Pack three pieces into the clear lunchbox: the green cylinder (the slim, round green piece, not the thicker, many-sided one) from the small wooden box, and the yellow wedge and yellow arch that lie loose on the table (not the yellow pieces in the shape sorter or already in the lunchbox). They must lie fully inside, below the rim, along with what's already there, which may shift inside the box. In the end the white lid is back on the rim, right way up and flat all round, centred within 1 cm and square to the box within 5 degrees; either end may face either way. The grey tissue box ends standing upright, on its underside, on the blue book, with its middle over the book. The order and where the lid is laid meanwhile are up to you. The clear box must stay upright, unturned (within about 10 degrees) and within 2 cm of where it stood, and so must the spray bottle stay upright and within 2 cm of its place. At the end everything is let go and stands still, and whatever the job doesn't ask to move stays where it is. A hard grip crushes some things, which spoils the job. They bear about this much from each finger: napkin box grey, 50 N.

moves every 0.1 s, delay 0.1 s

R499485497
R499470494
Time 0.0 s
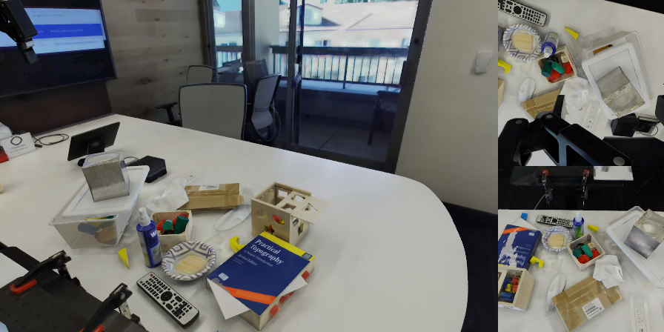C526 R388515399503598521406496532088e367463267

R492485513499497500462
R486506532497494500462
R481535549495490499465
R477555564493486500476
R475566571492483500486
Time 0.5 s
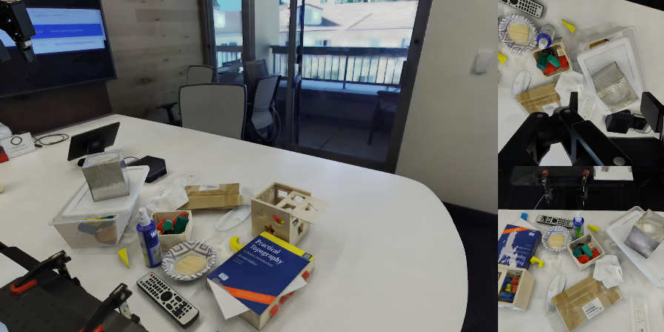C526 R385516406504598522404498528059e369459273

R475569573491481501500
R475568573491480501500
R475566574492479501500
R477565574492478500500
R478566575492478499500
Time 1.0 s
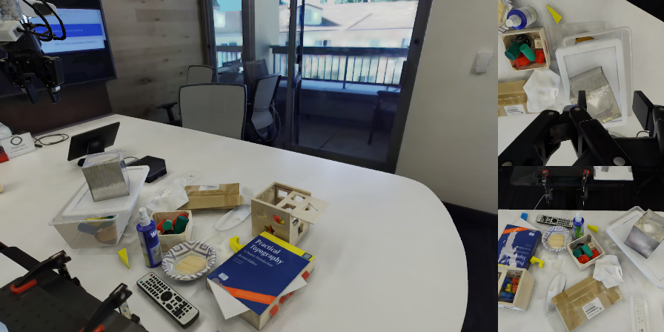C526 R376541429501599513400500506050e376446304

R479567575492478499500
R479569575493479500500
R480571573493481500500
R480573571494482501500
R482568562495485501500
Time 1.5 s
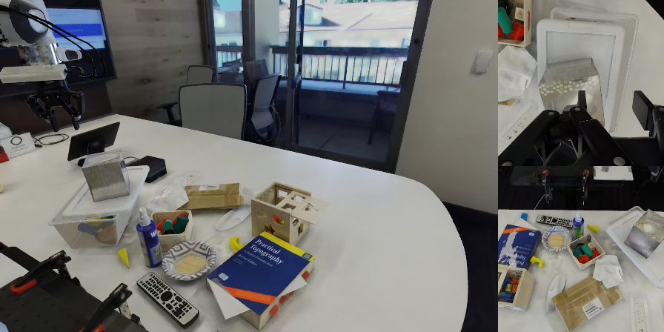C526 R368566451501600504402501481050e386448341

R484564554496487501500
R490550540498491500500
R496538530499493499500
R500521520500495499500
R502507514501497498500
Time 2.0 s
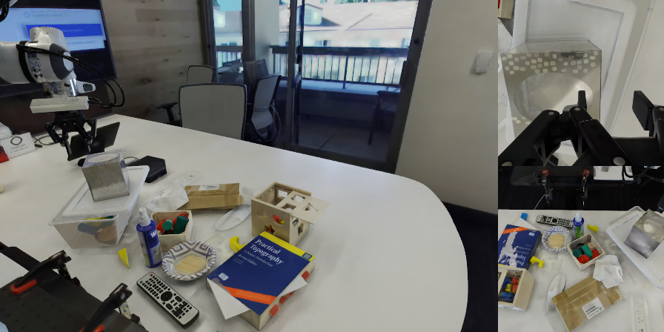C526 R363588464498600498405498470050e391461366

R503499510502498498500
R503495508502498498500
R503496506502498498500
R504496505502498498500
R504497505501498498500
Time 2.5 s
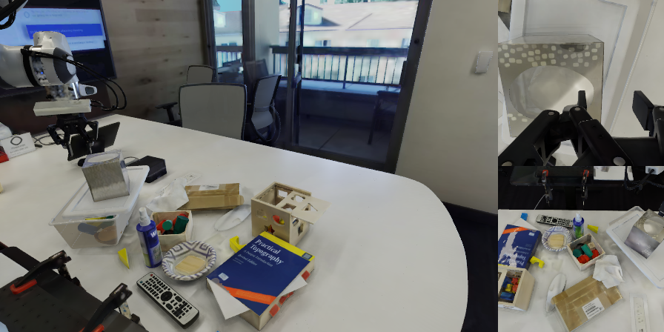C526 R362590466498600499405498469050e391463368

R505497505501498498500
R505497504501498498500
R505497504
R505497504
R505497504
R505497504
R505497504
R504498503
R502498502
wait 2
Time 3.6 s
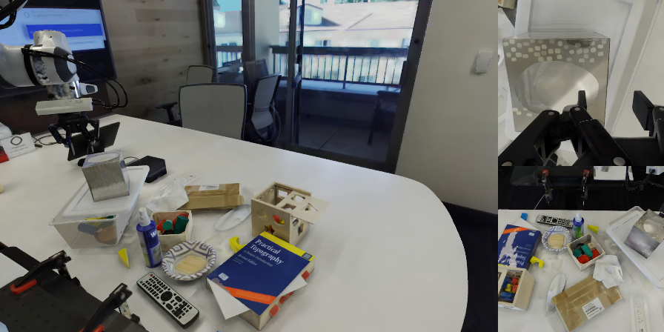C526 R363589468499600500405499467050e391463369

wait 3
R501508499
R502516499
R501523499
R500528500
R499529501
R498529502
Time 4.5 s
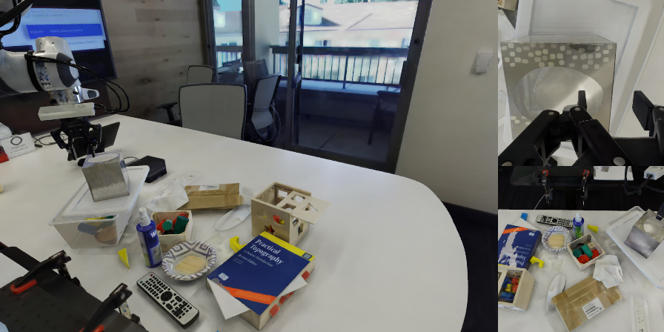C526 R364594467501600499406500466050e391465370

R498526502
R497523502
R497516503
R497510503502503500500
R497505503502503500460
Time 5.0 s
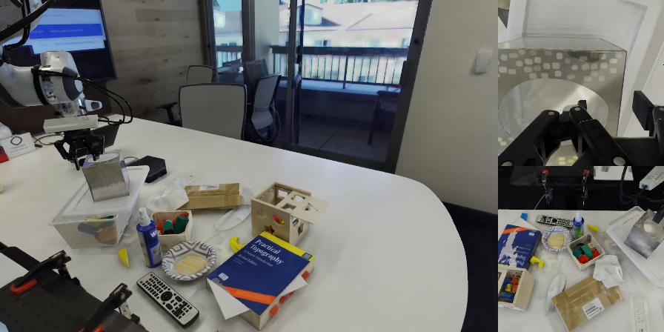C526 R365602467500600498406500465050e391469374

R497502503502503500460
R497501503502502501460
R498501503501502501463
R498502502501502501473
R499502502501502501483
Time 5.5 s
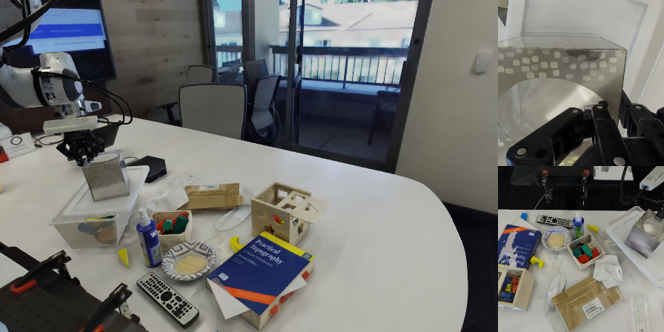C526 R364603467501600499406500465012e391469374

R498502502501502501493
R498503500501502501495
R497504500501502501495
R497504500
R497504500
R497504500
R497504500
R497504500
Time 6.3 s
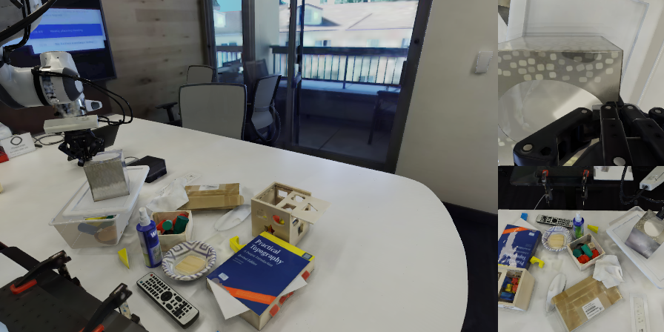C526 R365602468501600499406500466004e391469374

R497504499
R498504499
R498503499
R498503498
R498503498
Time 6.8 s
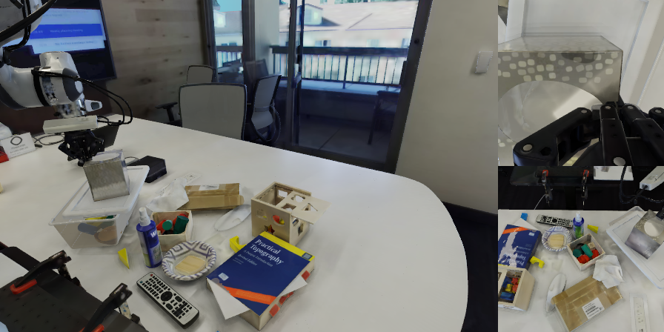C526 R364602468501600500405501467004e391468374

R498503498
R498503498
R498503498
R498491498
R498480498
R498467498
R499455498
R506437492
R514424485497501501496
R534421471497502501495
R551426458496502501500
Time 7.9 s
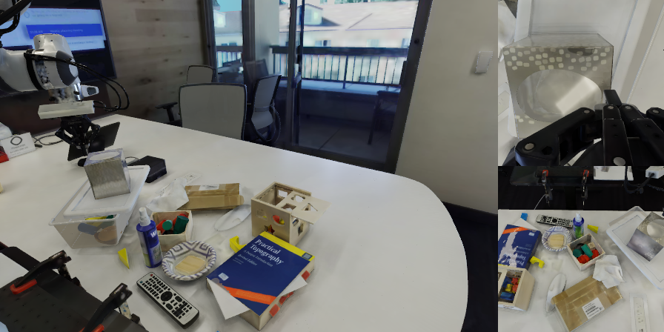C526 R365588470500600503405501468000e391463368

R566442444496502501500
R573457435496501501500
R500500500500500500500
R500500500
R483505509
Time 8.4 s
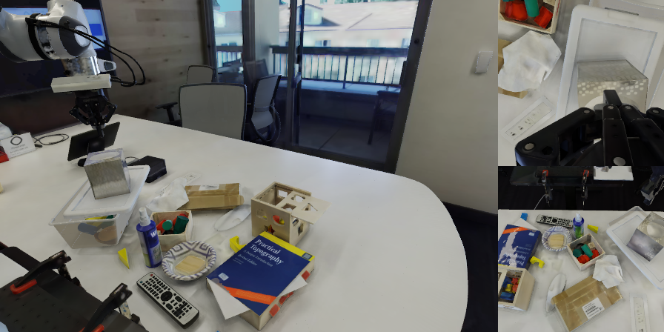C526 R385573461501600503404502472000e393453353

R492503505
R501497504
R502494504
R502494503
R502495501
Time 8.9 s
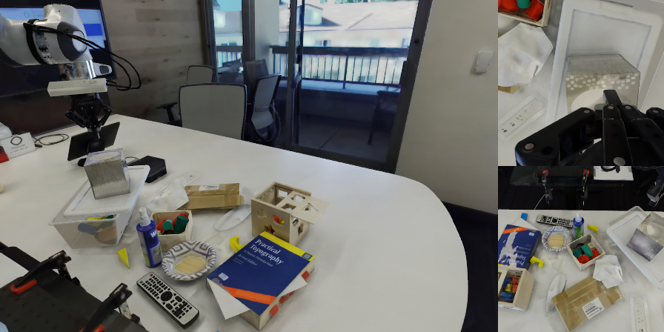C526 R381575463500600503404501471000e393454355

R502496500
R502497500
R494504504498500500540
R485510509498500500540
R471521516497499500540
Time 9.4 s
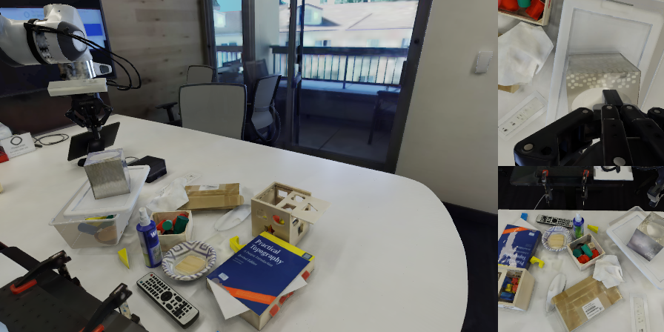C526 R381575463500600503404501471007e392455356

R459529522497498500538
R456532524497497501528
R459531525497497501518
R470524522498498501508
R479517519
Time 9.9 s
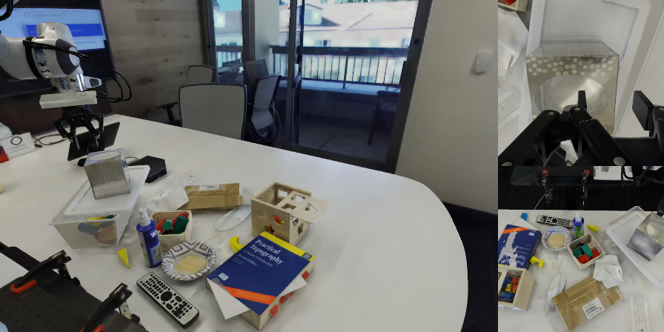C526 R367586468500600500405500468050e391461366

R489508513
R496501509
R500497506
R501495504
R501495502
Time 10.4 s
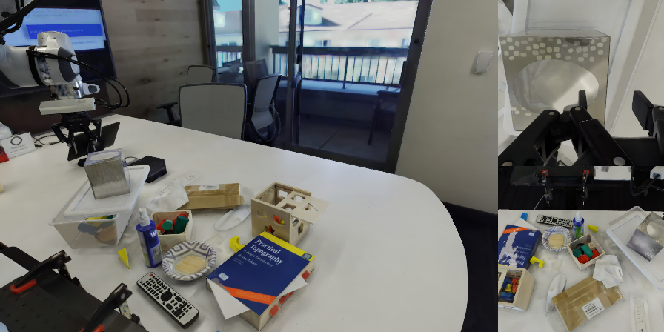C526 R363590472499600500405499467049e391466371

R501496501
R501497500
R501497500
R501497500
R501497500
R501497500
R501497500
R501497499
R502498499
R502499498
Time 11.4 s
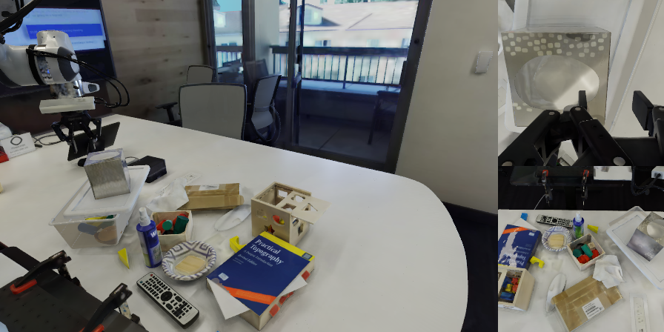C526 R363589473499600501405499467049e391466371

R502499498
R501499497
R501499497
R501499497
R501499497
R502499497
R501499498
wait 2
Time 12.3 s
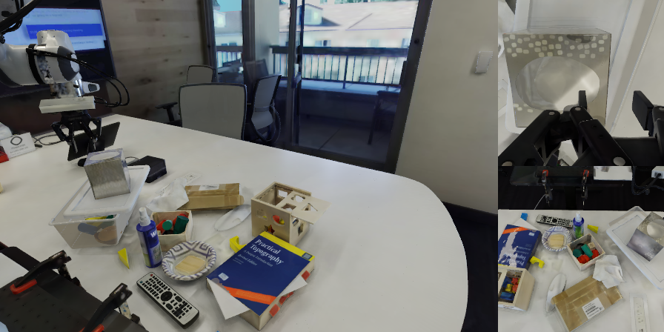C526 R363589473499600500405500467049e391466372

hold
R502510497
R503520496
R502528496
R501534497
R499534500
R498532502
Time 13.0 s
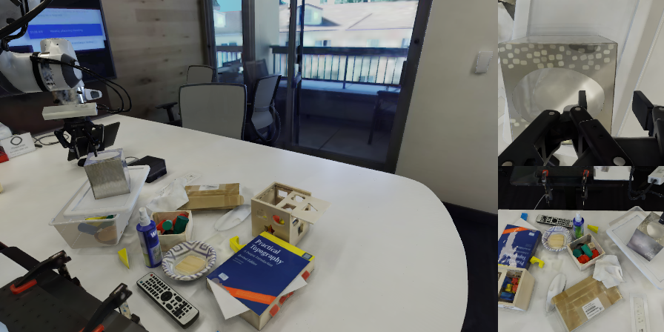C526 R364596471501600498405500467049e391468374

R497522502
R497512503
R498505504502500501460
R498501504502500501460
R498500504503500501460
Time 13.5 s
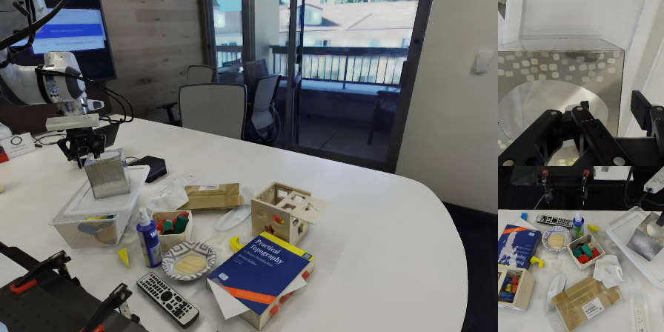C526 R364602471501600497405500467041e391471377

R498501504502500501464
R498501503502500501474
R498501503502500501484
R499501503502500501493
R498502502502500501495
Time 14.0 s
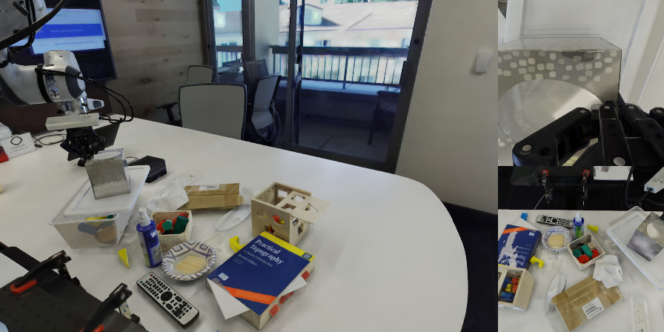C526 R364602471501600497405500468005e391471377

R498502502502500501495
R498502501502500501495
R498502501
R498502501
R498502501
R498502501
R498502501
R498502501
R498502500
R499502499
R499502498
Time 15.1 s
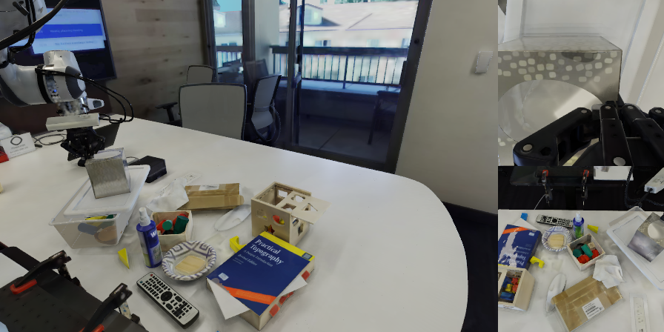C526 R364602472500600499405500468004e391471376

R499502498
R499502498
R499502498
R499490498
R499479498
R499466498
R499455497
R504439491
R510427483497501501496
R529423469496501501496
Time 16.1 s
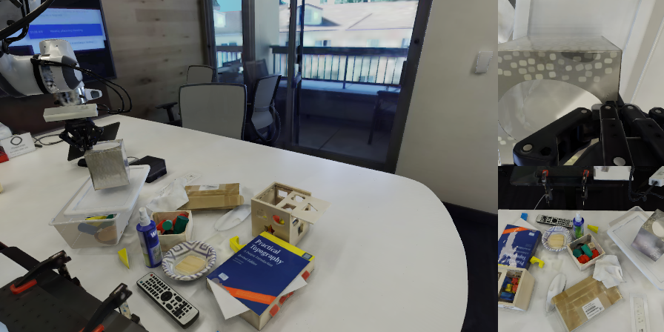C526 R364592474501600502405502468004e390467372

R546425457496501501496
R563440443496501501496
R572455434496502501496
R575471429497502502496
R575481427497502502496
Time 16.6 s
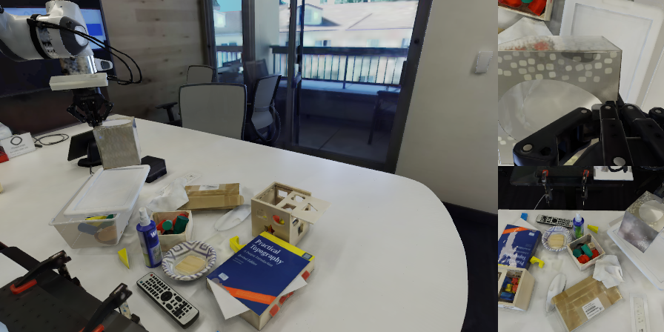C526 R384572465501600502404502472004e393455356

R574487429498502502496
R573490432499502501496
R571491436500502501496
R570491438501502501496
R569491440501503502496
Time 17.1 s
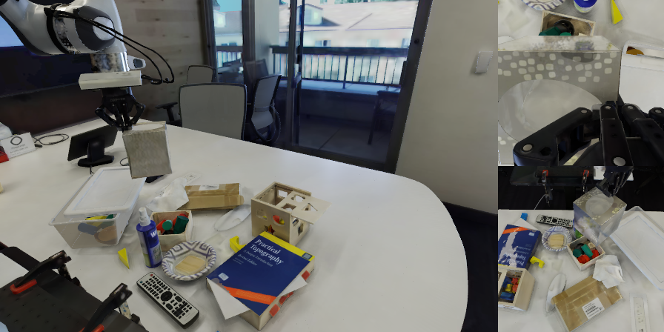C526 R415570443502600498403501476004e394448341

R569491441501503502496
R569491442501503502496
R569492444502502502496
R568492446502502502496
R568493447502502502496
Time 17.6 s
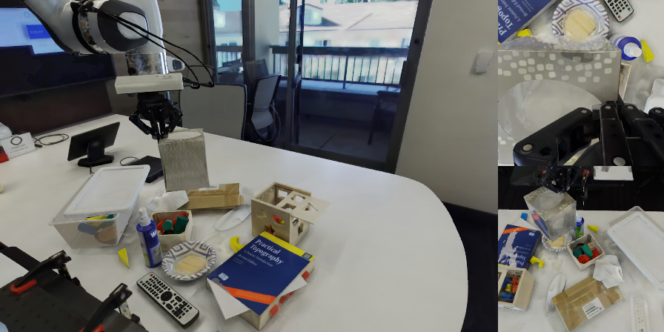C526 R445570423502600498402501482004e396446332

R568499449502502502496
R568505450502502502496
R564520454502502502496
R562535458501502502496
R552556467
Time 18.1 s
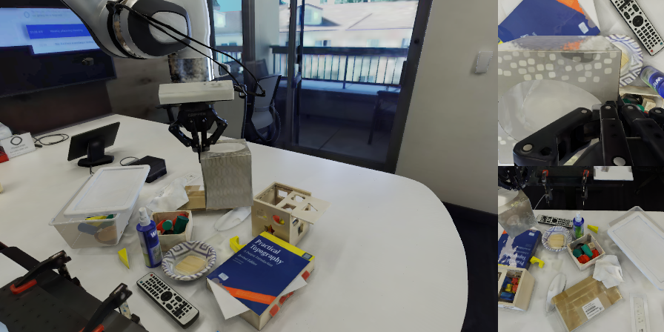C526 R473572403502600499401501487004e402447330

R544571475501501502496
R531581486501501503496
R522585493501501503496
R513576500
R510565505
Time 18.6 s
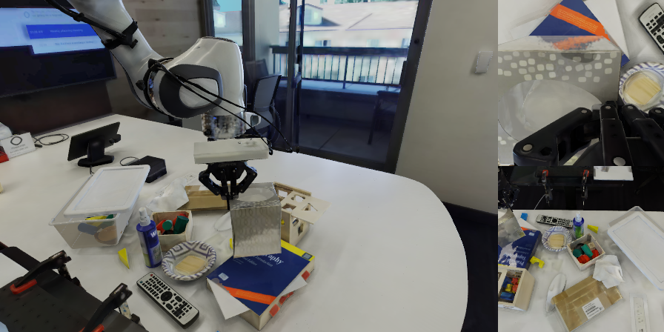C526 R487598392501600498401501489004e416454340

R508547508
R507533509502500502496
R505522510502500502496
R504517509503500502496
R503510509503500502496
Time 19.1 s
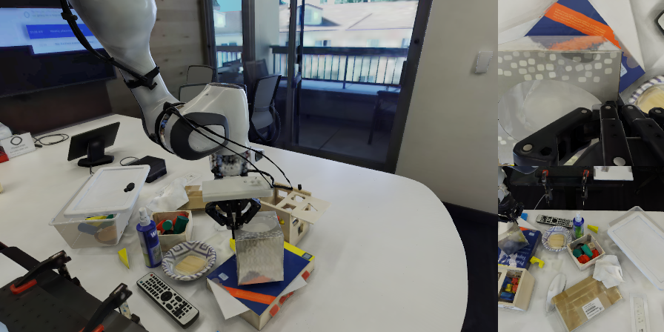C526 R488616391501600497401501490004e426462349

R502505508503500502496
R502501508502500502496
R502499508502500502496
R502498507502500502496
R501498507502500502496
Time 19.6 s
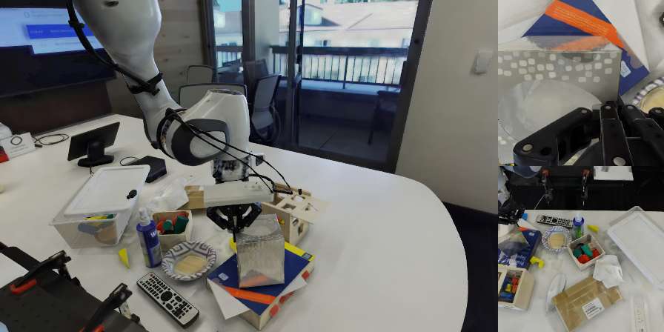C526 R489618392502600497401501490004e428464351

R500499507502500502496
R500499506502500502496
R500499506502500502496
R500499506502500502496
R500499506502500502496
R500499506502500502496
R501499506502500502496
R501499504
hold
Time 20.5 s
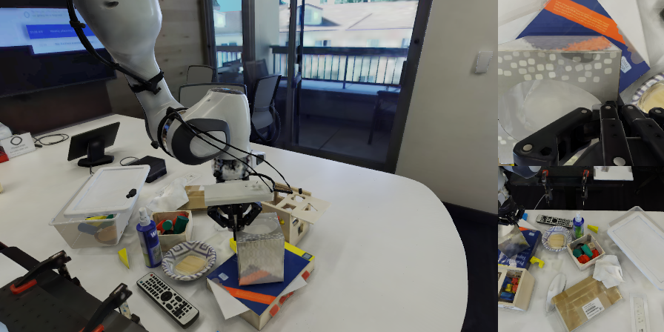C526 R489618393501600499400501490004e428464350

hold
hold
hold
hold
hold
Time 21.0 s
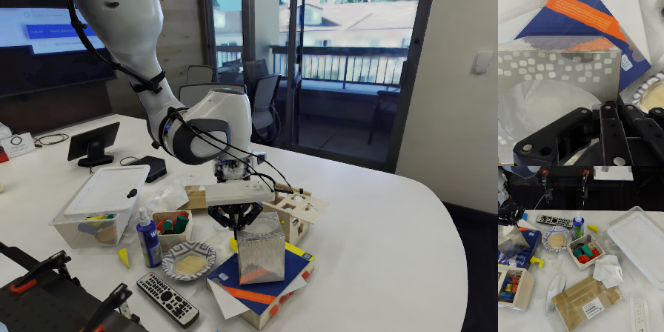C526 R489618394501600500400501490004e428464350

hold
hold
hold
hold
hold
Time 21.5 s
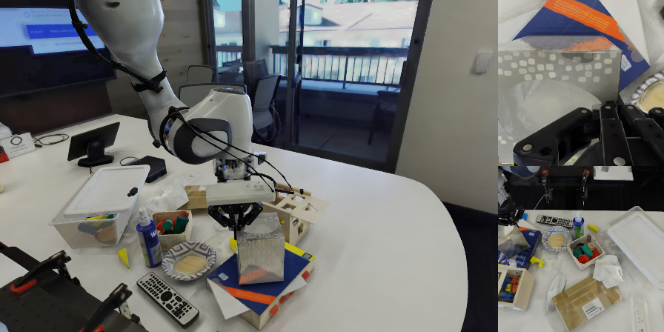C526 R489618394500600499400500490004e429464350

hold
R500500500500500500528
R500500500500500500528
R500500500500500500526
R499500499500500500517
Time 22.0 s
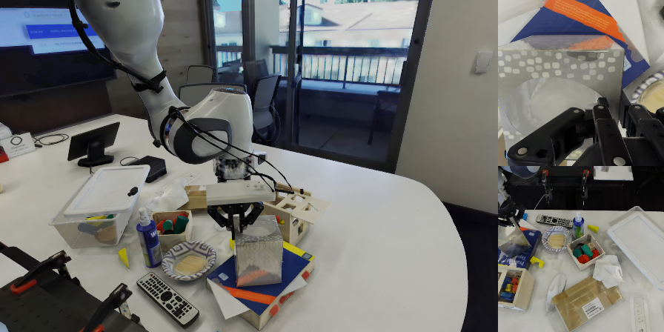C526 R489617394500600499400500490020e429464350

R499500499500500500507
hold
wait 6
R499485499
R499471499
R489456509
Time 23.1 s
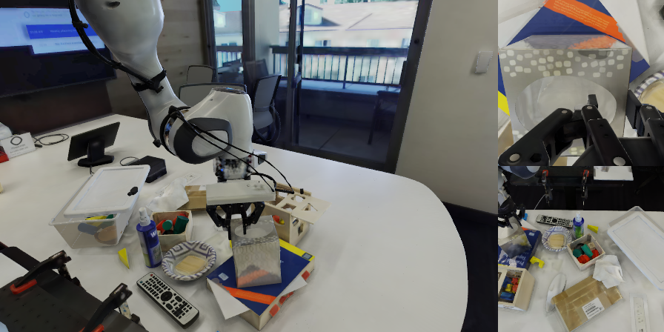C526 R489617394500600499400500490032e428464350

R479445519
R459456536500500500514
R441472549499500499514
R430490556499501499512
R427503557
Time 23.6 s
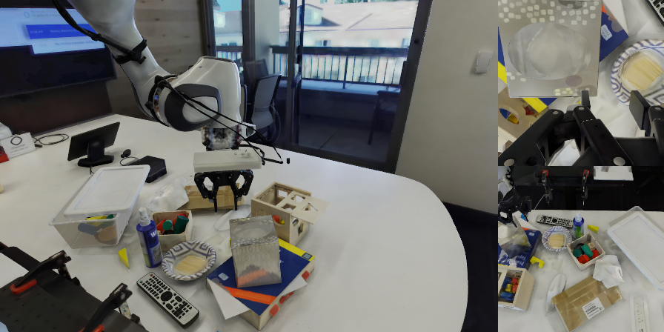C526 R479603406498600501401499489045e419458347

R431509555
R437511555498501498500
R441514557498501497500
R444516560499501497500
R445517564499501496500
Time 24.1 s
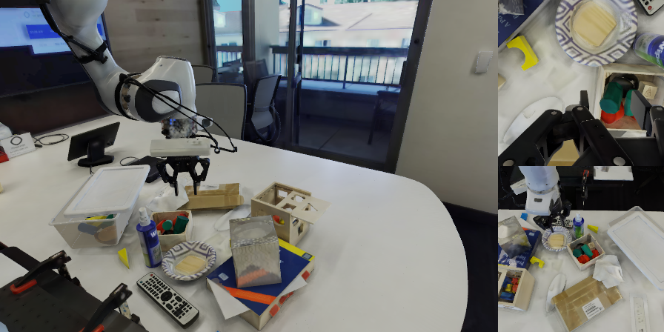C526 R451605427496600500401496489046e411458355

R445518566499501496500
R445519567499501496500
R445519568499501497500
R445519567498501497500
R446519567498501497500
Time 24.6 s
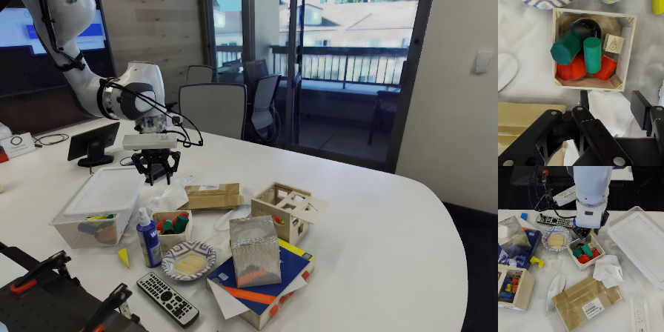C526 R426609450497600501401497489046e405465367

R446519567498501497500
R446520567498501496500
R453519561498501496500
R459519555498501496500
R471517544499501496500
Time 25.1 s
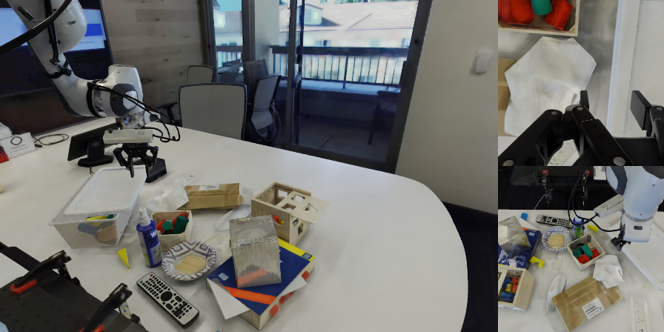C526 R403613472496600500401496488046e398475378

R481515535499501496500
R493511523499501495500
R500509513499501495500
R504506507499501495500
R505505504499501496500
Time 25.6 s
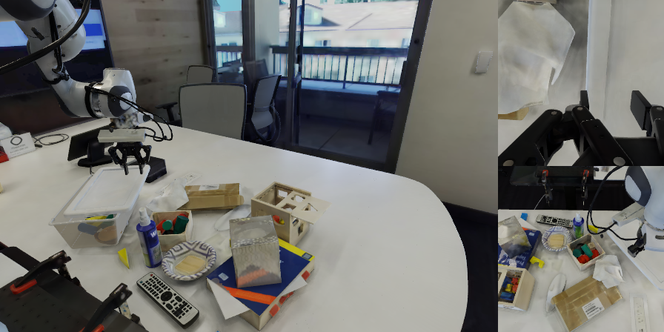C526 R395616482496600500401496489046e394482384

R504505502498501496500
R504505502498501496500
R504505502499501496500
R504505502499501496500
R504505501499501496500
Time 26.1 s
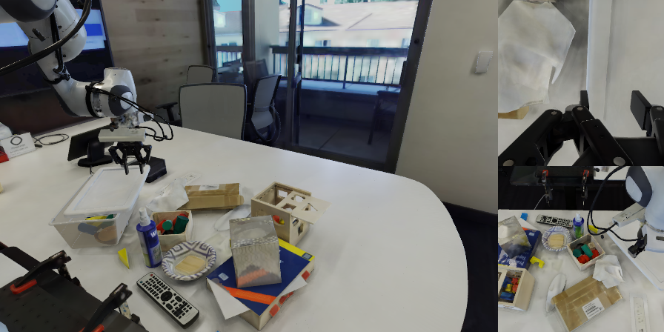C526 R395615482496600500401496489046e394483385

R504505501499501496500
R504505501499501496500
R504505501499501496500
R504505501499501496500
R503505501499500496500
R502504502499500497500
R501502502
hold
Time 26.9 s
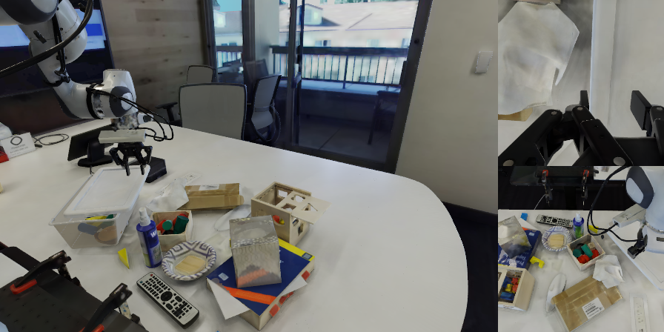C526 R396617482498600499401498489046e394484385

hold
hold
hold
hold
R501504499
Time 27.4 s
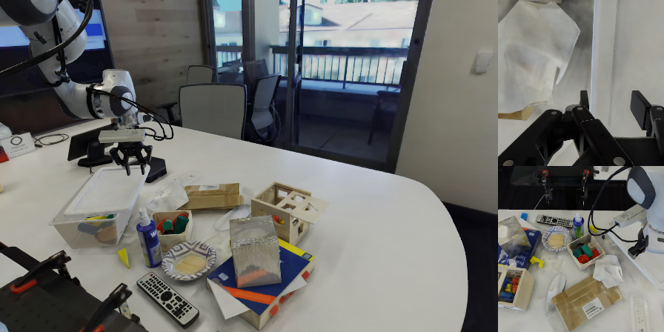C526 R396617483499600499401499489046e394484385

R502506499
R503507499
R503508499501501500500
R503508500
R502507501
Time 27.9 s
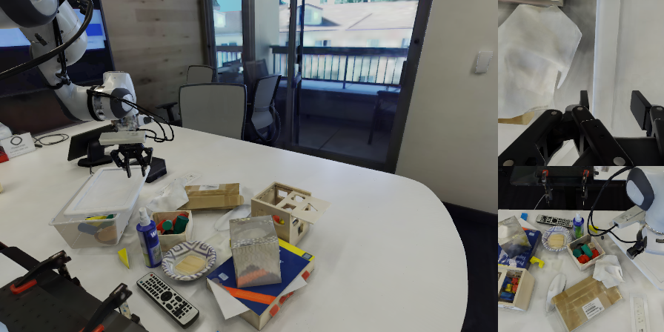C526 R397619482500600498401500489046e394485386

R501508502
R501509504
R501510505
R501511505
R500511505
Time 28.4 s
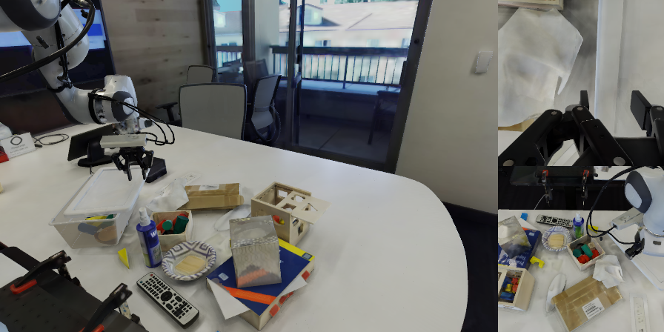C526 R397621481500600497401500490046e394486387

R500511505
R500511506
R500511506
R500511506
R500511506
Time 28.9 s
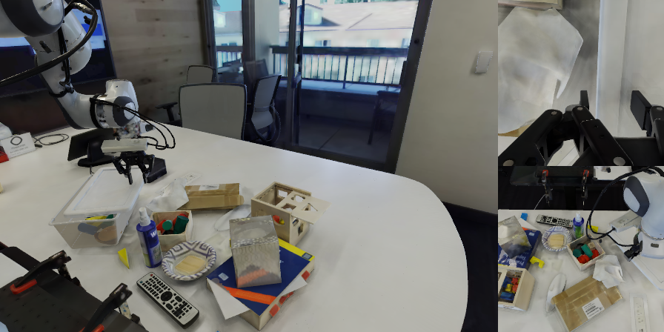C526 R397625481500600497401499490046e394488388

R500508506
R500505506
R500500500500500500500
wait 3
R500499500502500500500
R500498500503500500500
R500498500503500500460
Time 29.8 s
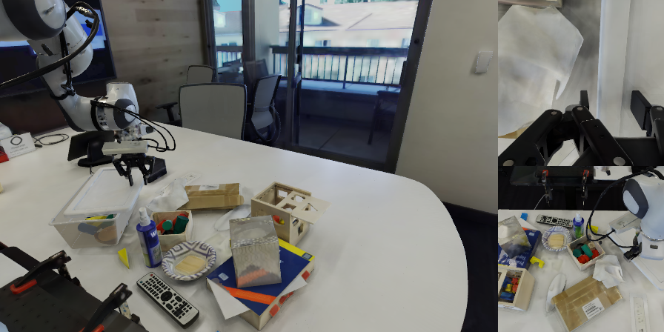C526 R397626481500600497401500490046e394490388

R499498499503500500460
R499499498502500500460
R500500496502500500467
R501500495502500500477
R501500495502500500479
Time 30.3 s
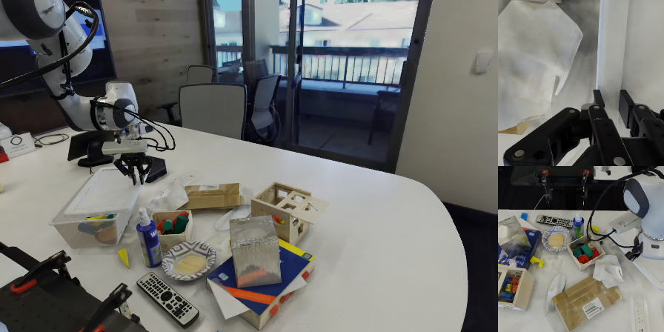C526 R397626482500600498401500490021e394489388

R501500495502500500479
R501500495502500500479
R501500495
R501500495
R501500495
R501500495
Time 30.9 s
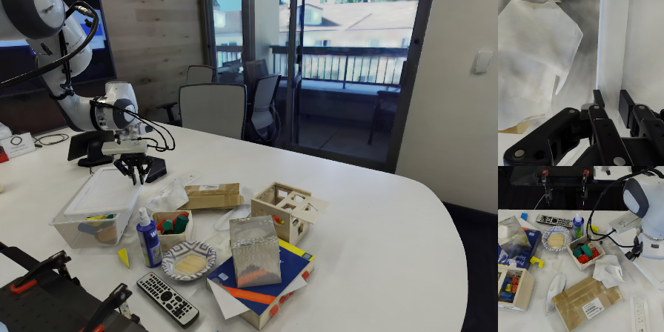C526 R397626482500600499401500490021e393489388

R500485495
R499470495501501500490
R477457496501504500490
R455447495500506500490
R429456492499508500490
R412469489498510501490
R406482487498511501490
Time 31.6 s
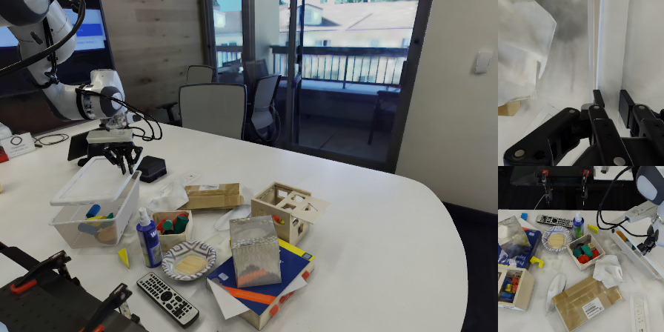C526 R384615485500600501400501496021e388484386

R408491487498513501490
R412494489498514501490
R415494493498515501490
R415494497498515501490
R413495501498516501490
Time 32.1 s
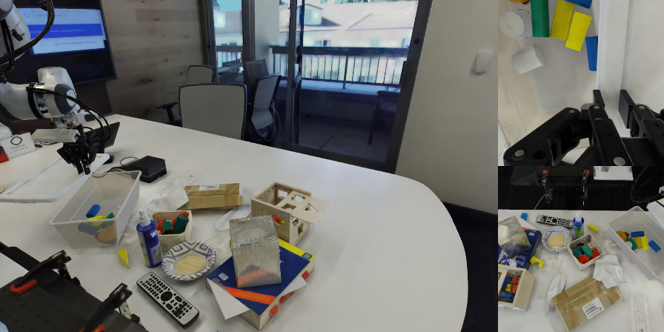C526 R348613481500600502401500511021e373483384

R415506504498515501490
R416517505498515501490
R439545506498515501490
R461568507498514502490
R483583507498513502490
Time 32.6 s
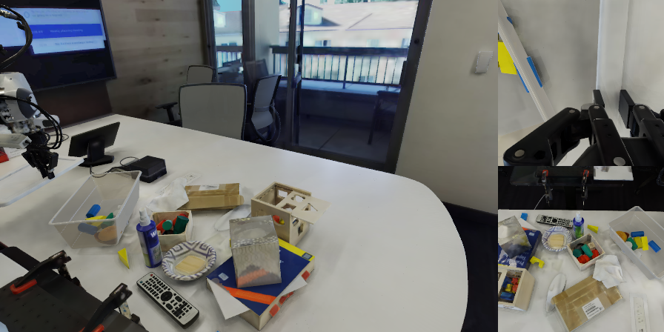C526 R318618479502600502404501528021e359492384

R494588510499512503490
R496576512500509503490
R494562513500507504490
R491541512500505504490
R489525512501504504490
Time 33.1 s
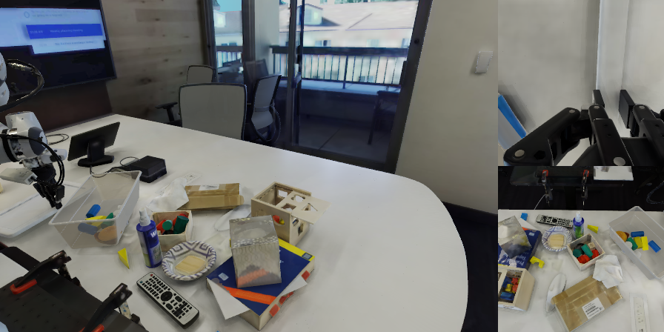C526 R318648478503600499408503538021e355513390

R490514511501503504490
R491510509501502504490
R492506507500502503490
R493504505500502503490
R494503504500502503490
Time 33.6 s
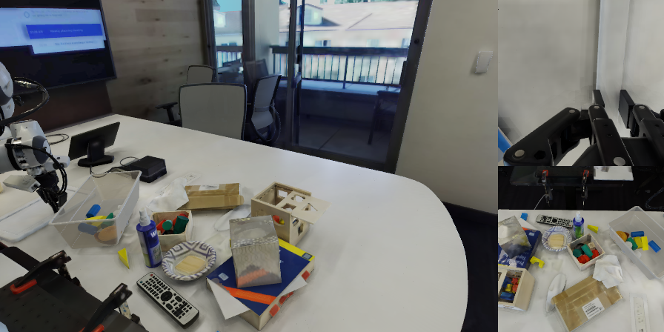C526 R317653481503600500408502539021e355521390

R495502502499502503490
R496502501499502503490
R496502501499502503490
R496502501499502503490
R496502501499502503490
R496502501499502503490
R496502501499502503490
R496502501499502502490
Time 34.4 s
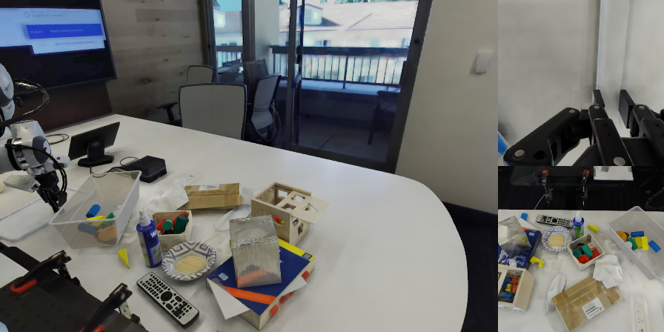C526 R316654481502600501408501540021e355522390

R498502500
R499502499
R499501498
R499501498
R499501498
R499501498499499501515
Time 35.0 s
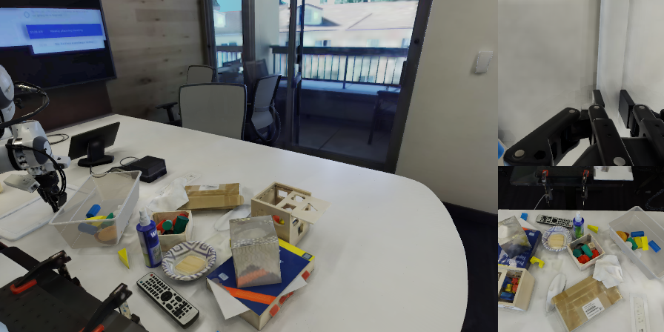C526 R316654482500600501409500542021e354523390

R500501498499499501515
R500501498499499501515
R500501498499499500508
hold
hold
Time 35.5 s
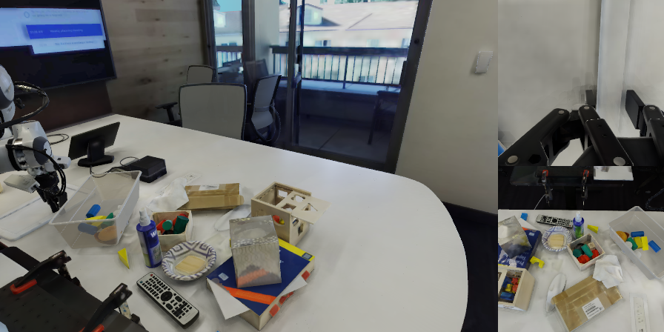C526 R316654482500600500409500542036e354523390

hold
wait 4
R500485498
R500470498499499500500
R500444498499496499500
R502421497499494498500
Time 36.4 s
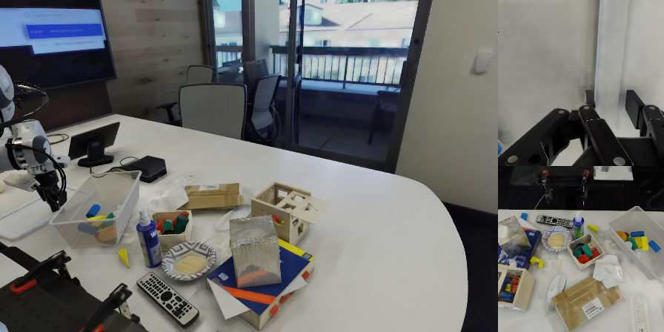C526 R315652482500600501409500540036e354521390

R507404491499491496500
R512396484498489495500
R533412463498487494516
R553432446498485492516
R572460430499484491513
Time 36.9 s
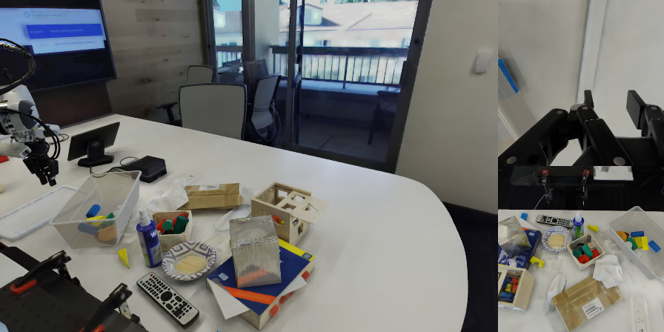C526 R315623484501600501405501530043e356501386

R581478421499483492500
R582488417500482493500
R581490416501481494500
R577489417502480494500
R574486418502479495500
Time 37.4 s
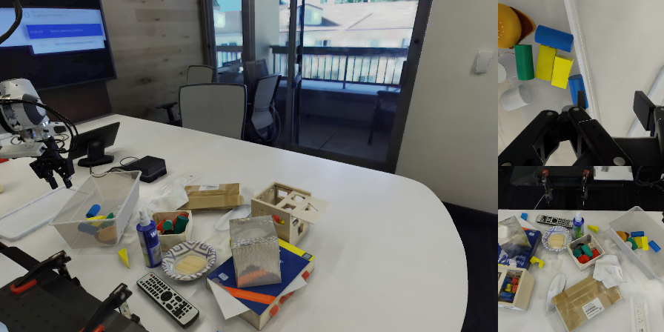C526 R342619464511599499401511511051e363479378

R571485418502479495500
R569484419502479496500
R567484420502479496500
R565485421502480497500
R563490423502481498500
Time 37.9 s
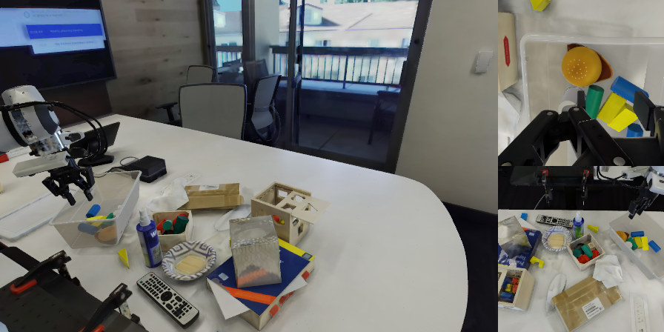C526 R371619440520598503403520488051e371466369

R560496426502481499500
R548518441501483500500
R534540456501484500500
R517553475501486501500
R507563488500488500500
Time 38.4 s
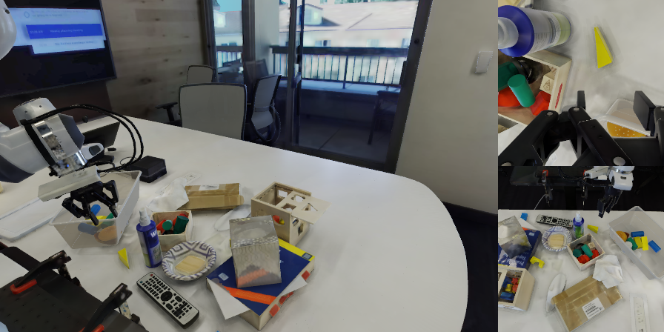C526 R396624422524597508408526470051e374464367

R499557495500491500500
R496548500500494501500
R493531500501496502500
R491516499501498503500
R490505498501499503500
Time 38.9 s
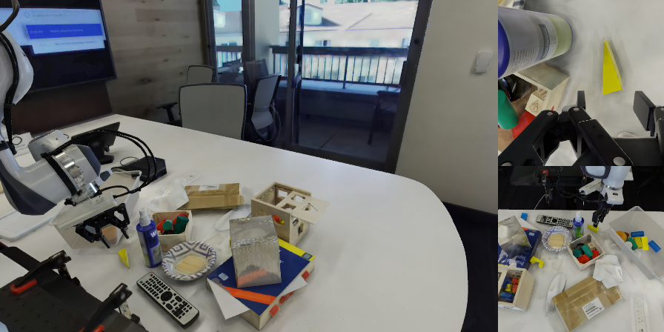C526 R401641420527596509412528461051e365480380

R488500496501500504500
R487498495501500504500
R487498493501500504500
R487499492501500504500
R487499492501500504500
R487499491501500504500
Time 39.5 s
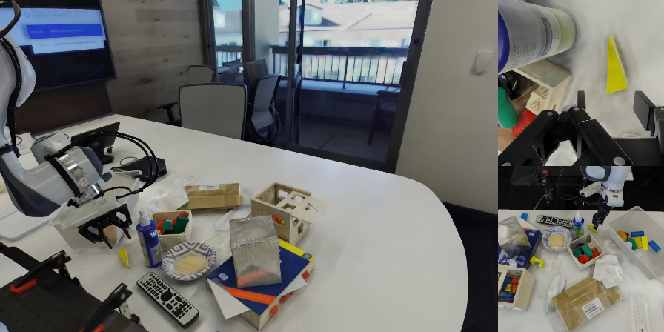C526 R401642422527596510413529461051e364482381

R487499491501500504500
R486500490501500504500
R486500490500500504500
R486500490500501504500
R487500490500501504500
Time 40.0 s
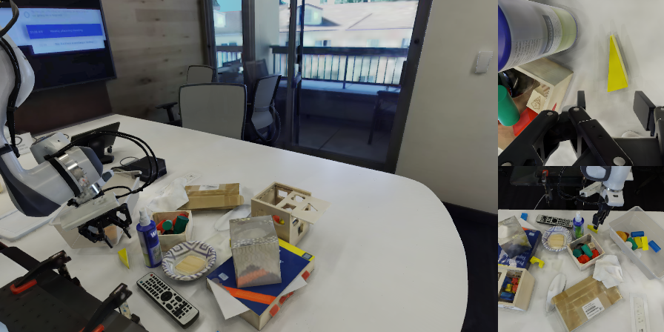C526 R401642422527596510413529461051e363482381

R487500490500501504500
R487500490500501504500
R487500490500501504500
R487500490500500504500
R487500490500500504500
R489500490500500504500
R490499491500500503500
R491499492
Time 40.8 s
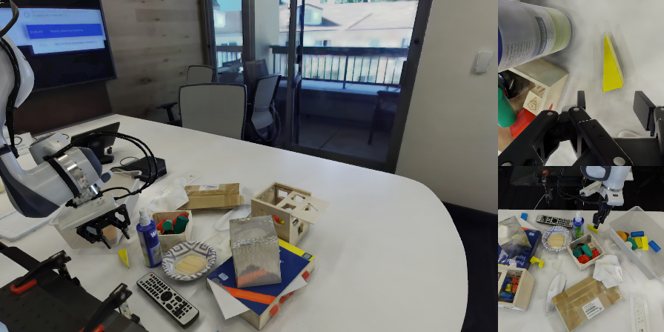C526 R400642421526596510412528462051e363482381

R492499493
R492499493
R493499493
R493499493
R494508492
R496516490500498503500
R498523491
R500527493
R502527498
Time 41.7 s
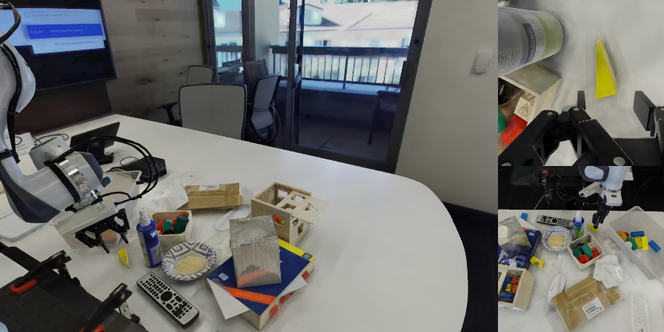C526 R399645419524596510412526460051e362485382

R503526503
R501519504
R499512504
R497507503501501501460
R496503502501501502460
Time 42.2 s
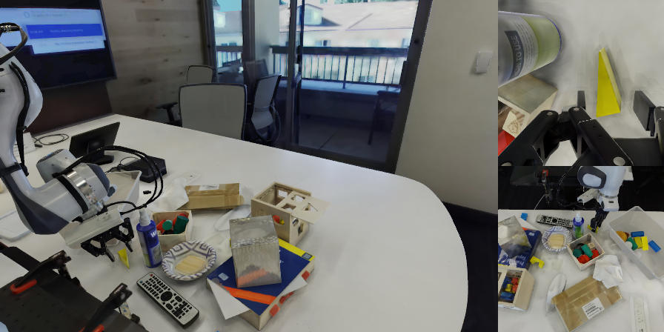C526 R401652419525596510413527459050e360493386

R495502501501501502460
R495502500500501502462
R496502499500501502472
R496502499500501502474
R496502499500501502474
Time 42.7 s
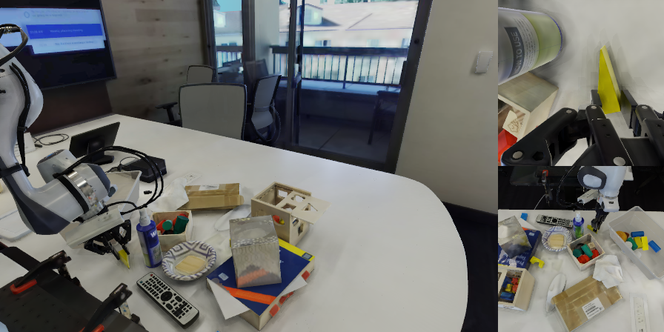C526 R401652420525596510413527459025e361492385

R496502499500501502474
R496502499
R496502499
R496502499
R496502499
R496502499
R496502499
R496502499
R496502499
R496502499
R496502499
R496502499
R496502499
R492487497
R488471496
R482445493500503504490
R478421488500504505490
R474402483499505508490
R472391479498504510490
R471397497498504512490
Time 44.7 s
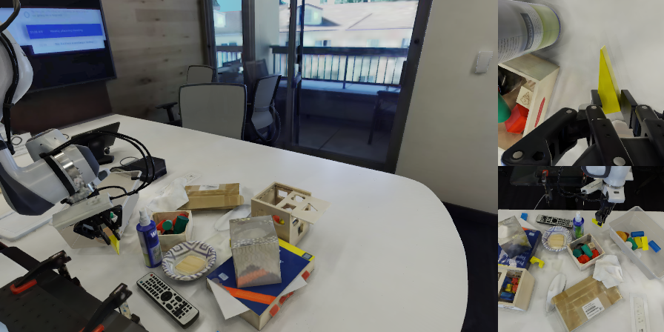C526 R395637421521597511409523465025e368477377

R473405519499504513490
R477431546499505513490
R477459562499505513490
R475483574498505513490
R473500583497505513490
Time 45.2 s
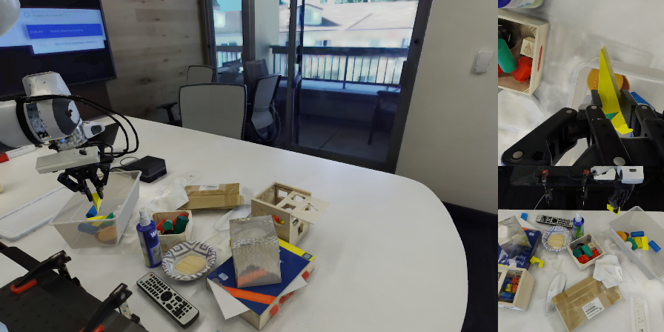C526 R385609435505599511404508474025e389457359

R472508589497505514490
R472512593497506515490
R472513595497506515490
R473512597497506515490
R472516597498505514490
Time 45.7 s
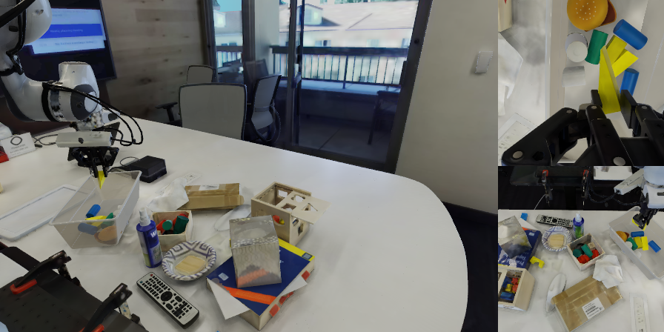C526 R375607466490599510402492483025e395468372

R470520596498505513490
R469543578498504512490
R468564561498504511490
R469578540498502508490
R471582526498501506490
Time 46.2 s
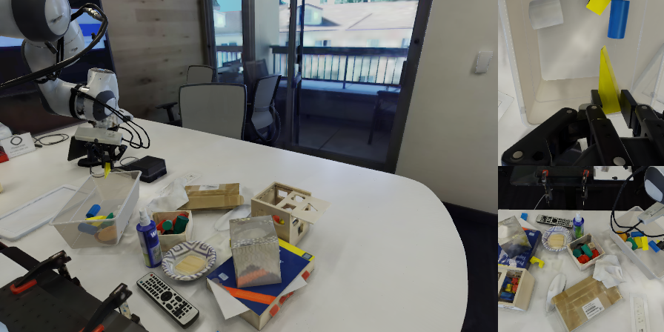C526 R366616494477597510403478491025e396490388

R475574519499500503490
R479564518
R484549517
R488539516
R492532513503499499490
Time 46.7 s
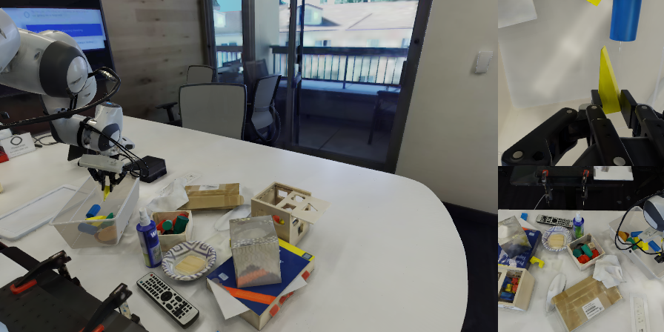C526 R358641497472596508404472493025e393513396

R493527511502499498490
R496520509502498498490
R498513507502498498490
R499508505502498498490
R500504504501498498490
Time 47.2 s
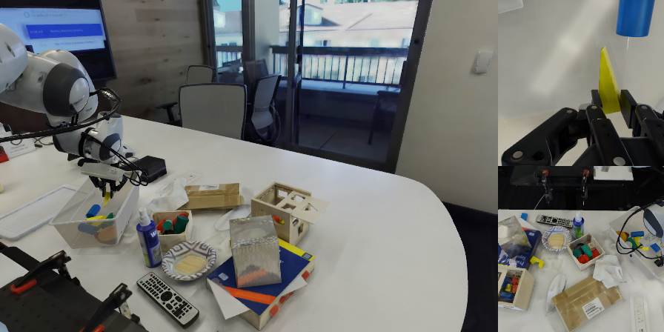C526 R355648500471595509404472494025e391521397

R500503503501498497490
R500504502501498497490
R499504500501497498490
R499505500501497498490
R500505500501498498490
R500505500501498498490
R500505500501498498490
R500505500501498498490
R500505500501498498490
R500505500501498498490
R500504500501498498490
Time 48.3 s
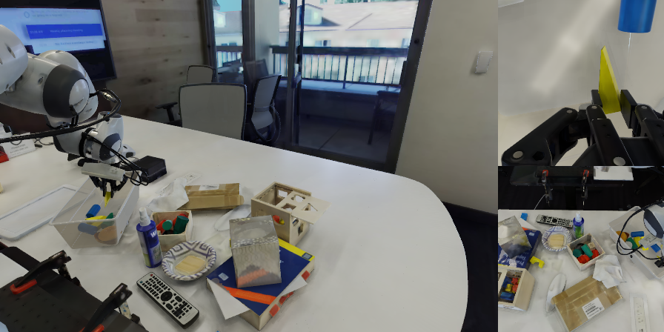C526 R356648500472595509404472493025e391522397

R499503501
hold
hold
hold
hold
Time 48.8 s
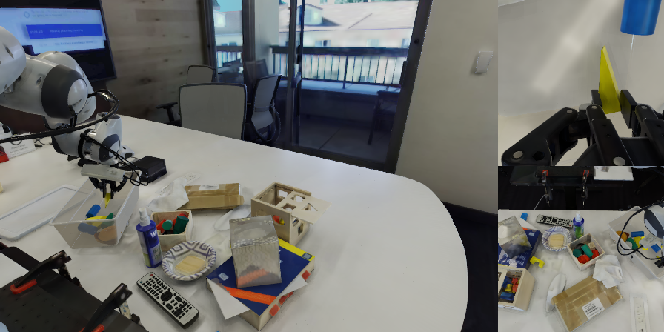C526 R355649500473596510404474492025e390522397

hold
hold
hold
R500500500500500500514
R500500500500500500514
R500500500500500500514
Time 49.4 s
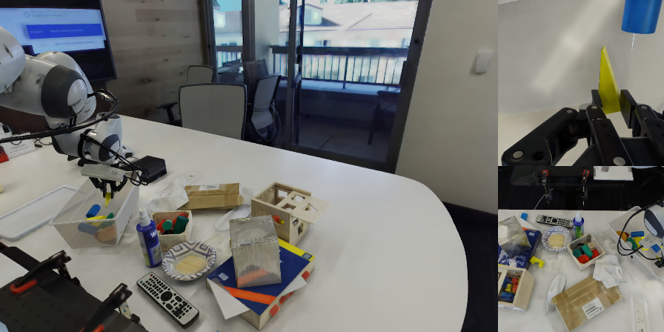C526 R355649501473596510404474491028e390522397

R500500500500500500507
hold
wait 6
R504485498
R508471496
R515446493499501500500
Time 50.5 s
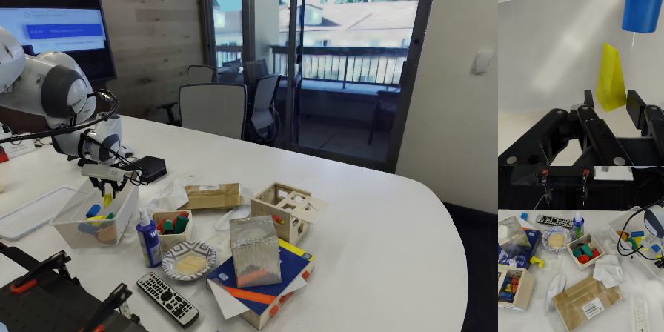C526 R356649501473596511404474491038e390521397

R522424487498503500500
R536415473496510499512
R546415459494517499512
R562437441491524499509
R573460429491529498500
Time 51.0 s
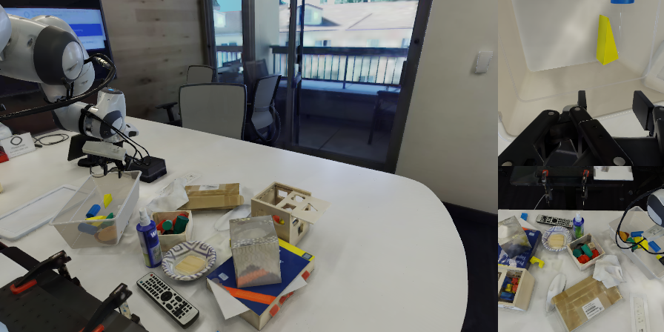C526 R365626504474595515404473501050e394504394

R579480423491534498500
R580491421491537498500
R576494422491541498500
R573492424491543498500
R571489427492545498500
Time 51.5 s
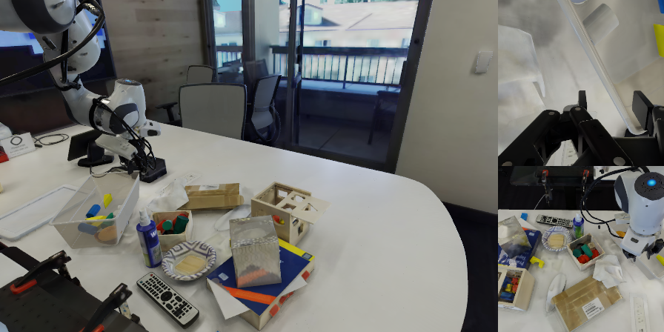C526 R397621486483597517413477544049e401485385

R569488429492546499500
R569488431492547499500
R568489432492548499500
R566490434493548499500
R564491435493548498500
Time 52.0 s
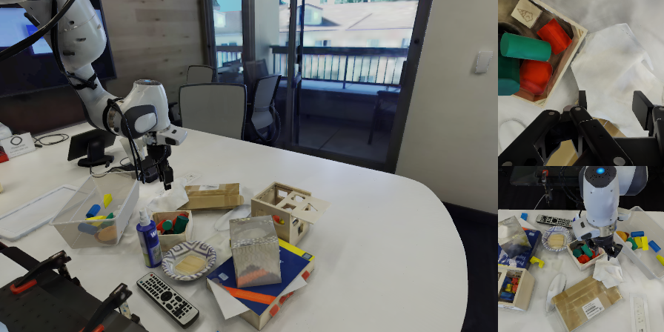C526 R428620466495599514452485587049e403476378

R563492437493548499500
R562494438493548499500
R562495439493546500500
R561496439493545501500
R559501440493543502500
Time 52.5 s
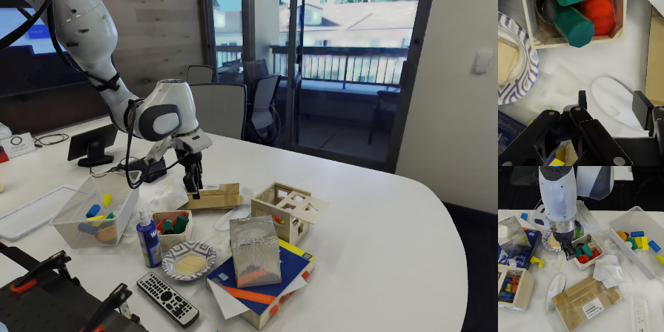C526 R459618447507599508509491599049e404474376

R559506441493541502500
R546531450493538502500
R536555461494535502500
R519571475494529503500
R508578485495524502500
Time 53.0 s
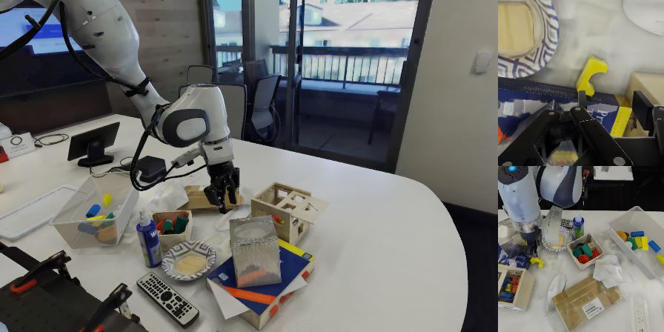C526 R482623429510599499554495584049e409478378

R501568493496518502500
R498555498498513502500
R497535501499508502500
R497519501500506503500
R496509501501504503500
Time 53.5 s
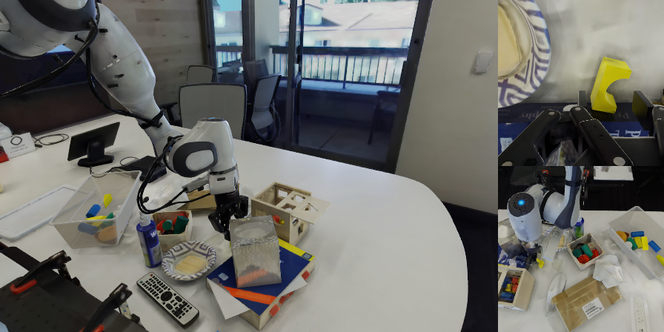C526 R484642426510599492568499574049e412493386

R494505499501504503500
R492505497500503504500
R491506496500503504500
R491506496500503504500
R491506496500503504500
R490506496500503504500
R490506495500503504500
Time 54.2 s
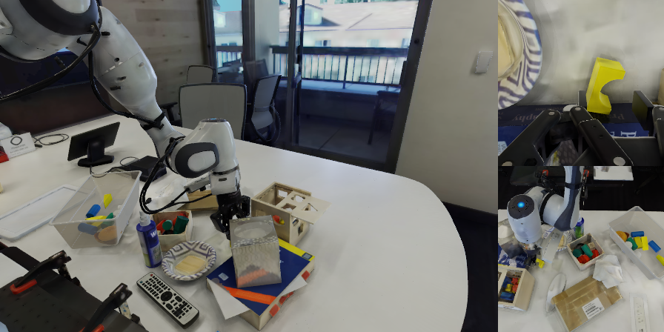C526 R485643427511599493569498573049e412495387

R491505495500502503500
R492504496500502503500
R492504496500501503500
R492504496500501503500
R493503496500501503500
R493503496499501503500
R493503496
R493503496
R493503496
R493503496
R493503496
R495502496
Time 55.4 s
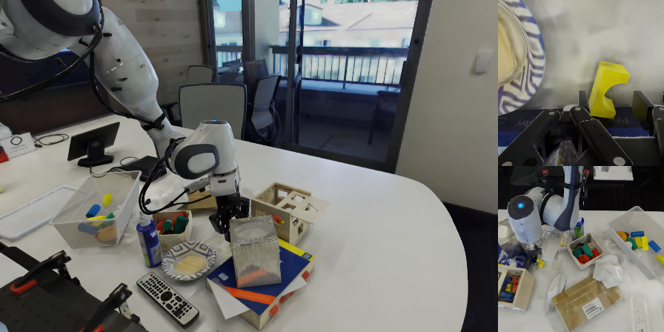C526 R484644426509599493569499572049e413495386

R497500497
R498499498
R499498499
R499498500
R500498500
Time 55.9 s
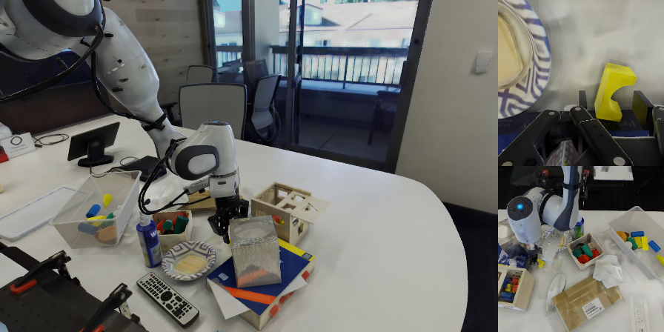C526 R483645425507599492570500571049e414495386

R500498500
R500498500
R504504499
R508511498
R509517498
R509522498
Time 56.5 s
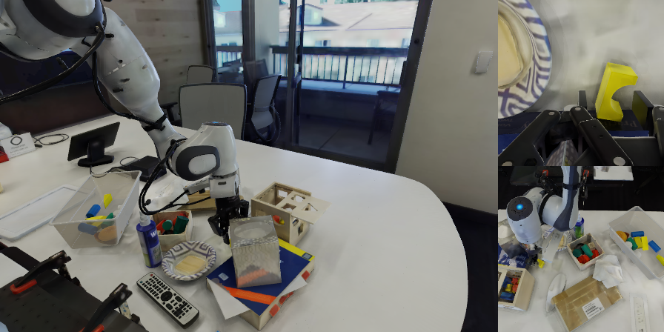C526 R483645425507599492570501571049e415495386

R508526499
R507527500
R507521502
R507515503501498497500
R507510504501499497460
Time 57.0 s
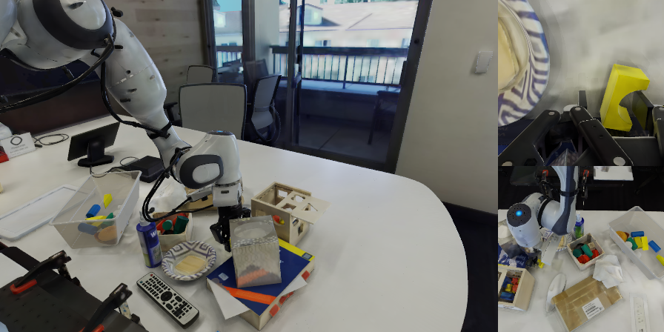C526 R484651424505600491571503570049e417499386

R507507504502499497460
R507506504502499497460
R507506503502499497464
R507506503501499497474
R506506502501499497484
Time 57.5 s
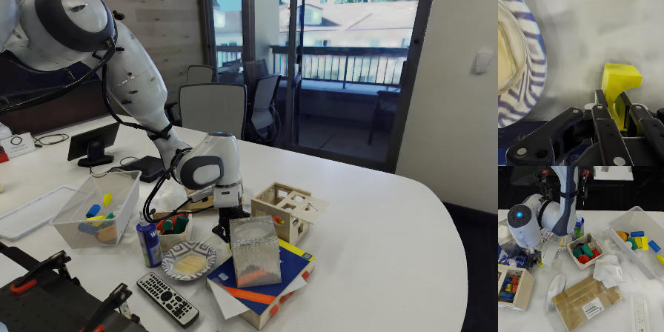C526 R484652424505600491571503570016e418500387

R506506502501499497484
R506506502501499497484
R506506502501499497490
R506506502501499497490
R506506502
R504506501
R504506501
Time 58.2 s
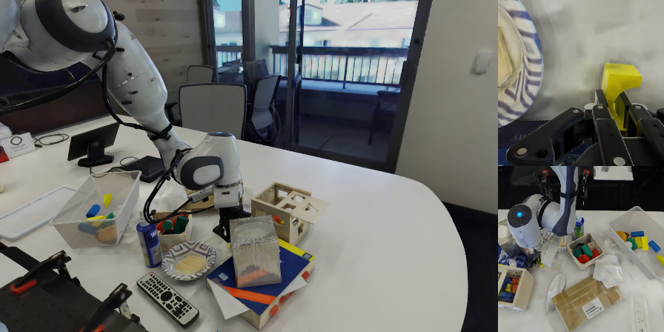C526 R485652424506599492571501571016e418500387

R503506501
R503506501
R503506501
R503506501
R503506501
R503506500
R502506500
R502506500
R501491501
R500476502
R495450505499491499490
R489425508498484499490
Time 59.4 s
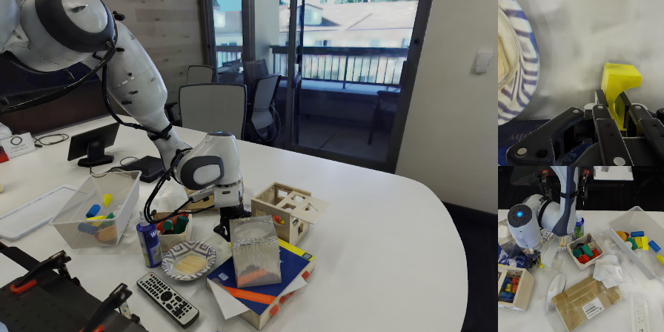C526 R486651425507599493570500571016e416499386

R471410512496475500490
R454405513494470502490
R435415517493464502490
R424428519492460502490
R417448521491457502490
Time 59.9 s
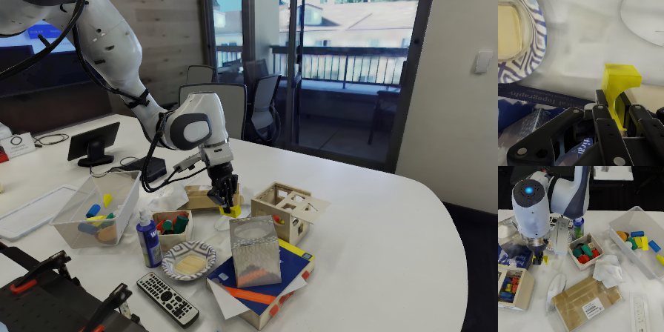C526 R478624437514599493542500591015e406483382

R415463521490455501490
R418477522489453501490
R421486523489452500490
R424491525490452500490
R427492526490452500490
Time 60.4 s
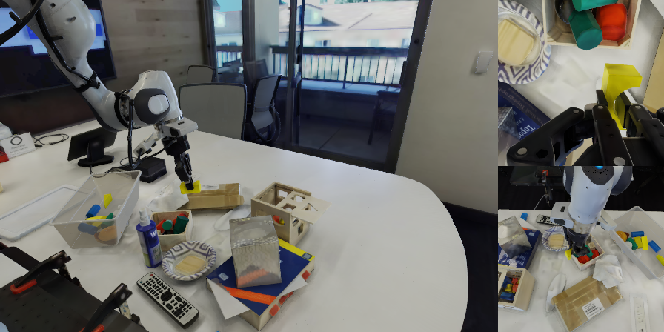C526 R447614452519598493486510599015e391474379

R430492528490452500490
R432491532490451500490
R432491534490451499490
R433492535490451498490
R431494537490452498490
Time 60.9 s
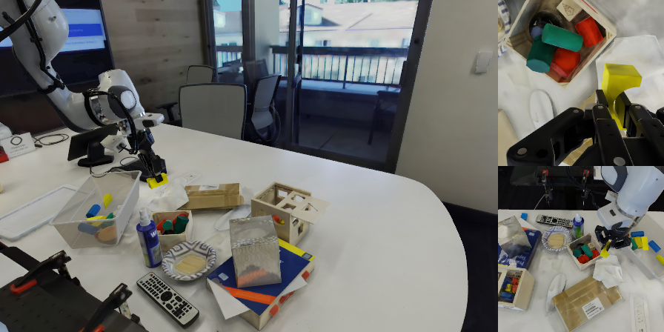C526 R419613465523597498432518571015e384474379

R431497539490452497490
R430501542490453497490
R429504545491453496490
R429510547491456496490
R430515549492459496490
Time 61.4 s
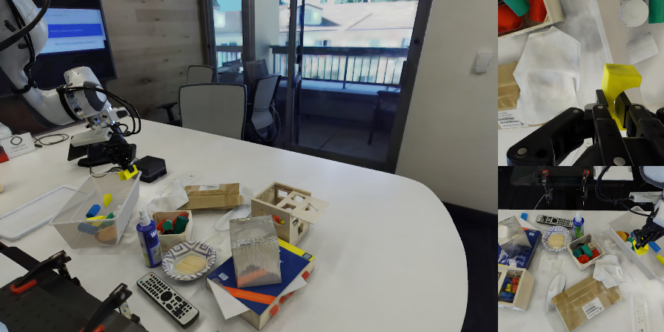C526 R390612480524597504404523518015e378479382

R440531547492464496490
R450546546493467496490
R476559535495477497490
R497567525496485497490
R511565517497491497490
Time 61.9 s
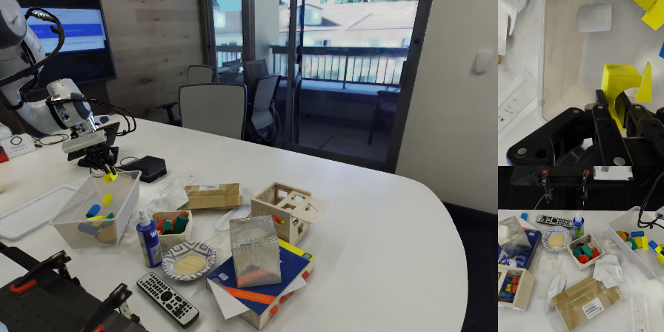C526 R369624494523597508405524478015e373496390

R516559514499495498490
R513546514500496498490
R509536513501497499490
R506527512501497499490
R504522510501497499490
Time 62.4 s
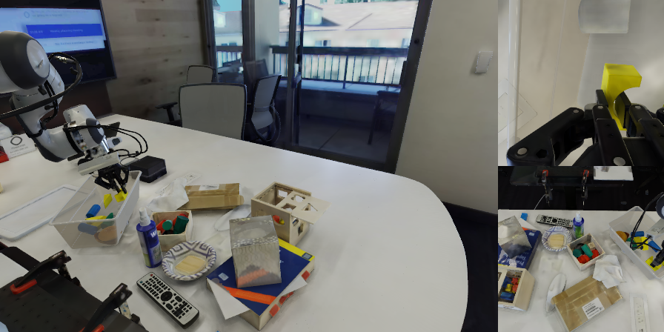C526 R374644496524597506407525474015e374514395

R502514508501497499490
R501508507501497499490
R500503506501497499490
R500500505500497499490
R500499504500497499490
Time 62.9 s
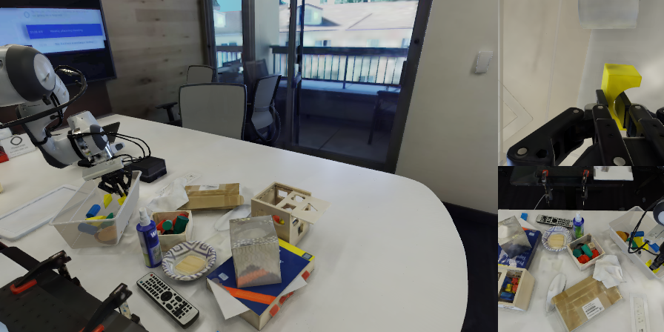C526 R374649497524597507407525474015e375519396

R500499503
hold
hold
hold
hold
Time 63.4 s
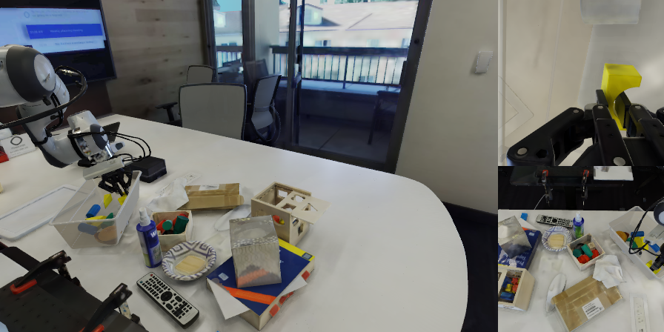C526 R374649498524597507407525473015e375519396

hold
hold
hold
hold
hold
R500500499500500499514
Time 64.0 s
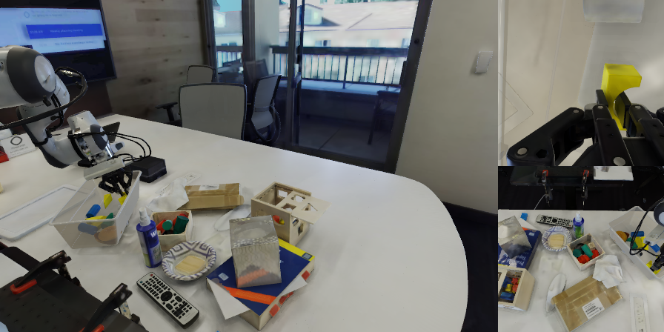C526 R374649499524597508408525471015e375520396

R500500498500500499513
R500500498500500499513
R500500498500501500505
hold
hold
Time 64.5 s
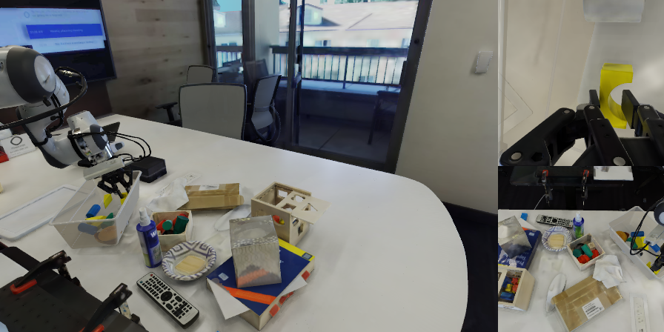C526 R374649499524597508408525471028e374519396

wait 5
R496485497
R493469496
R487443492
R483420487498501499500
R500415465496502498512
R519420444495503498512
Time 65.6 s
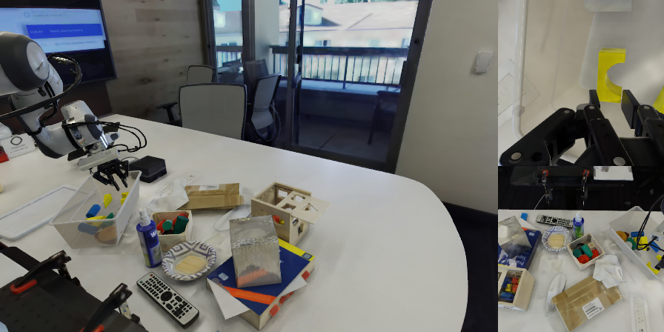C526 R371637500524597509408526472029e374511394

R543441425494504498510
R560460412493505497500
R567477409493505497500
R567486410495504498500
R565493414496504498500
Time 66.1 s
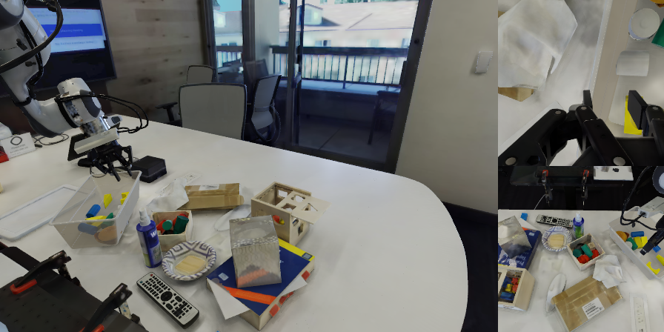C526 R388620480530595499407529475041e377486386

R563496418496504499500
R561502423497503499500
R560508428497503499500
R551516440
R543523451499501500500
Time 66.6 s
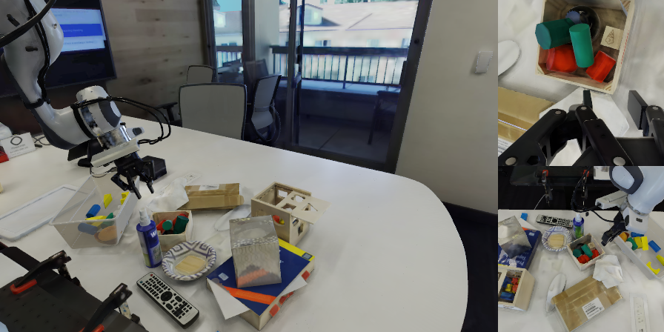C526 R415623452534594490407531479041e385476380

R528524469
R517524483
R506517495
R501511501
R499505504
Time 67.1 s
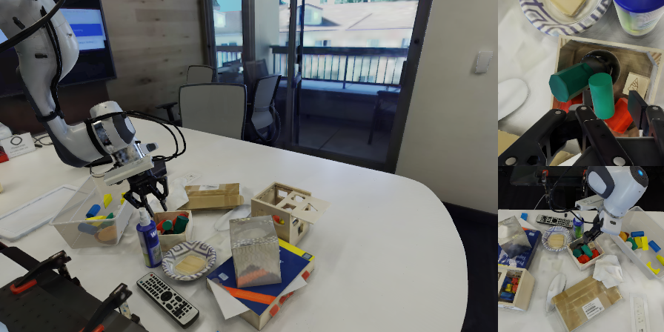C526 R426631441534593487407531480041e388477381

R499501505
R499500506
R499500506
R499500505
R499500505
R499500505
R499500505
R499500505
R500500504
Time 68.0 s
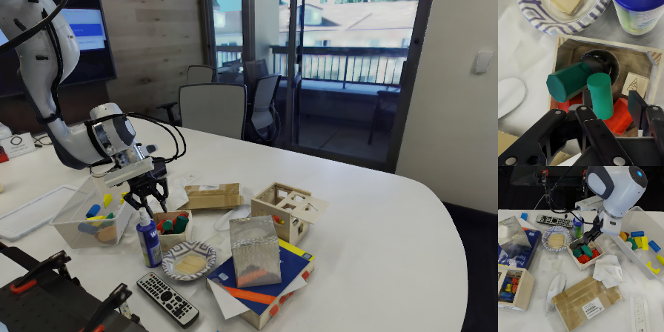C526 R426631441534593488407531480041e388477381

hold
hold
hold
hold
hold
hold
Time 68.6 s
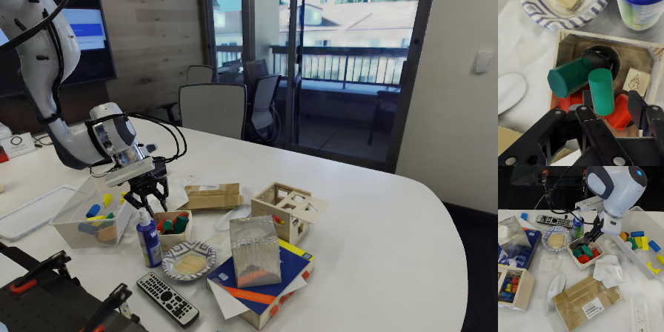C526 R426631442534594489407531480041e389478382

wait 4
R503508498
R508516497500498500500
R511523496
R513527496
R513527498
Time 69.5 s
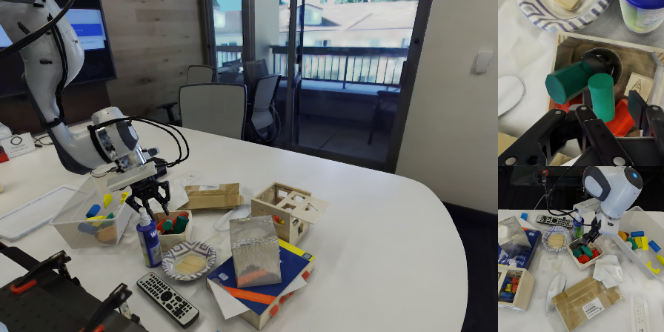C526 R427635440533594490407530479041e390479383

R512525501
R510517505
R507510507
R506505508500500499460
R505501508500500499460
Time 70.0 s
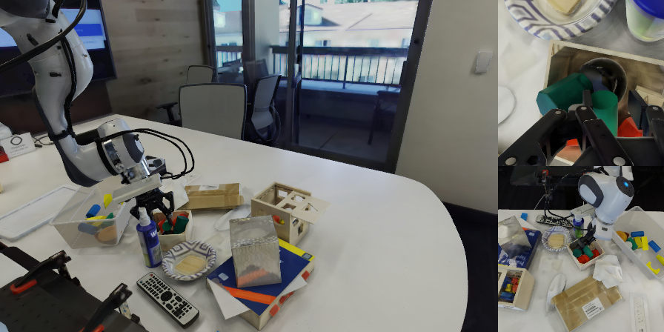C526 R429642438532594490407530478039e391484386

R505500508500500499462
R504501507500500499471
R504501506500500499471
R504501506500500499471
R504501506
R504501506
R504501506
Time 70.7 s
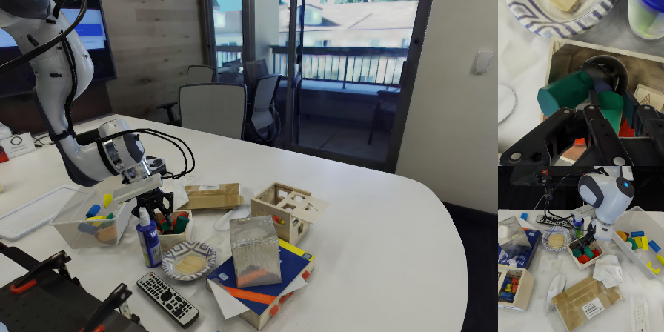C526 R430642439533594490407530478029e391485386

R504501505
R503501503
R503500501
R502500499
R502499499
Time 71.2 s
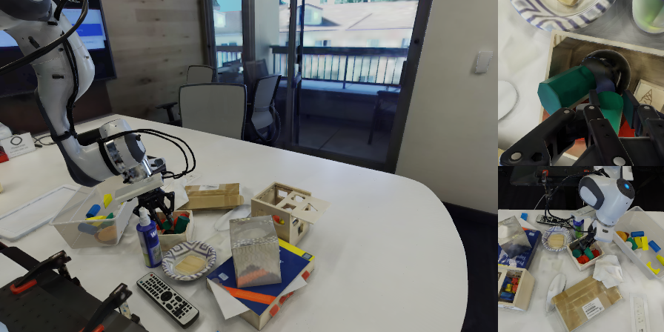C526 R430643441533594491407530478029e391486387

R502499498
R502499498
R502499498
R502499498
R502499498
R501499498
R501499498
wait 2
R500484499
R500470499
R496445500501500501490
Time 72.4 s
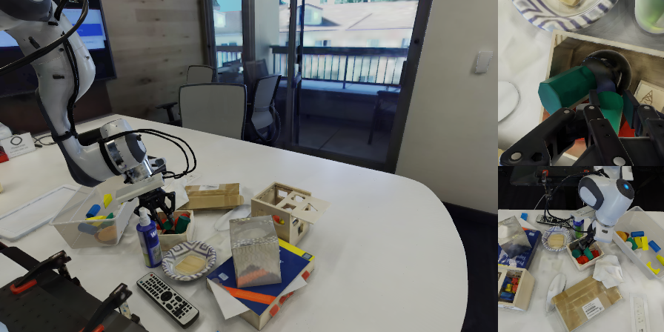C526 R431642441533594490407531479029e391484386

R491423501502500502490
R470418506505500506490
R448421508508500509490
R425441513510500513490
R413459515511501515490
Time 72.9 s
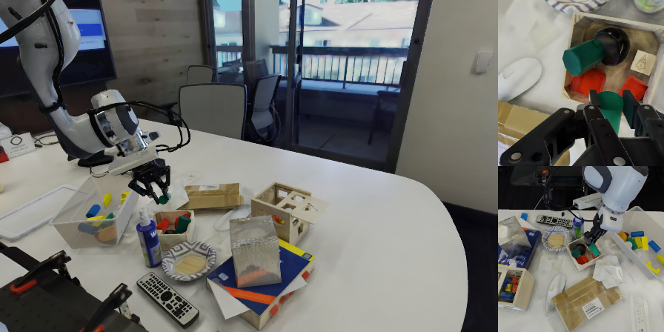C526 R426621449531595498406530482029e391472377

R409477519513501516490
R409489523515502516490
R411499527517502516490
R413505530517503516490
R417516534516503515490
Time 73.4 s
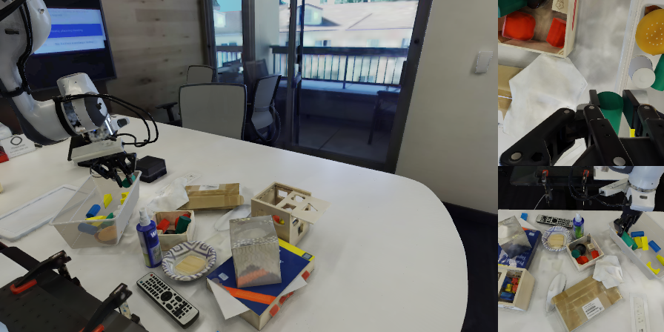C526 R394613459514598514402516486029e387467373

R421526537515503514490
R435543540513503512490
R448557543512503511490
R467565540509502508490
R481568536506502505490
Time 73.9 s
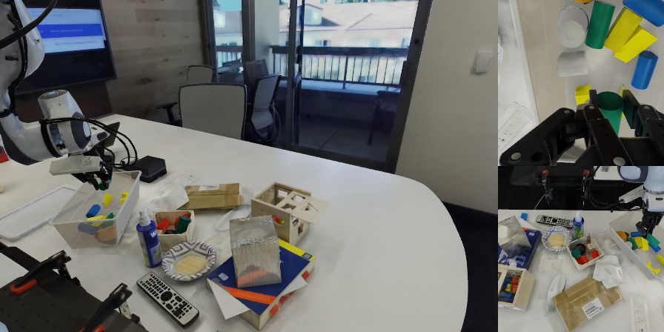C526 R370624470500596530401503490029e381478381

R489562533504501503490
R492555531504501502490
R492542527504501502490
R493533523503501502490
R493526520503501502490
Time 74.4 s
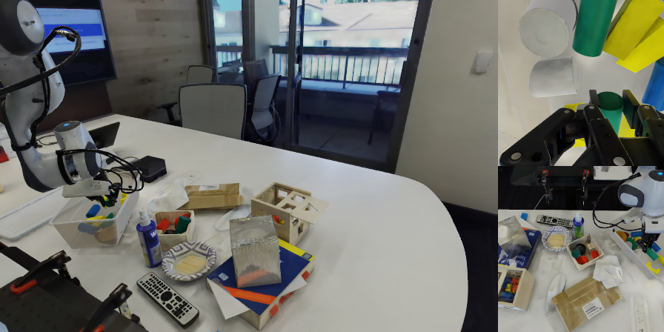C526 R367645478498595531400501491029e379498392

R493521518503501502490
R494514513502500502490
R494508509
R494503506
R494500505
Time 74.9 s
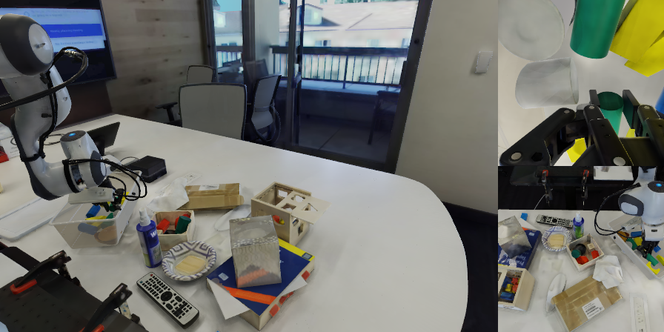C526 R367652482498595533400501491029e379506394

R494500503
R496500501
R497500501
R497500500
R497500500
R497500500
R497500500
R497500500
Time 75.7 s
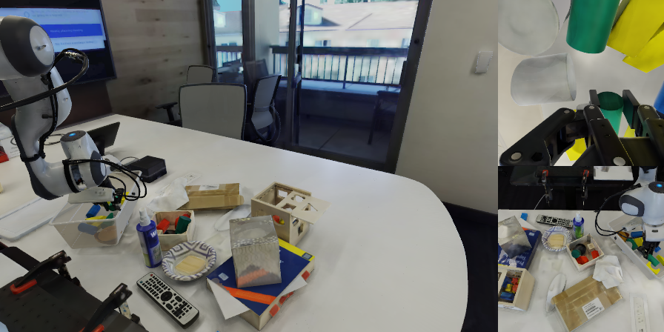C526 R366652483497594533400500491029e379507394

R497500500
hold
hold
hold
hold
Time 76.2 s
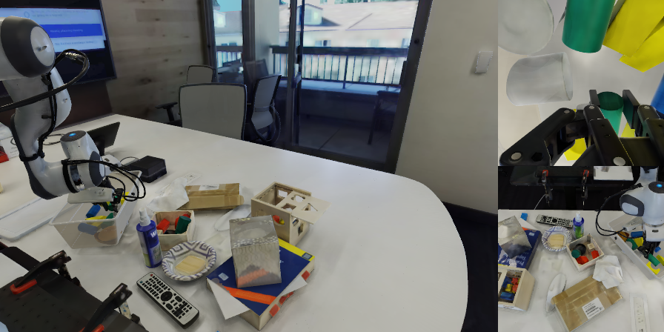C526 R365652483497594533400500491029e379507394

hold
R501500500501501500514
R501500499500501500513
R501500499500500500513
R501499499500500499507
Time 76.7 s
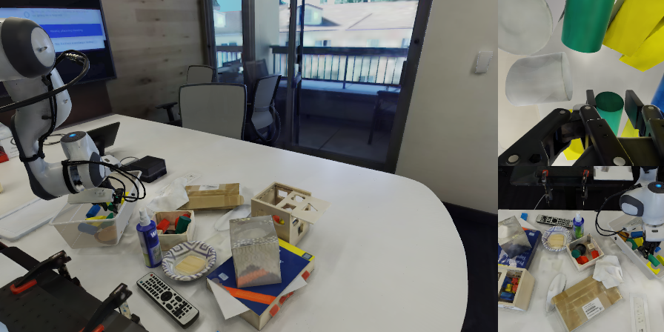C526 R365652483496594534400499491038e379507395

hold
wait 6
R501485494
R501472489
R501448480
R502428471498502500500
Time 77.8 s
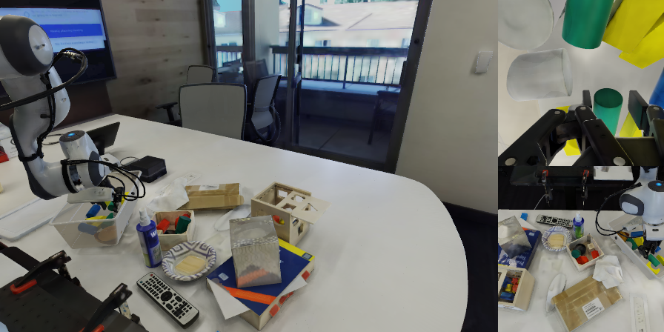C526 R365650483496594535400500490042e378504393

R491415466495506501500
R480410463492510501500
R455425468487514501500
R435441474485517502500
R421464486484519502500
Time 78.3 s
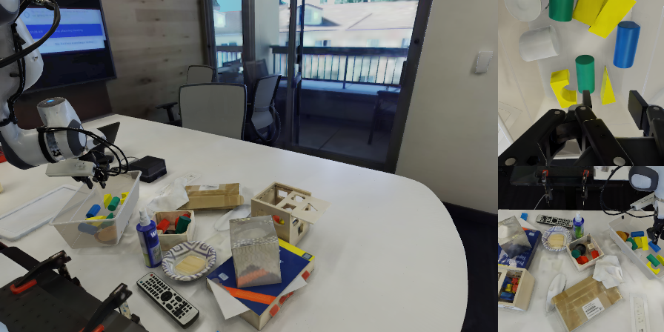C526 R358624479498595531400498499042e375484385

R418482496484520502500
R422506508484521501500
R427524517485522501500
R441550521486521500500
R453570522487520500500
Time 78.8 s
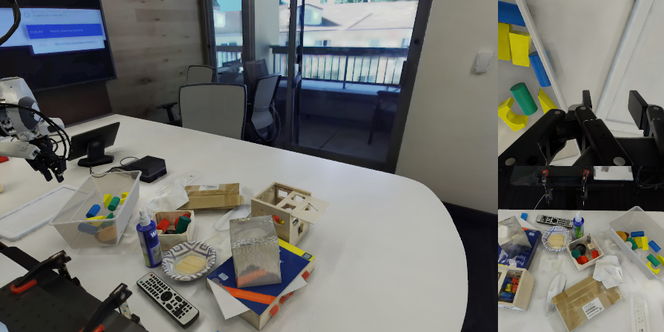C526 R326618475499599513403496522042e361483380

R471578520489517500500
R483578518491514500500
R492562516493510500500
R496546513495508500500
R498525511497506500500
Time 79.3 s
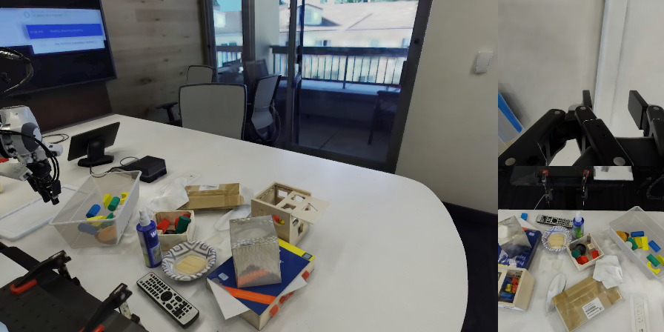C526 R315642478500600502407499537042e353507387

R500511509497505500500
R502502506497504500500
R503499504497503499500
R504499503497503499500
R505501502497503499500
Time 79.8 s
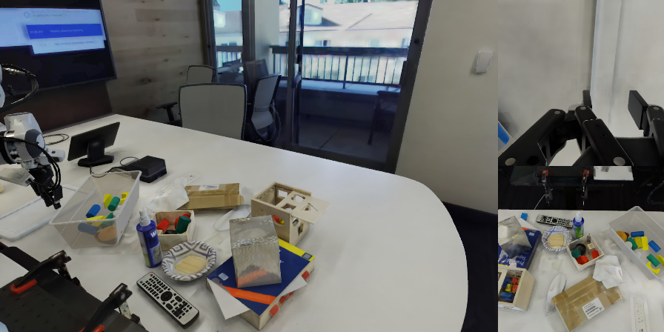C526 R314646480499600502408498539042e353514389

R505502501497503499500
R505502500497503499500
R506502500497503499500
R506502500498503499500
R505502500498503499500
R505502501498503499500
R505502501498503499500
R505502501498503499500
R505502501498503499500
R505502501498503499500
R505502501498502499500
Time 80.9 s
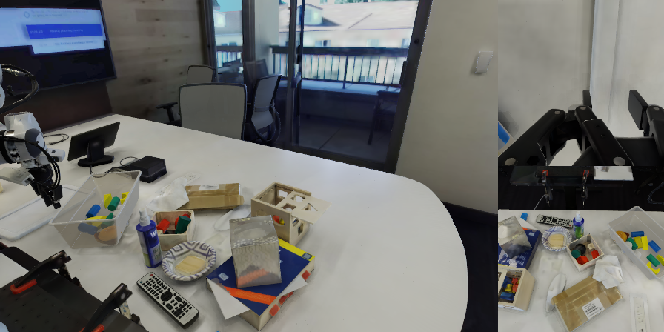C526 R314646480499600502408499540042e353514389

R505501501
R503501501
hold
hold
hold
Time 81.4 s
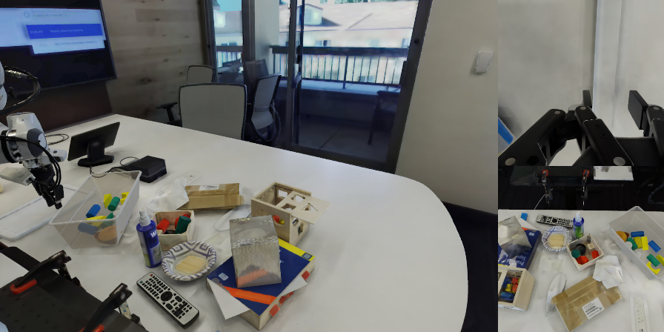C526 R315647481500600500409500542042e353515389

hold
R501502500
R500505501
R500506501
R500508501
R500509501500501500500
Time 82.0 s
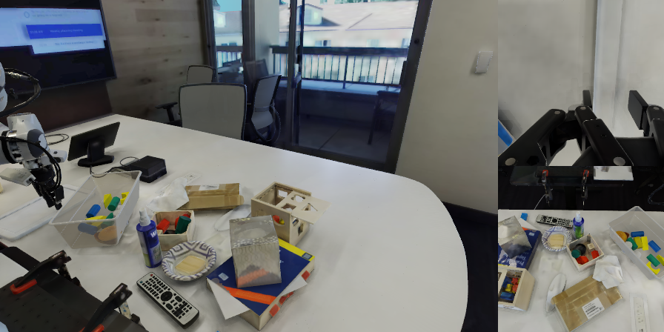C526 R315648480500600500409500542042e353516389

R500507502
R500508502
R500508502
R500509501
R500510501
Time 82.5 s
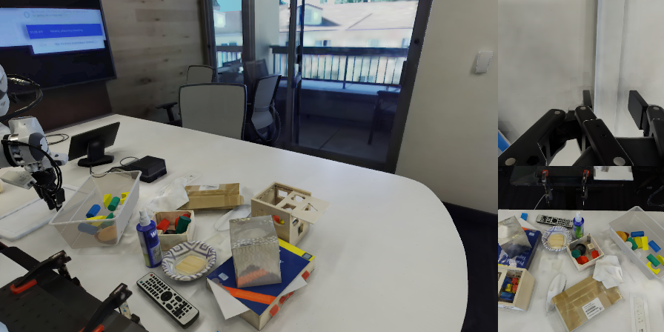C526 R315651481500600500409500543042e353519389

R500510501
R499510502
R499510502
R499510502
R499510502
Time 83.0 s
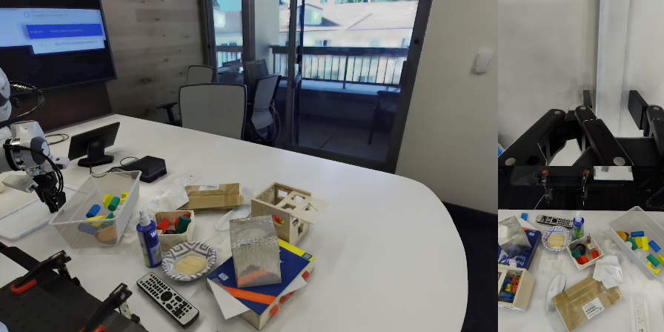C526 R315654481500600500410500543042e353522390

R500500500
R500500500
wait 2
R501499499
R502498499
R502498499500500500460
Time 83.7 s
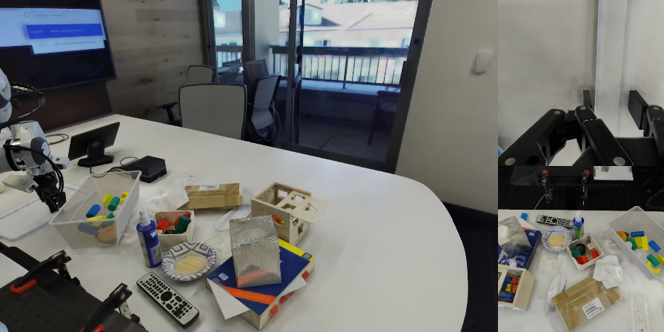C526 R315654481500600500410500543042e353523390

R502498499500500500460
R502498498500500500461
R502499497500500500472
R502500497499500500479
R502500497499500500479
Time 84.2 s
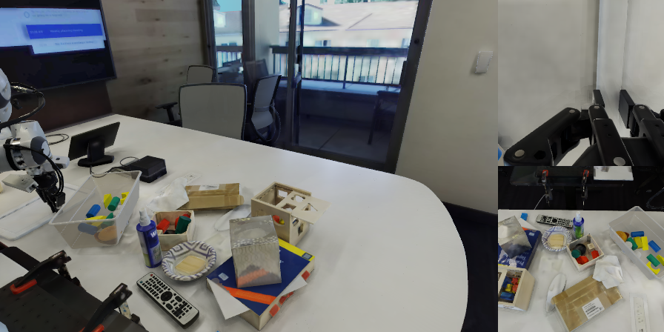C526 R314654481500600500410500543021e353522390

R502500497499500500479
R502499497
R502500497
R502500497
R502499497
R502484497499499500490
R502469497
R502442497500496500490
R502418495499493500490
R505401491499489500490
R509393486498486499490
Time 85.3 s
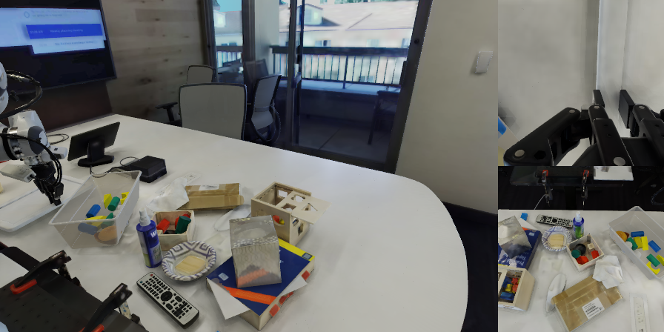C526 R314642484500600501409499541021e354515389

R533408480498484499490
R556427474498483499490
R579456470498482499490
R593477468498482500490
R596490469499482500490
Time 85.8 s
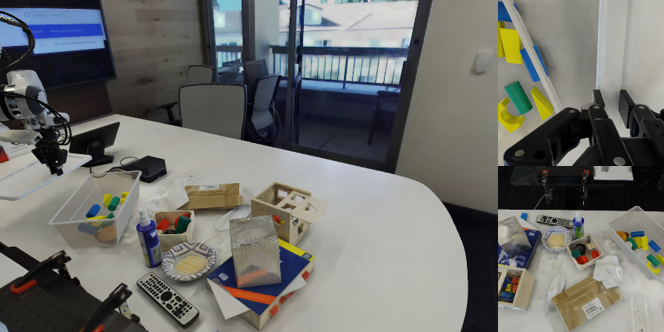C526 R328614484501600499403501526021e362492385

R593494471501481501490
R589493473502481501490
R586491475503481501490
R584490476503483501490
R583490478503484501490
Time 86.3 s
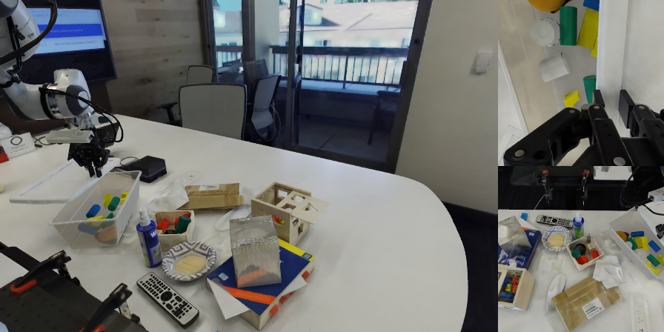C526 R366615478501600497400501507021e379482384

R569501481503486501490
R555512484504488501490
R530519488504491501490
R510523492504492500490
R498517497503494500490
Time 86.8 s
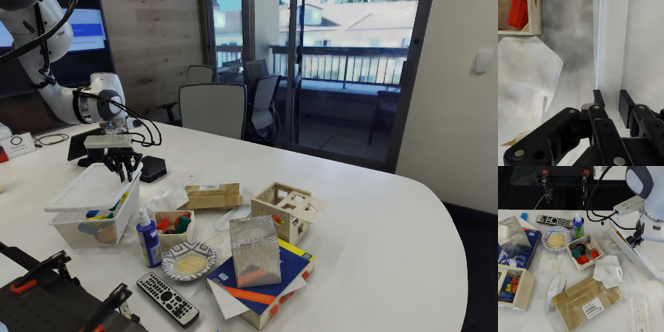C526 R391619473500600497400500496021e390479383

R493509501503495500490
R495502503504496500490
R498497505504496500490
R499496505504496499490
R499497504504497499490
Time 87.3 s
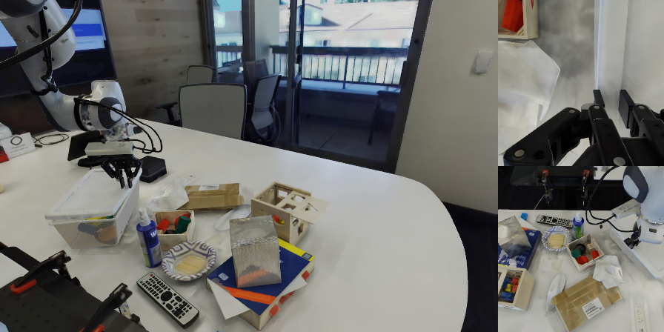C526 R390623471500600497400499494021e391481384

R499497504504497499490
R499497504504497500490
R499497503503497500490
R499497503503497500490
R499497503503497500490
R499497503503497500490
R499497503503497500490
R500497503503497500490
R500497501502498500490
R501498498
R501499497
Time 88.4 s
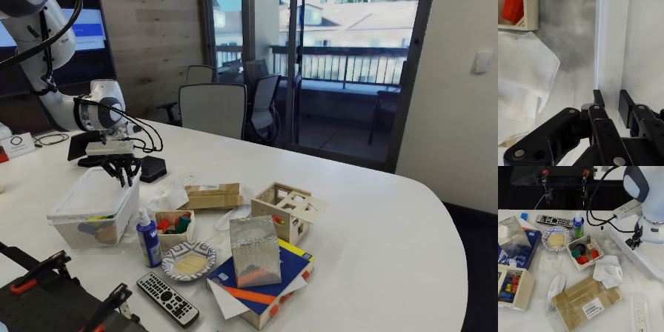C526 R390623473500600499400499492021e391481384

R500499497
R500499497
R500499497
R500499497
R500499497
R500498497
R501498498
R501497498
R501497499
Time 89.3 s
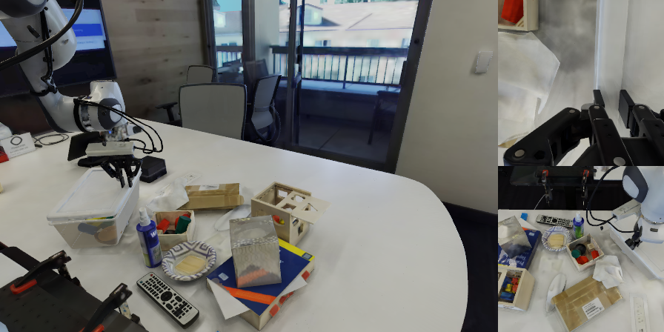C526 R390623473500600499400499491021e391481384

R500497499
R500497499
R500499497
R500501495
R500503495
R500505496
R500505498
R500506499
R500507500
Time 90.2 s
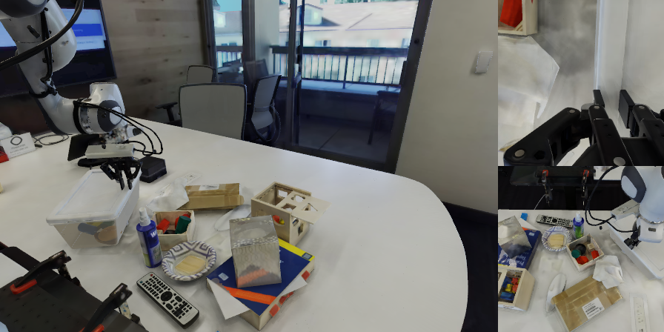C526 R390624471500600499400499491021e391481384

R500509501
R500508502
R500507502
R500506503
R500505503
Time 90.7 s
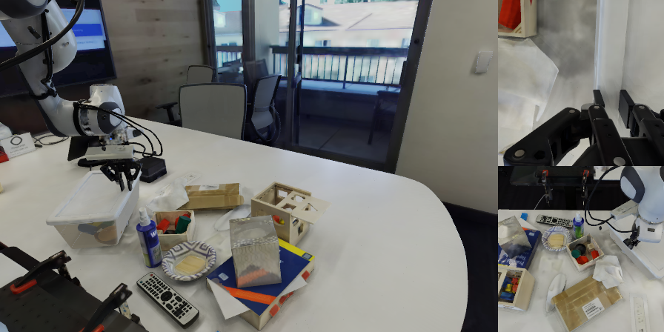C526 R390625471499600499400499491021e391482384

R500505503
R500505503
R500505503
R500505503
R500504502
R500504502
R500503502
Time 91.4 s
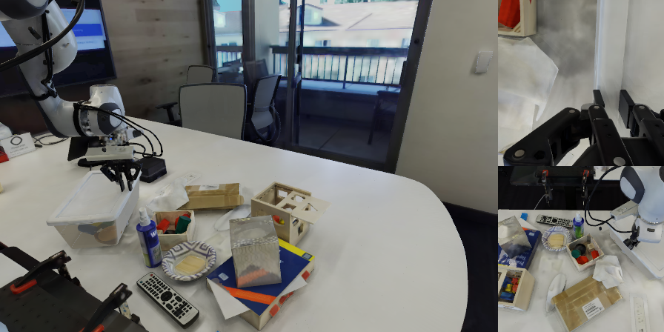C526 R390626471499600500400499491021e391482384

R501503502
R501503502
R501503502
R501503502
R501503502
R501503502
R500503502500500499519
R500503501500500499519
R500503501500500499519
R500502501500500500511
hold
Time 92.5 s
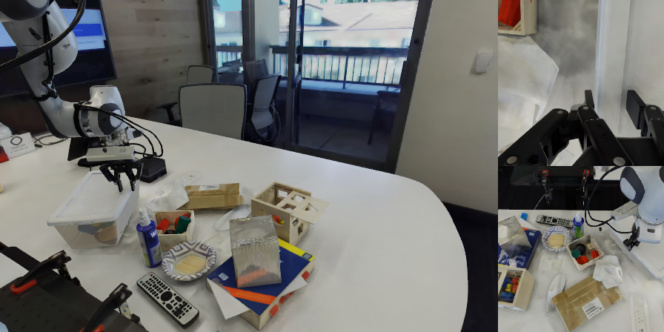C526 R390626471500600500400500491039e391482385

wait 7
R500488500
R500475499
R501458492
R501443482
R502436461
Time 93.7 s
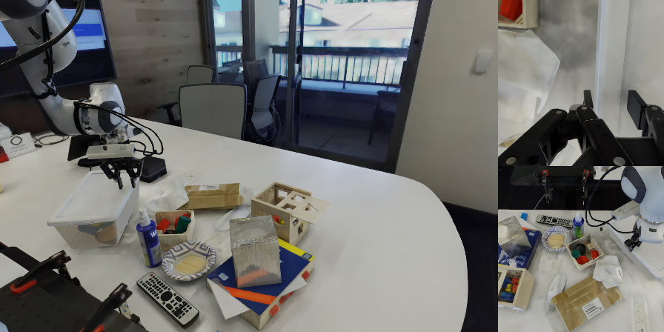C526 R390623473500600502400500491040e391480383

R503434441
R502441429497500500500
R502447425497500500500
R501458433
R500465443
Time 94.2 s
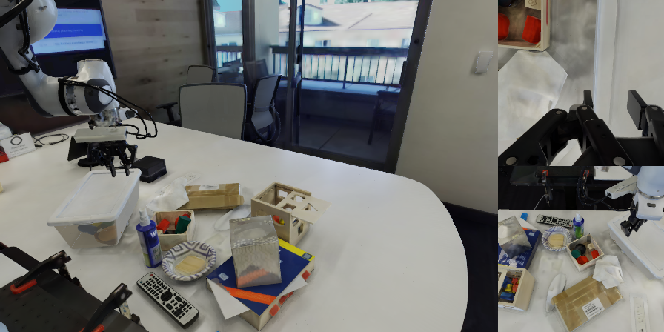C526 R392606461501600501400501491040e391466371

R499475458
R498482470
R498487479
R498490484
R499491488
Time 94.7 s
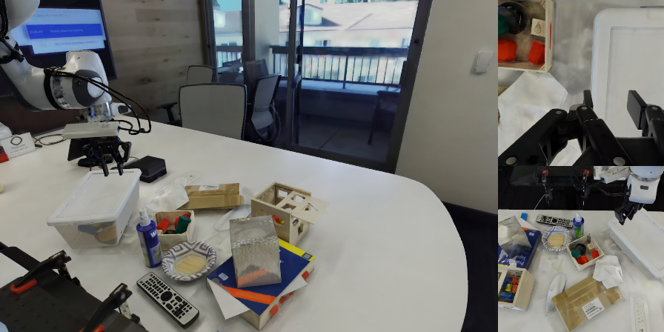C526 R392601452501600500400501491040e391459363

R499491491
R499492492
R498492493
R498492493
R498492493
R499492493
R499492493
R499492494
R499493495
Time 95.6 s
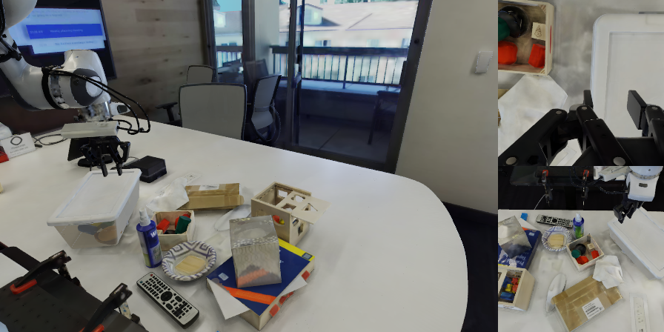C526 R393600451501600500400501490040e391458362

R498494495
R498495495
R498495495
R499495495
R499495496
R499495496
R498496496
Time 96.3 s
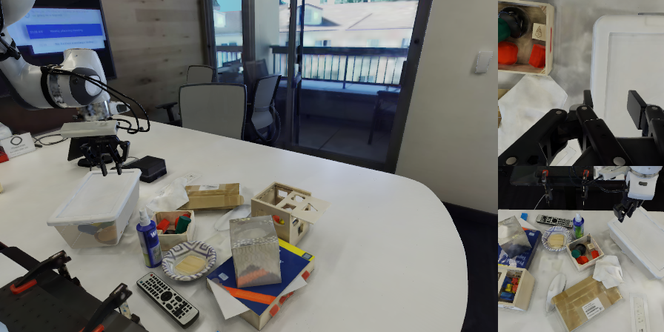C526 R393600450501600500400501490040e391458361

R498497496
R498497497
R499497497
R499497497
R499497497
R498497497
R498497497
R499497498
R499497498
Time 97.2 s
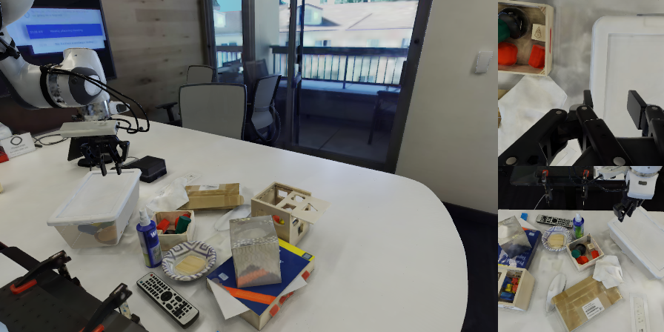C526 R392600450501600500400501491040e391458361

R499498498
R499498498
R499498498
R499498498
R499498498
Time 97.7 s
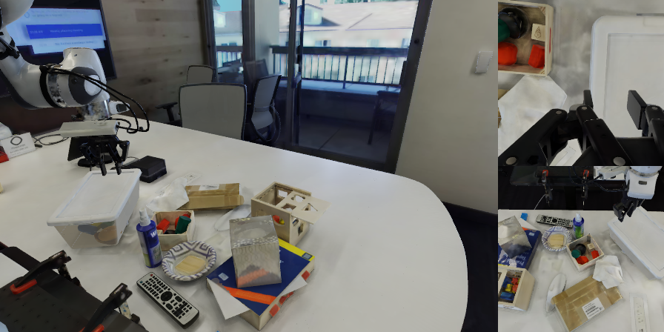C526 R392599450501600500400501491040e391457361

done
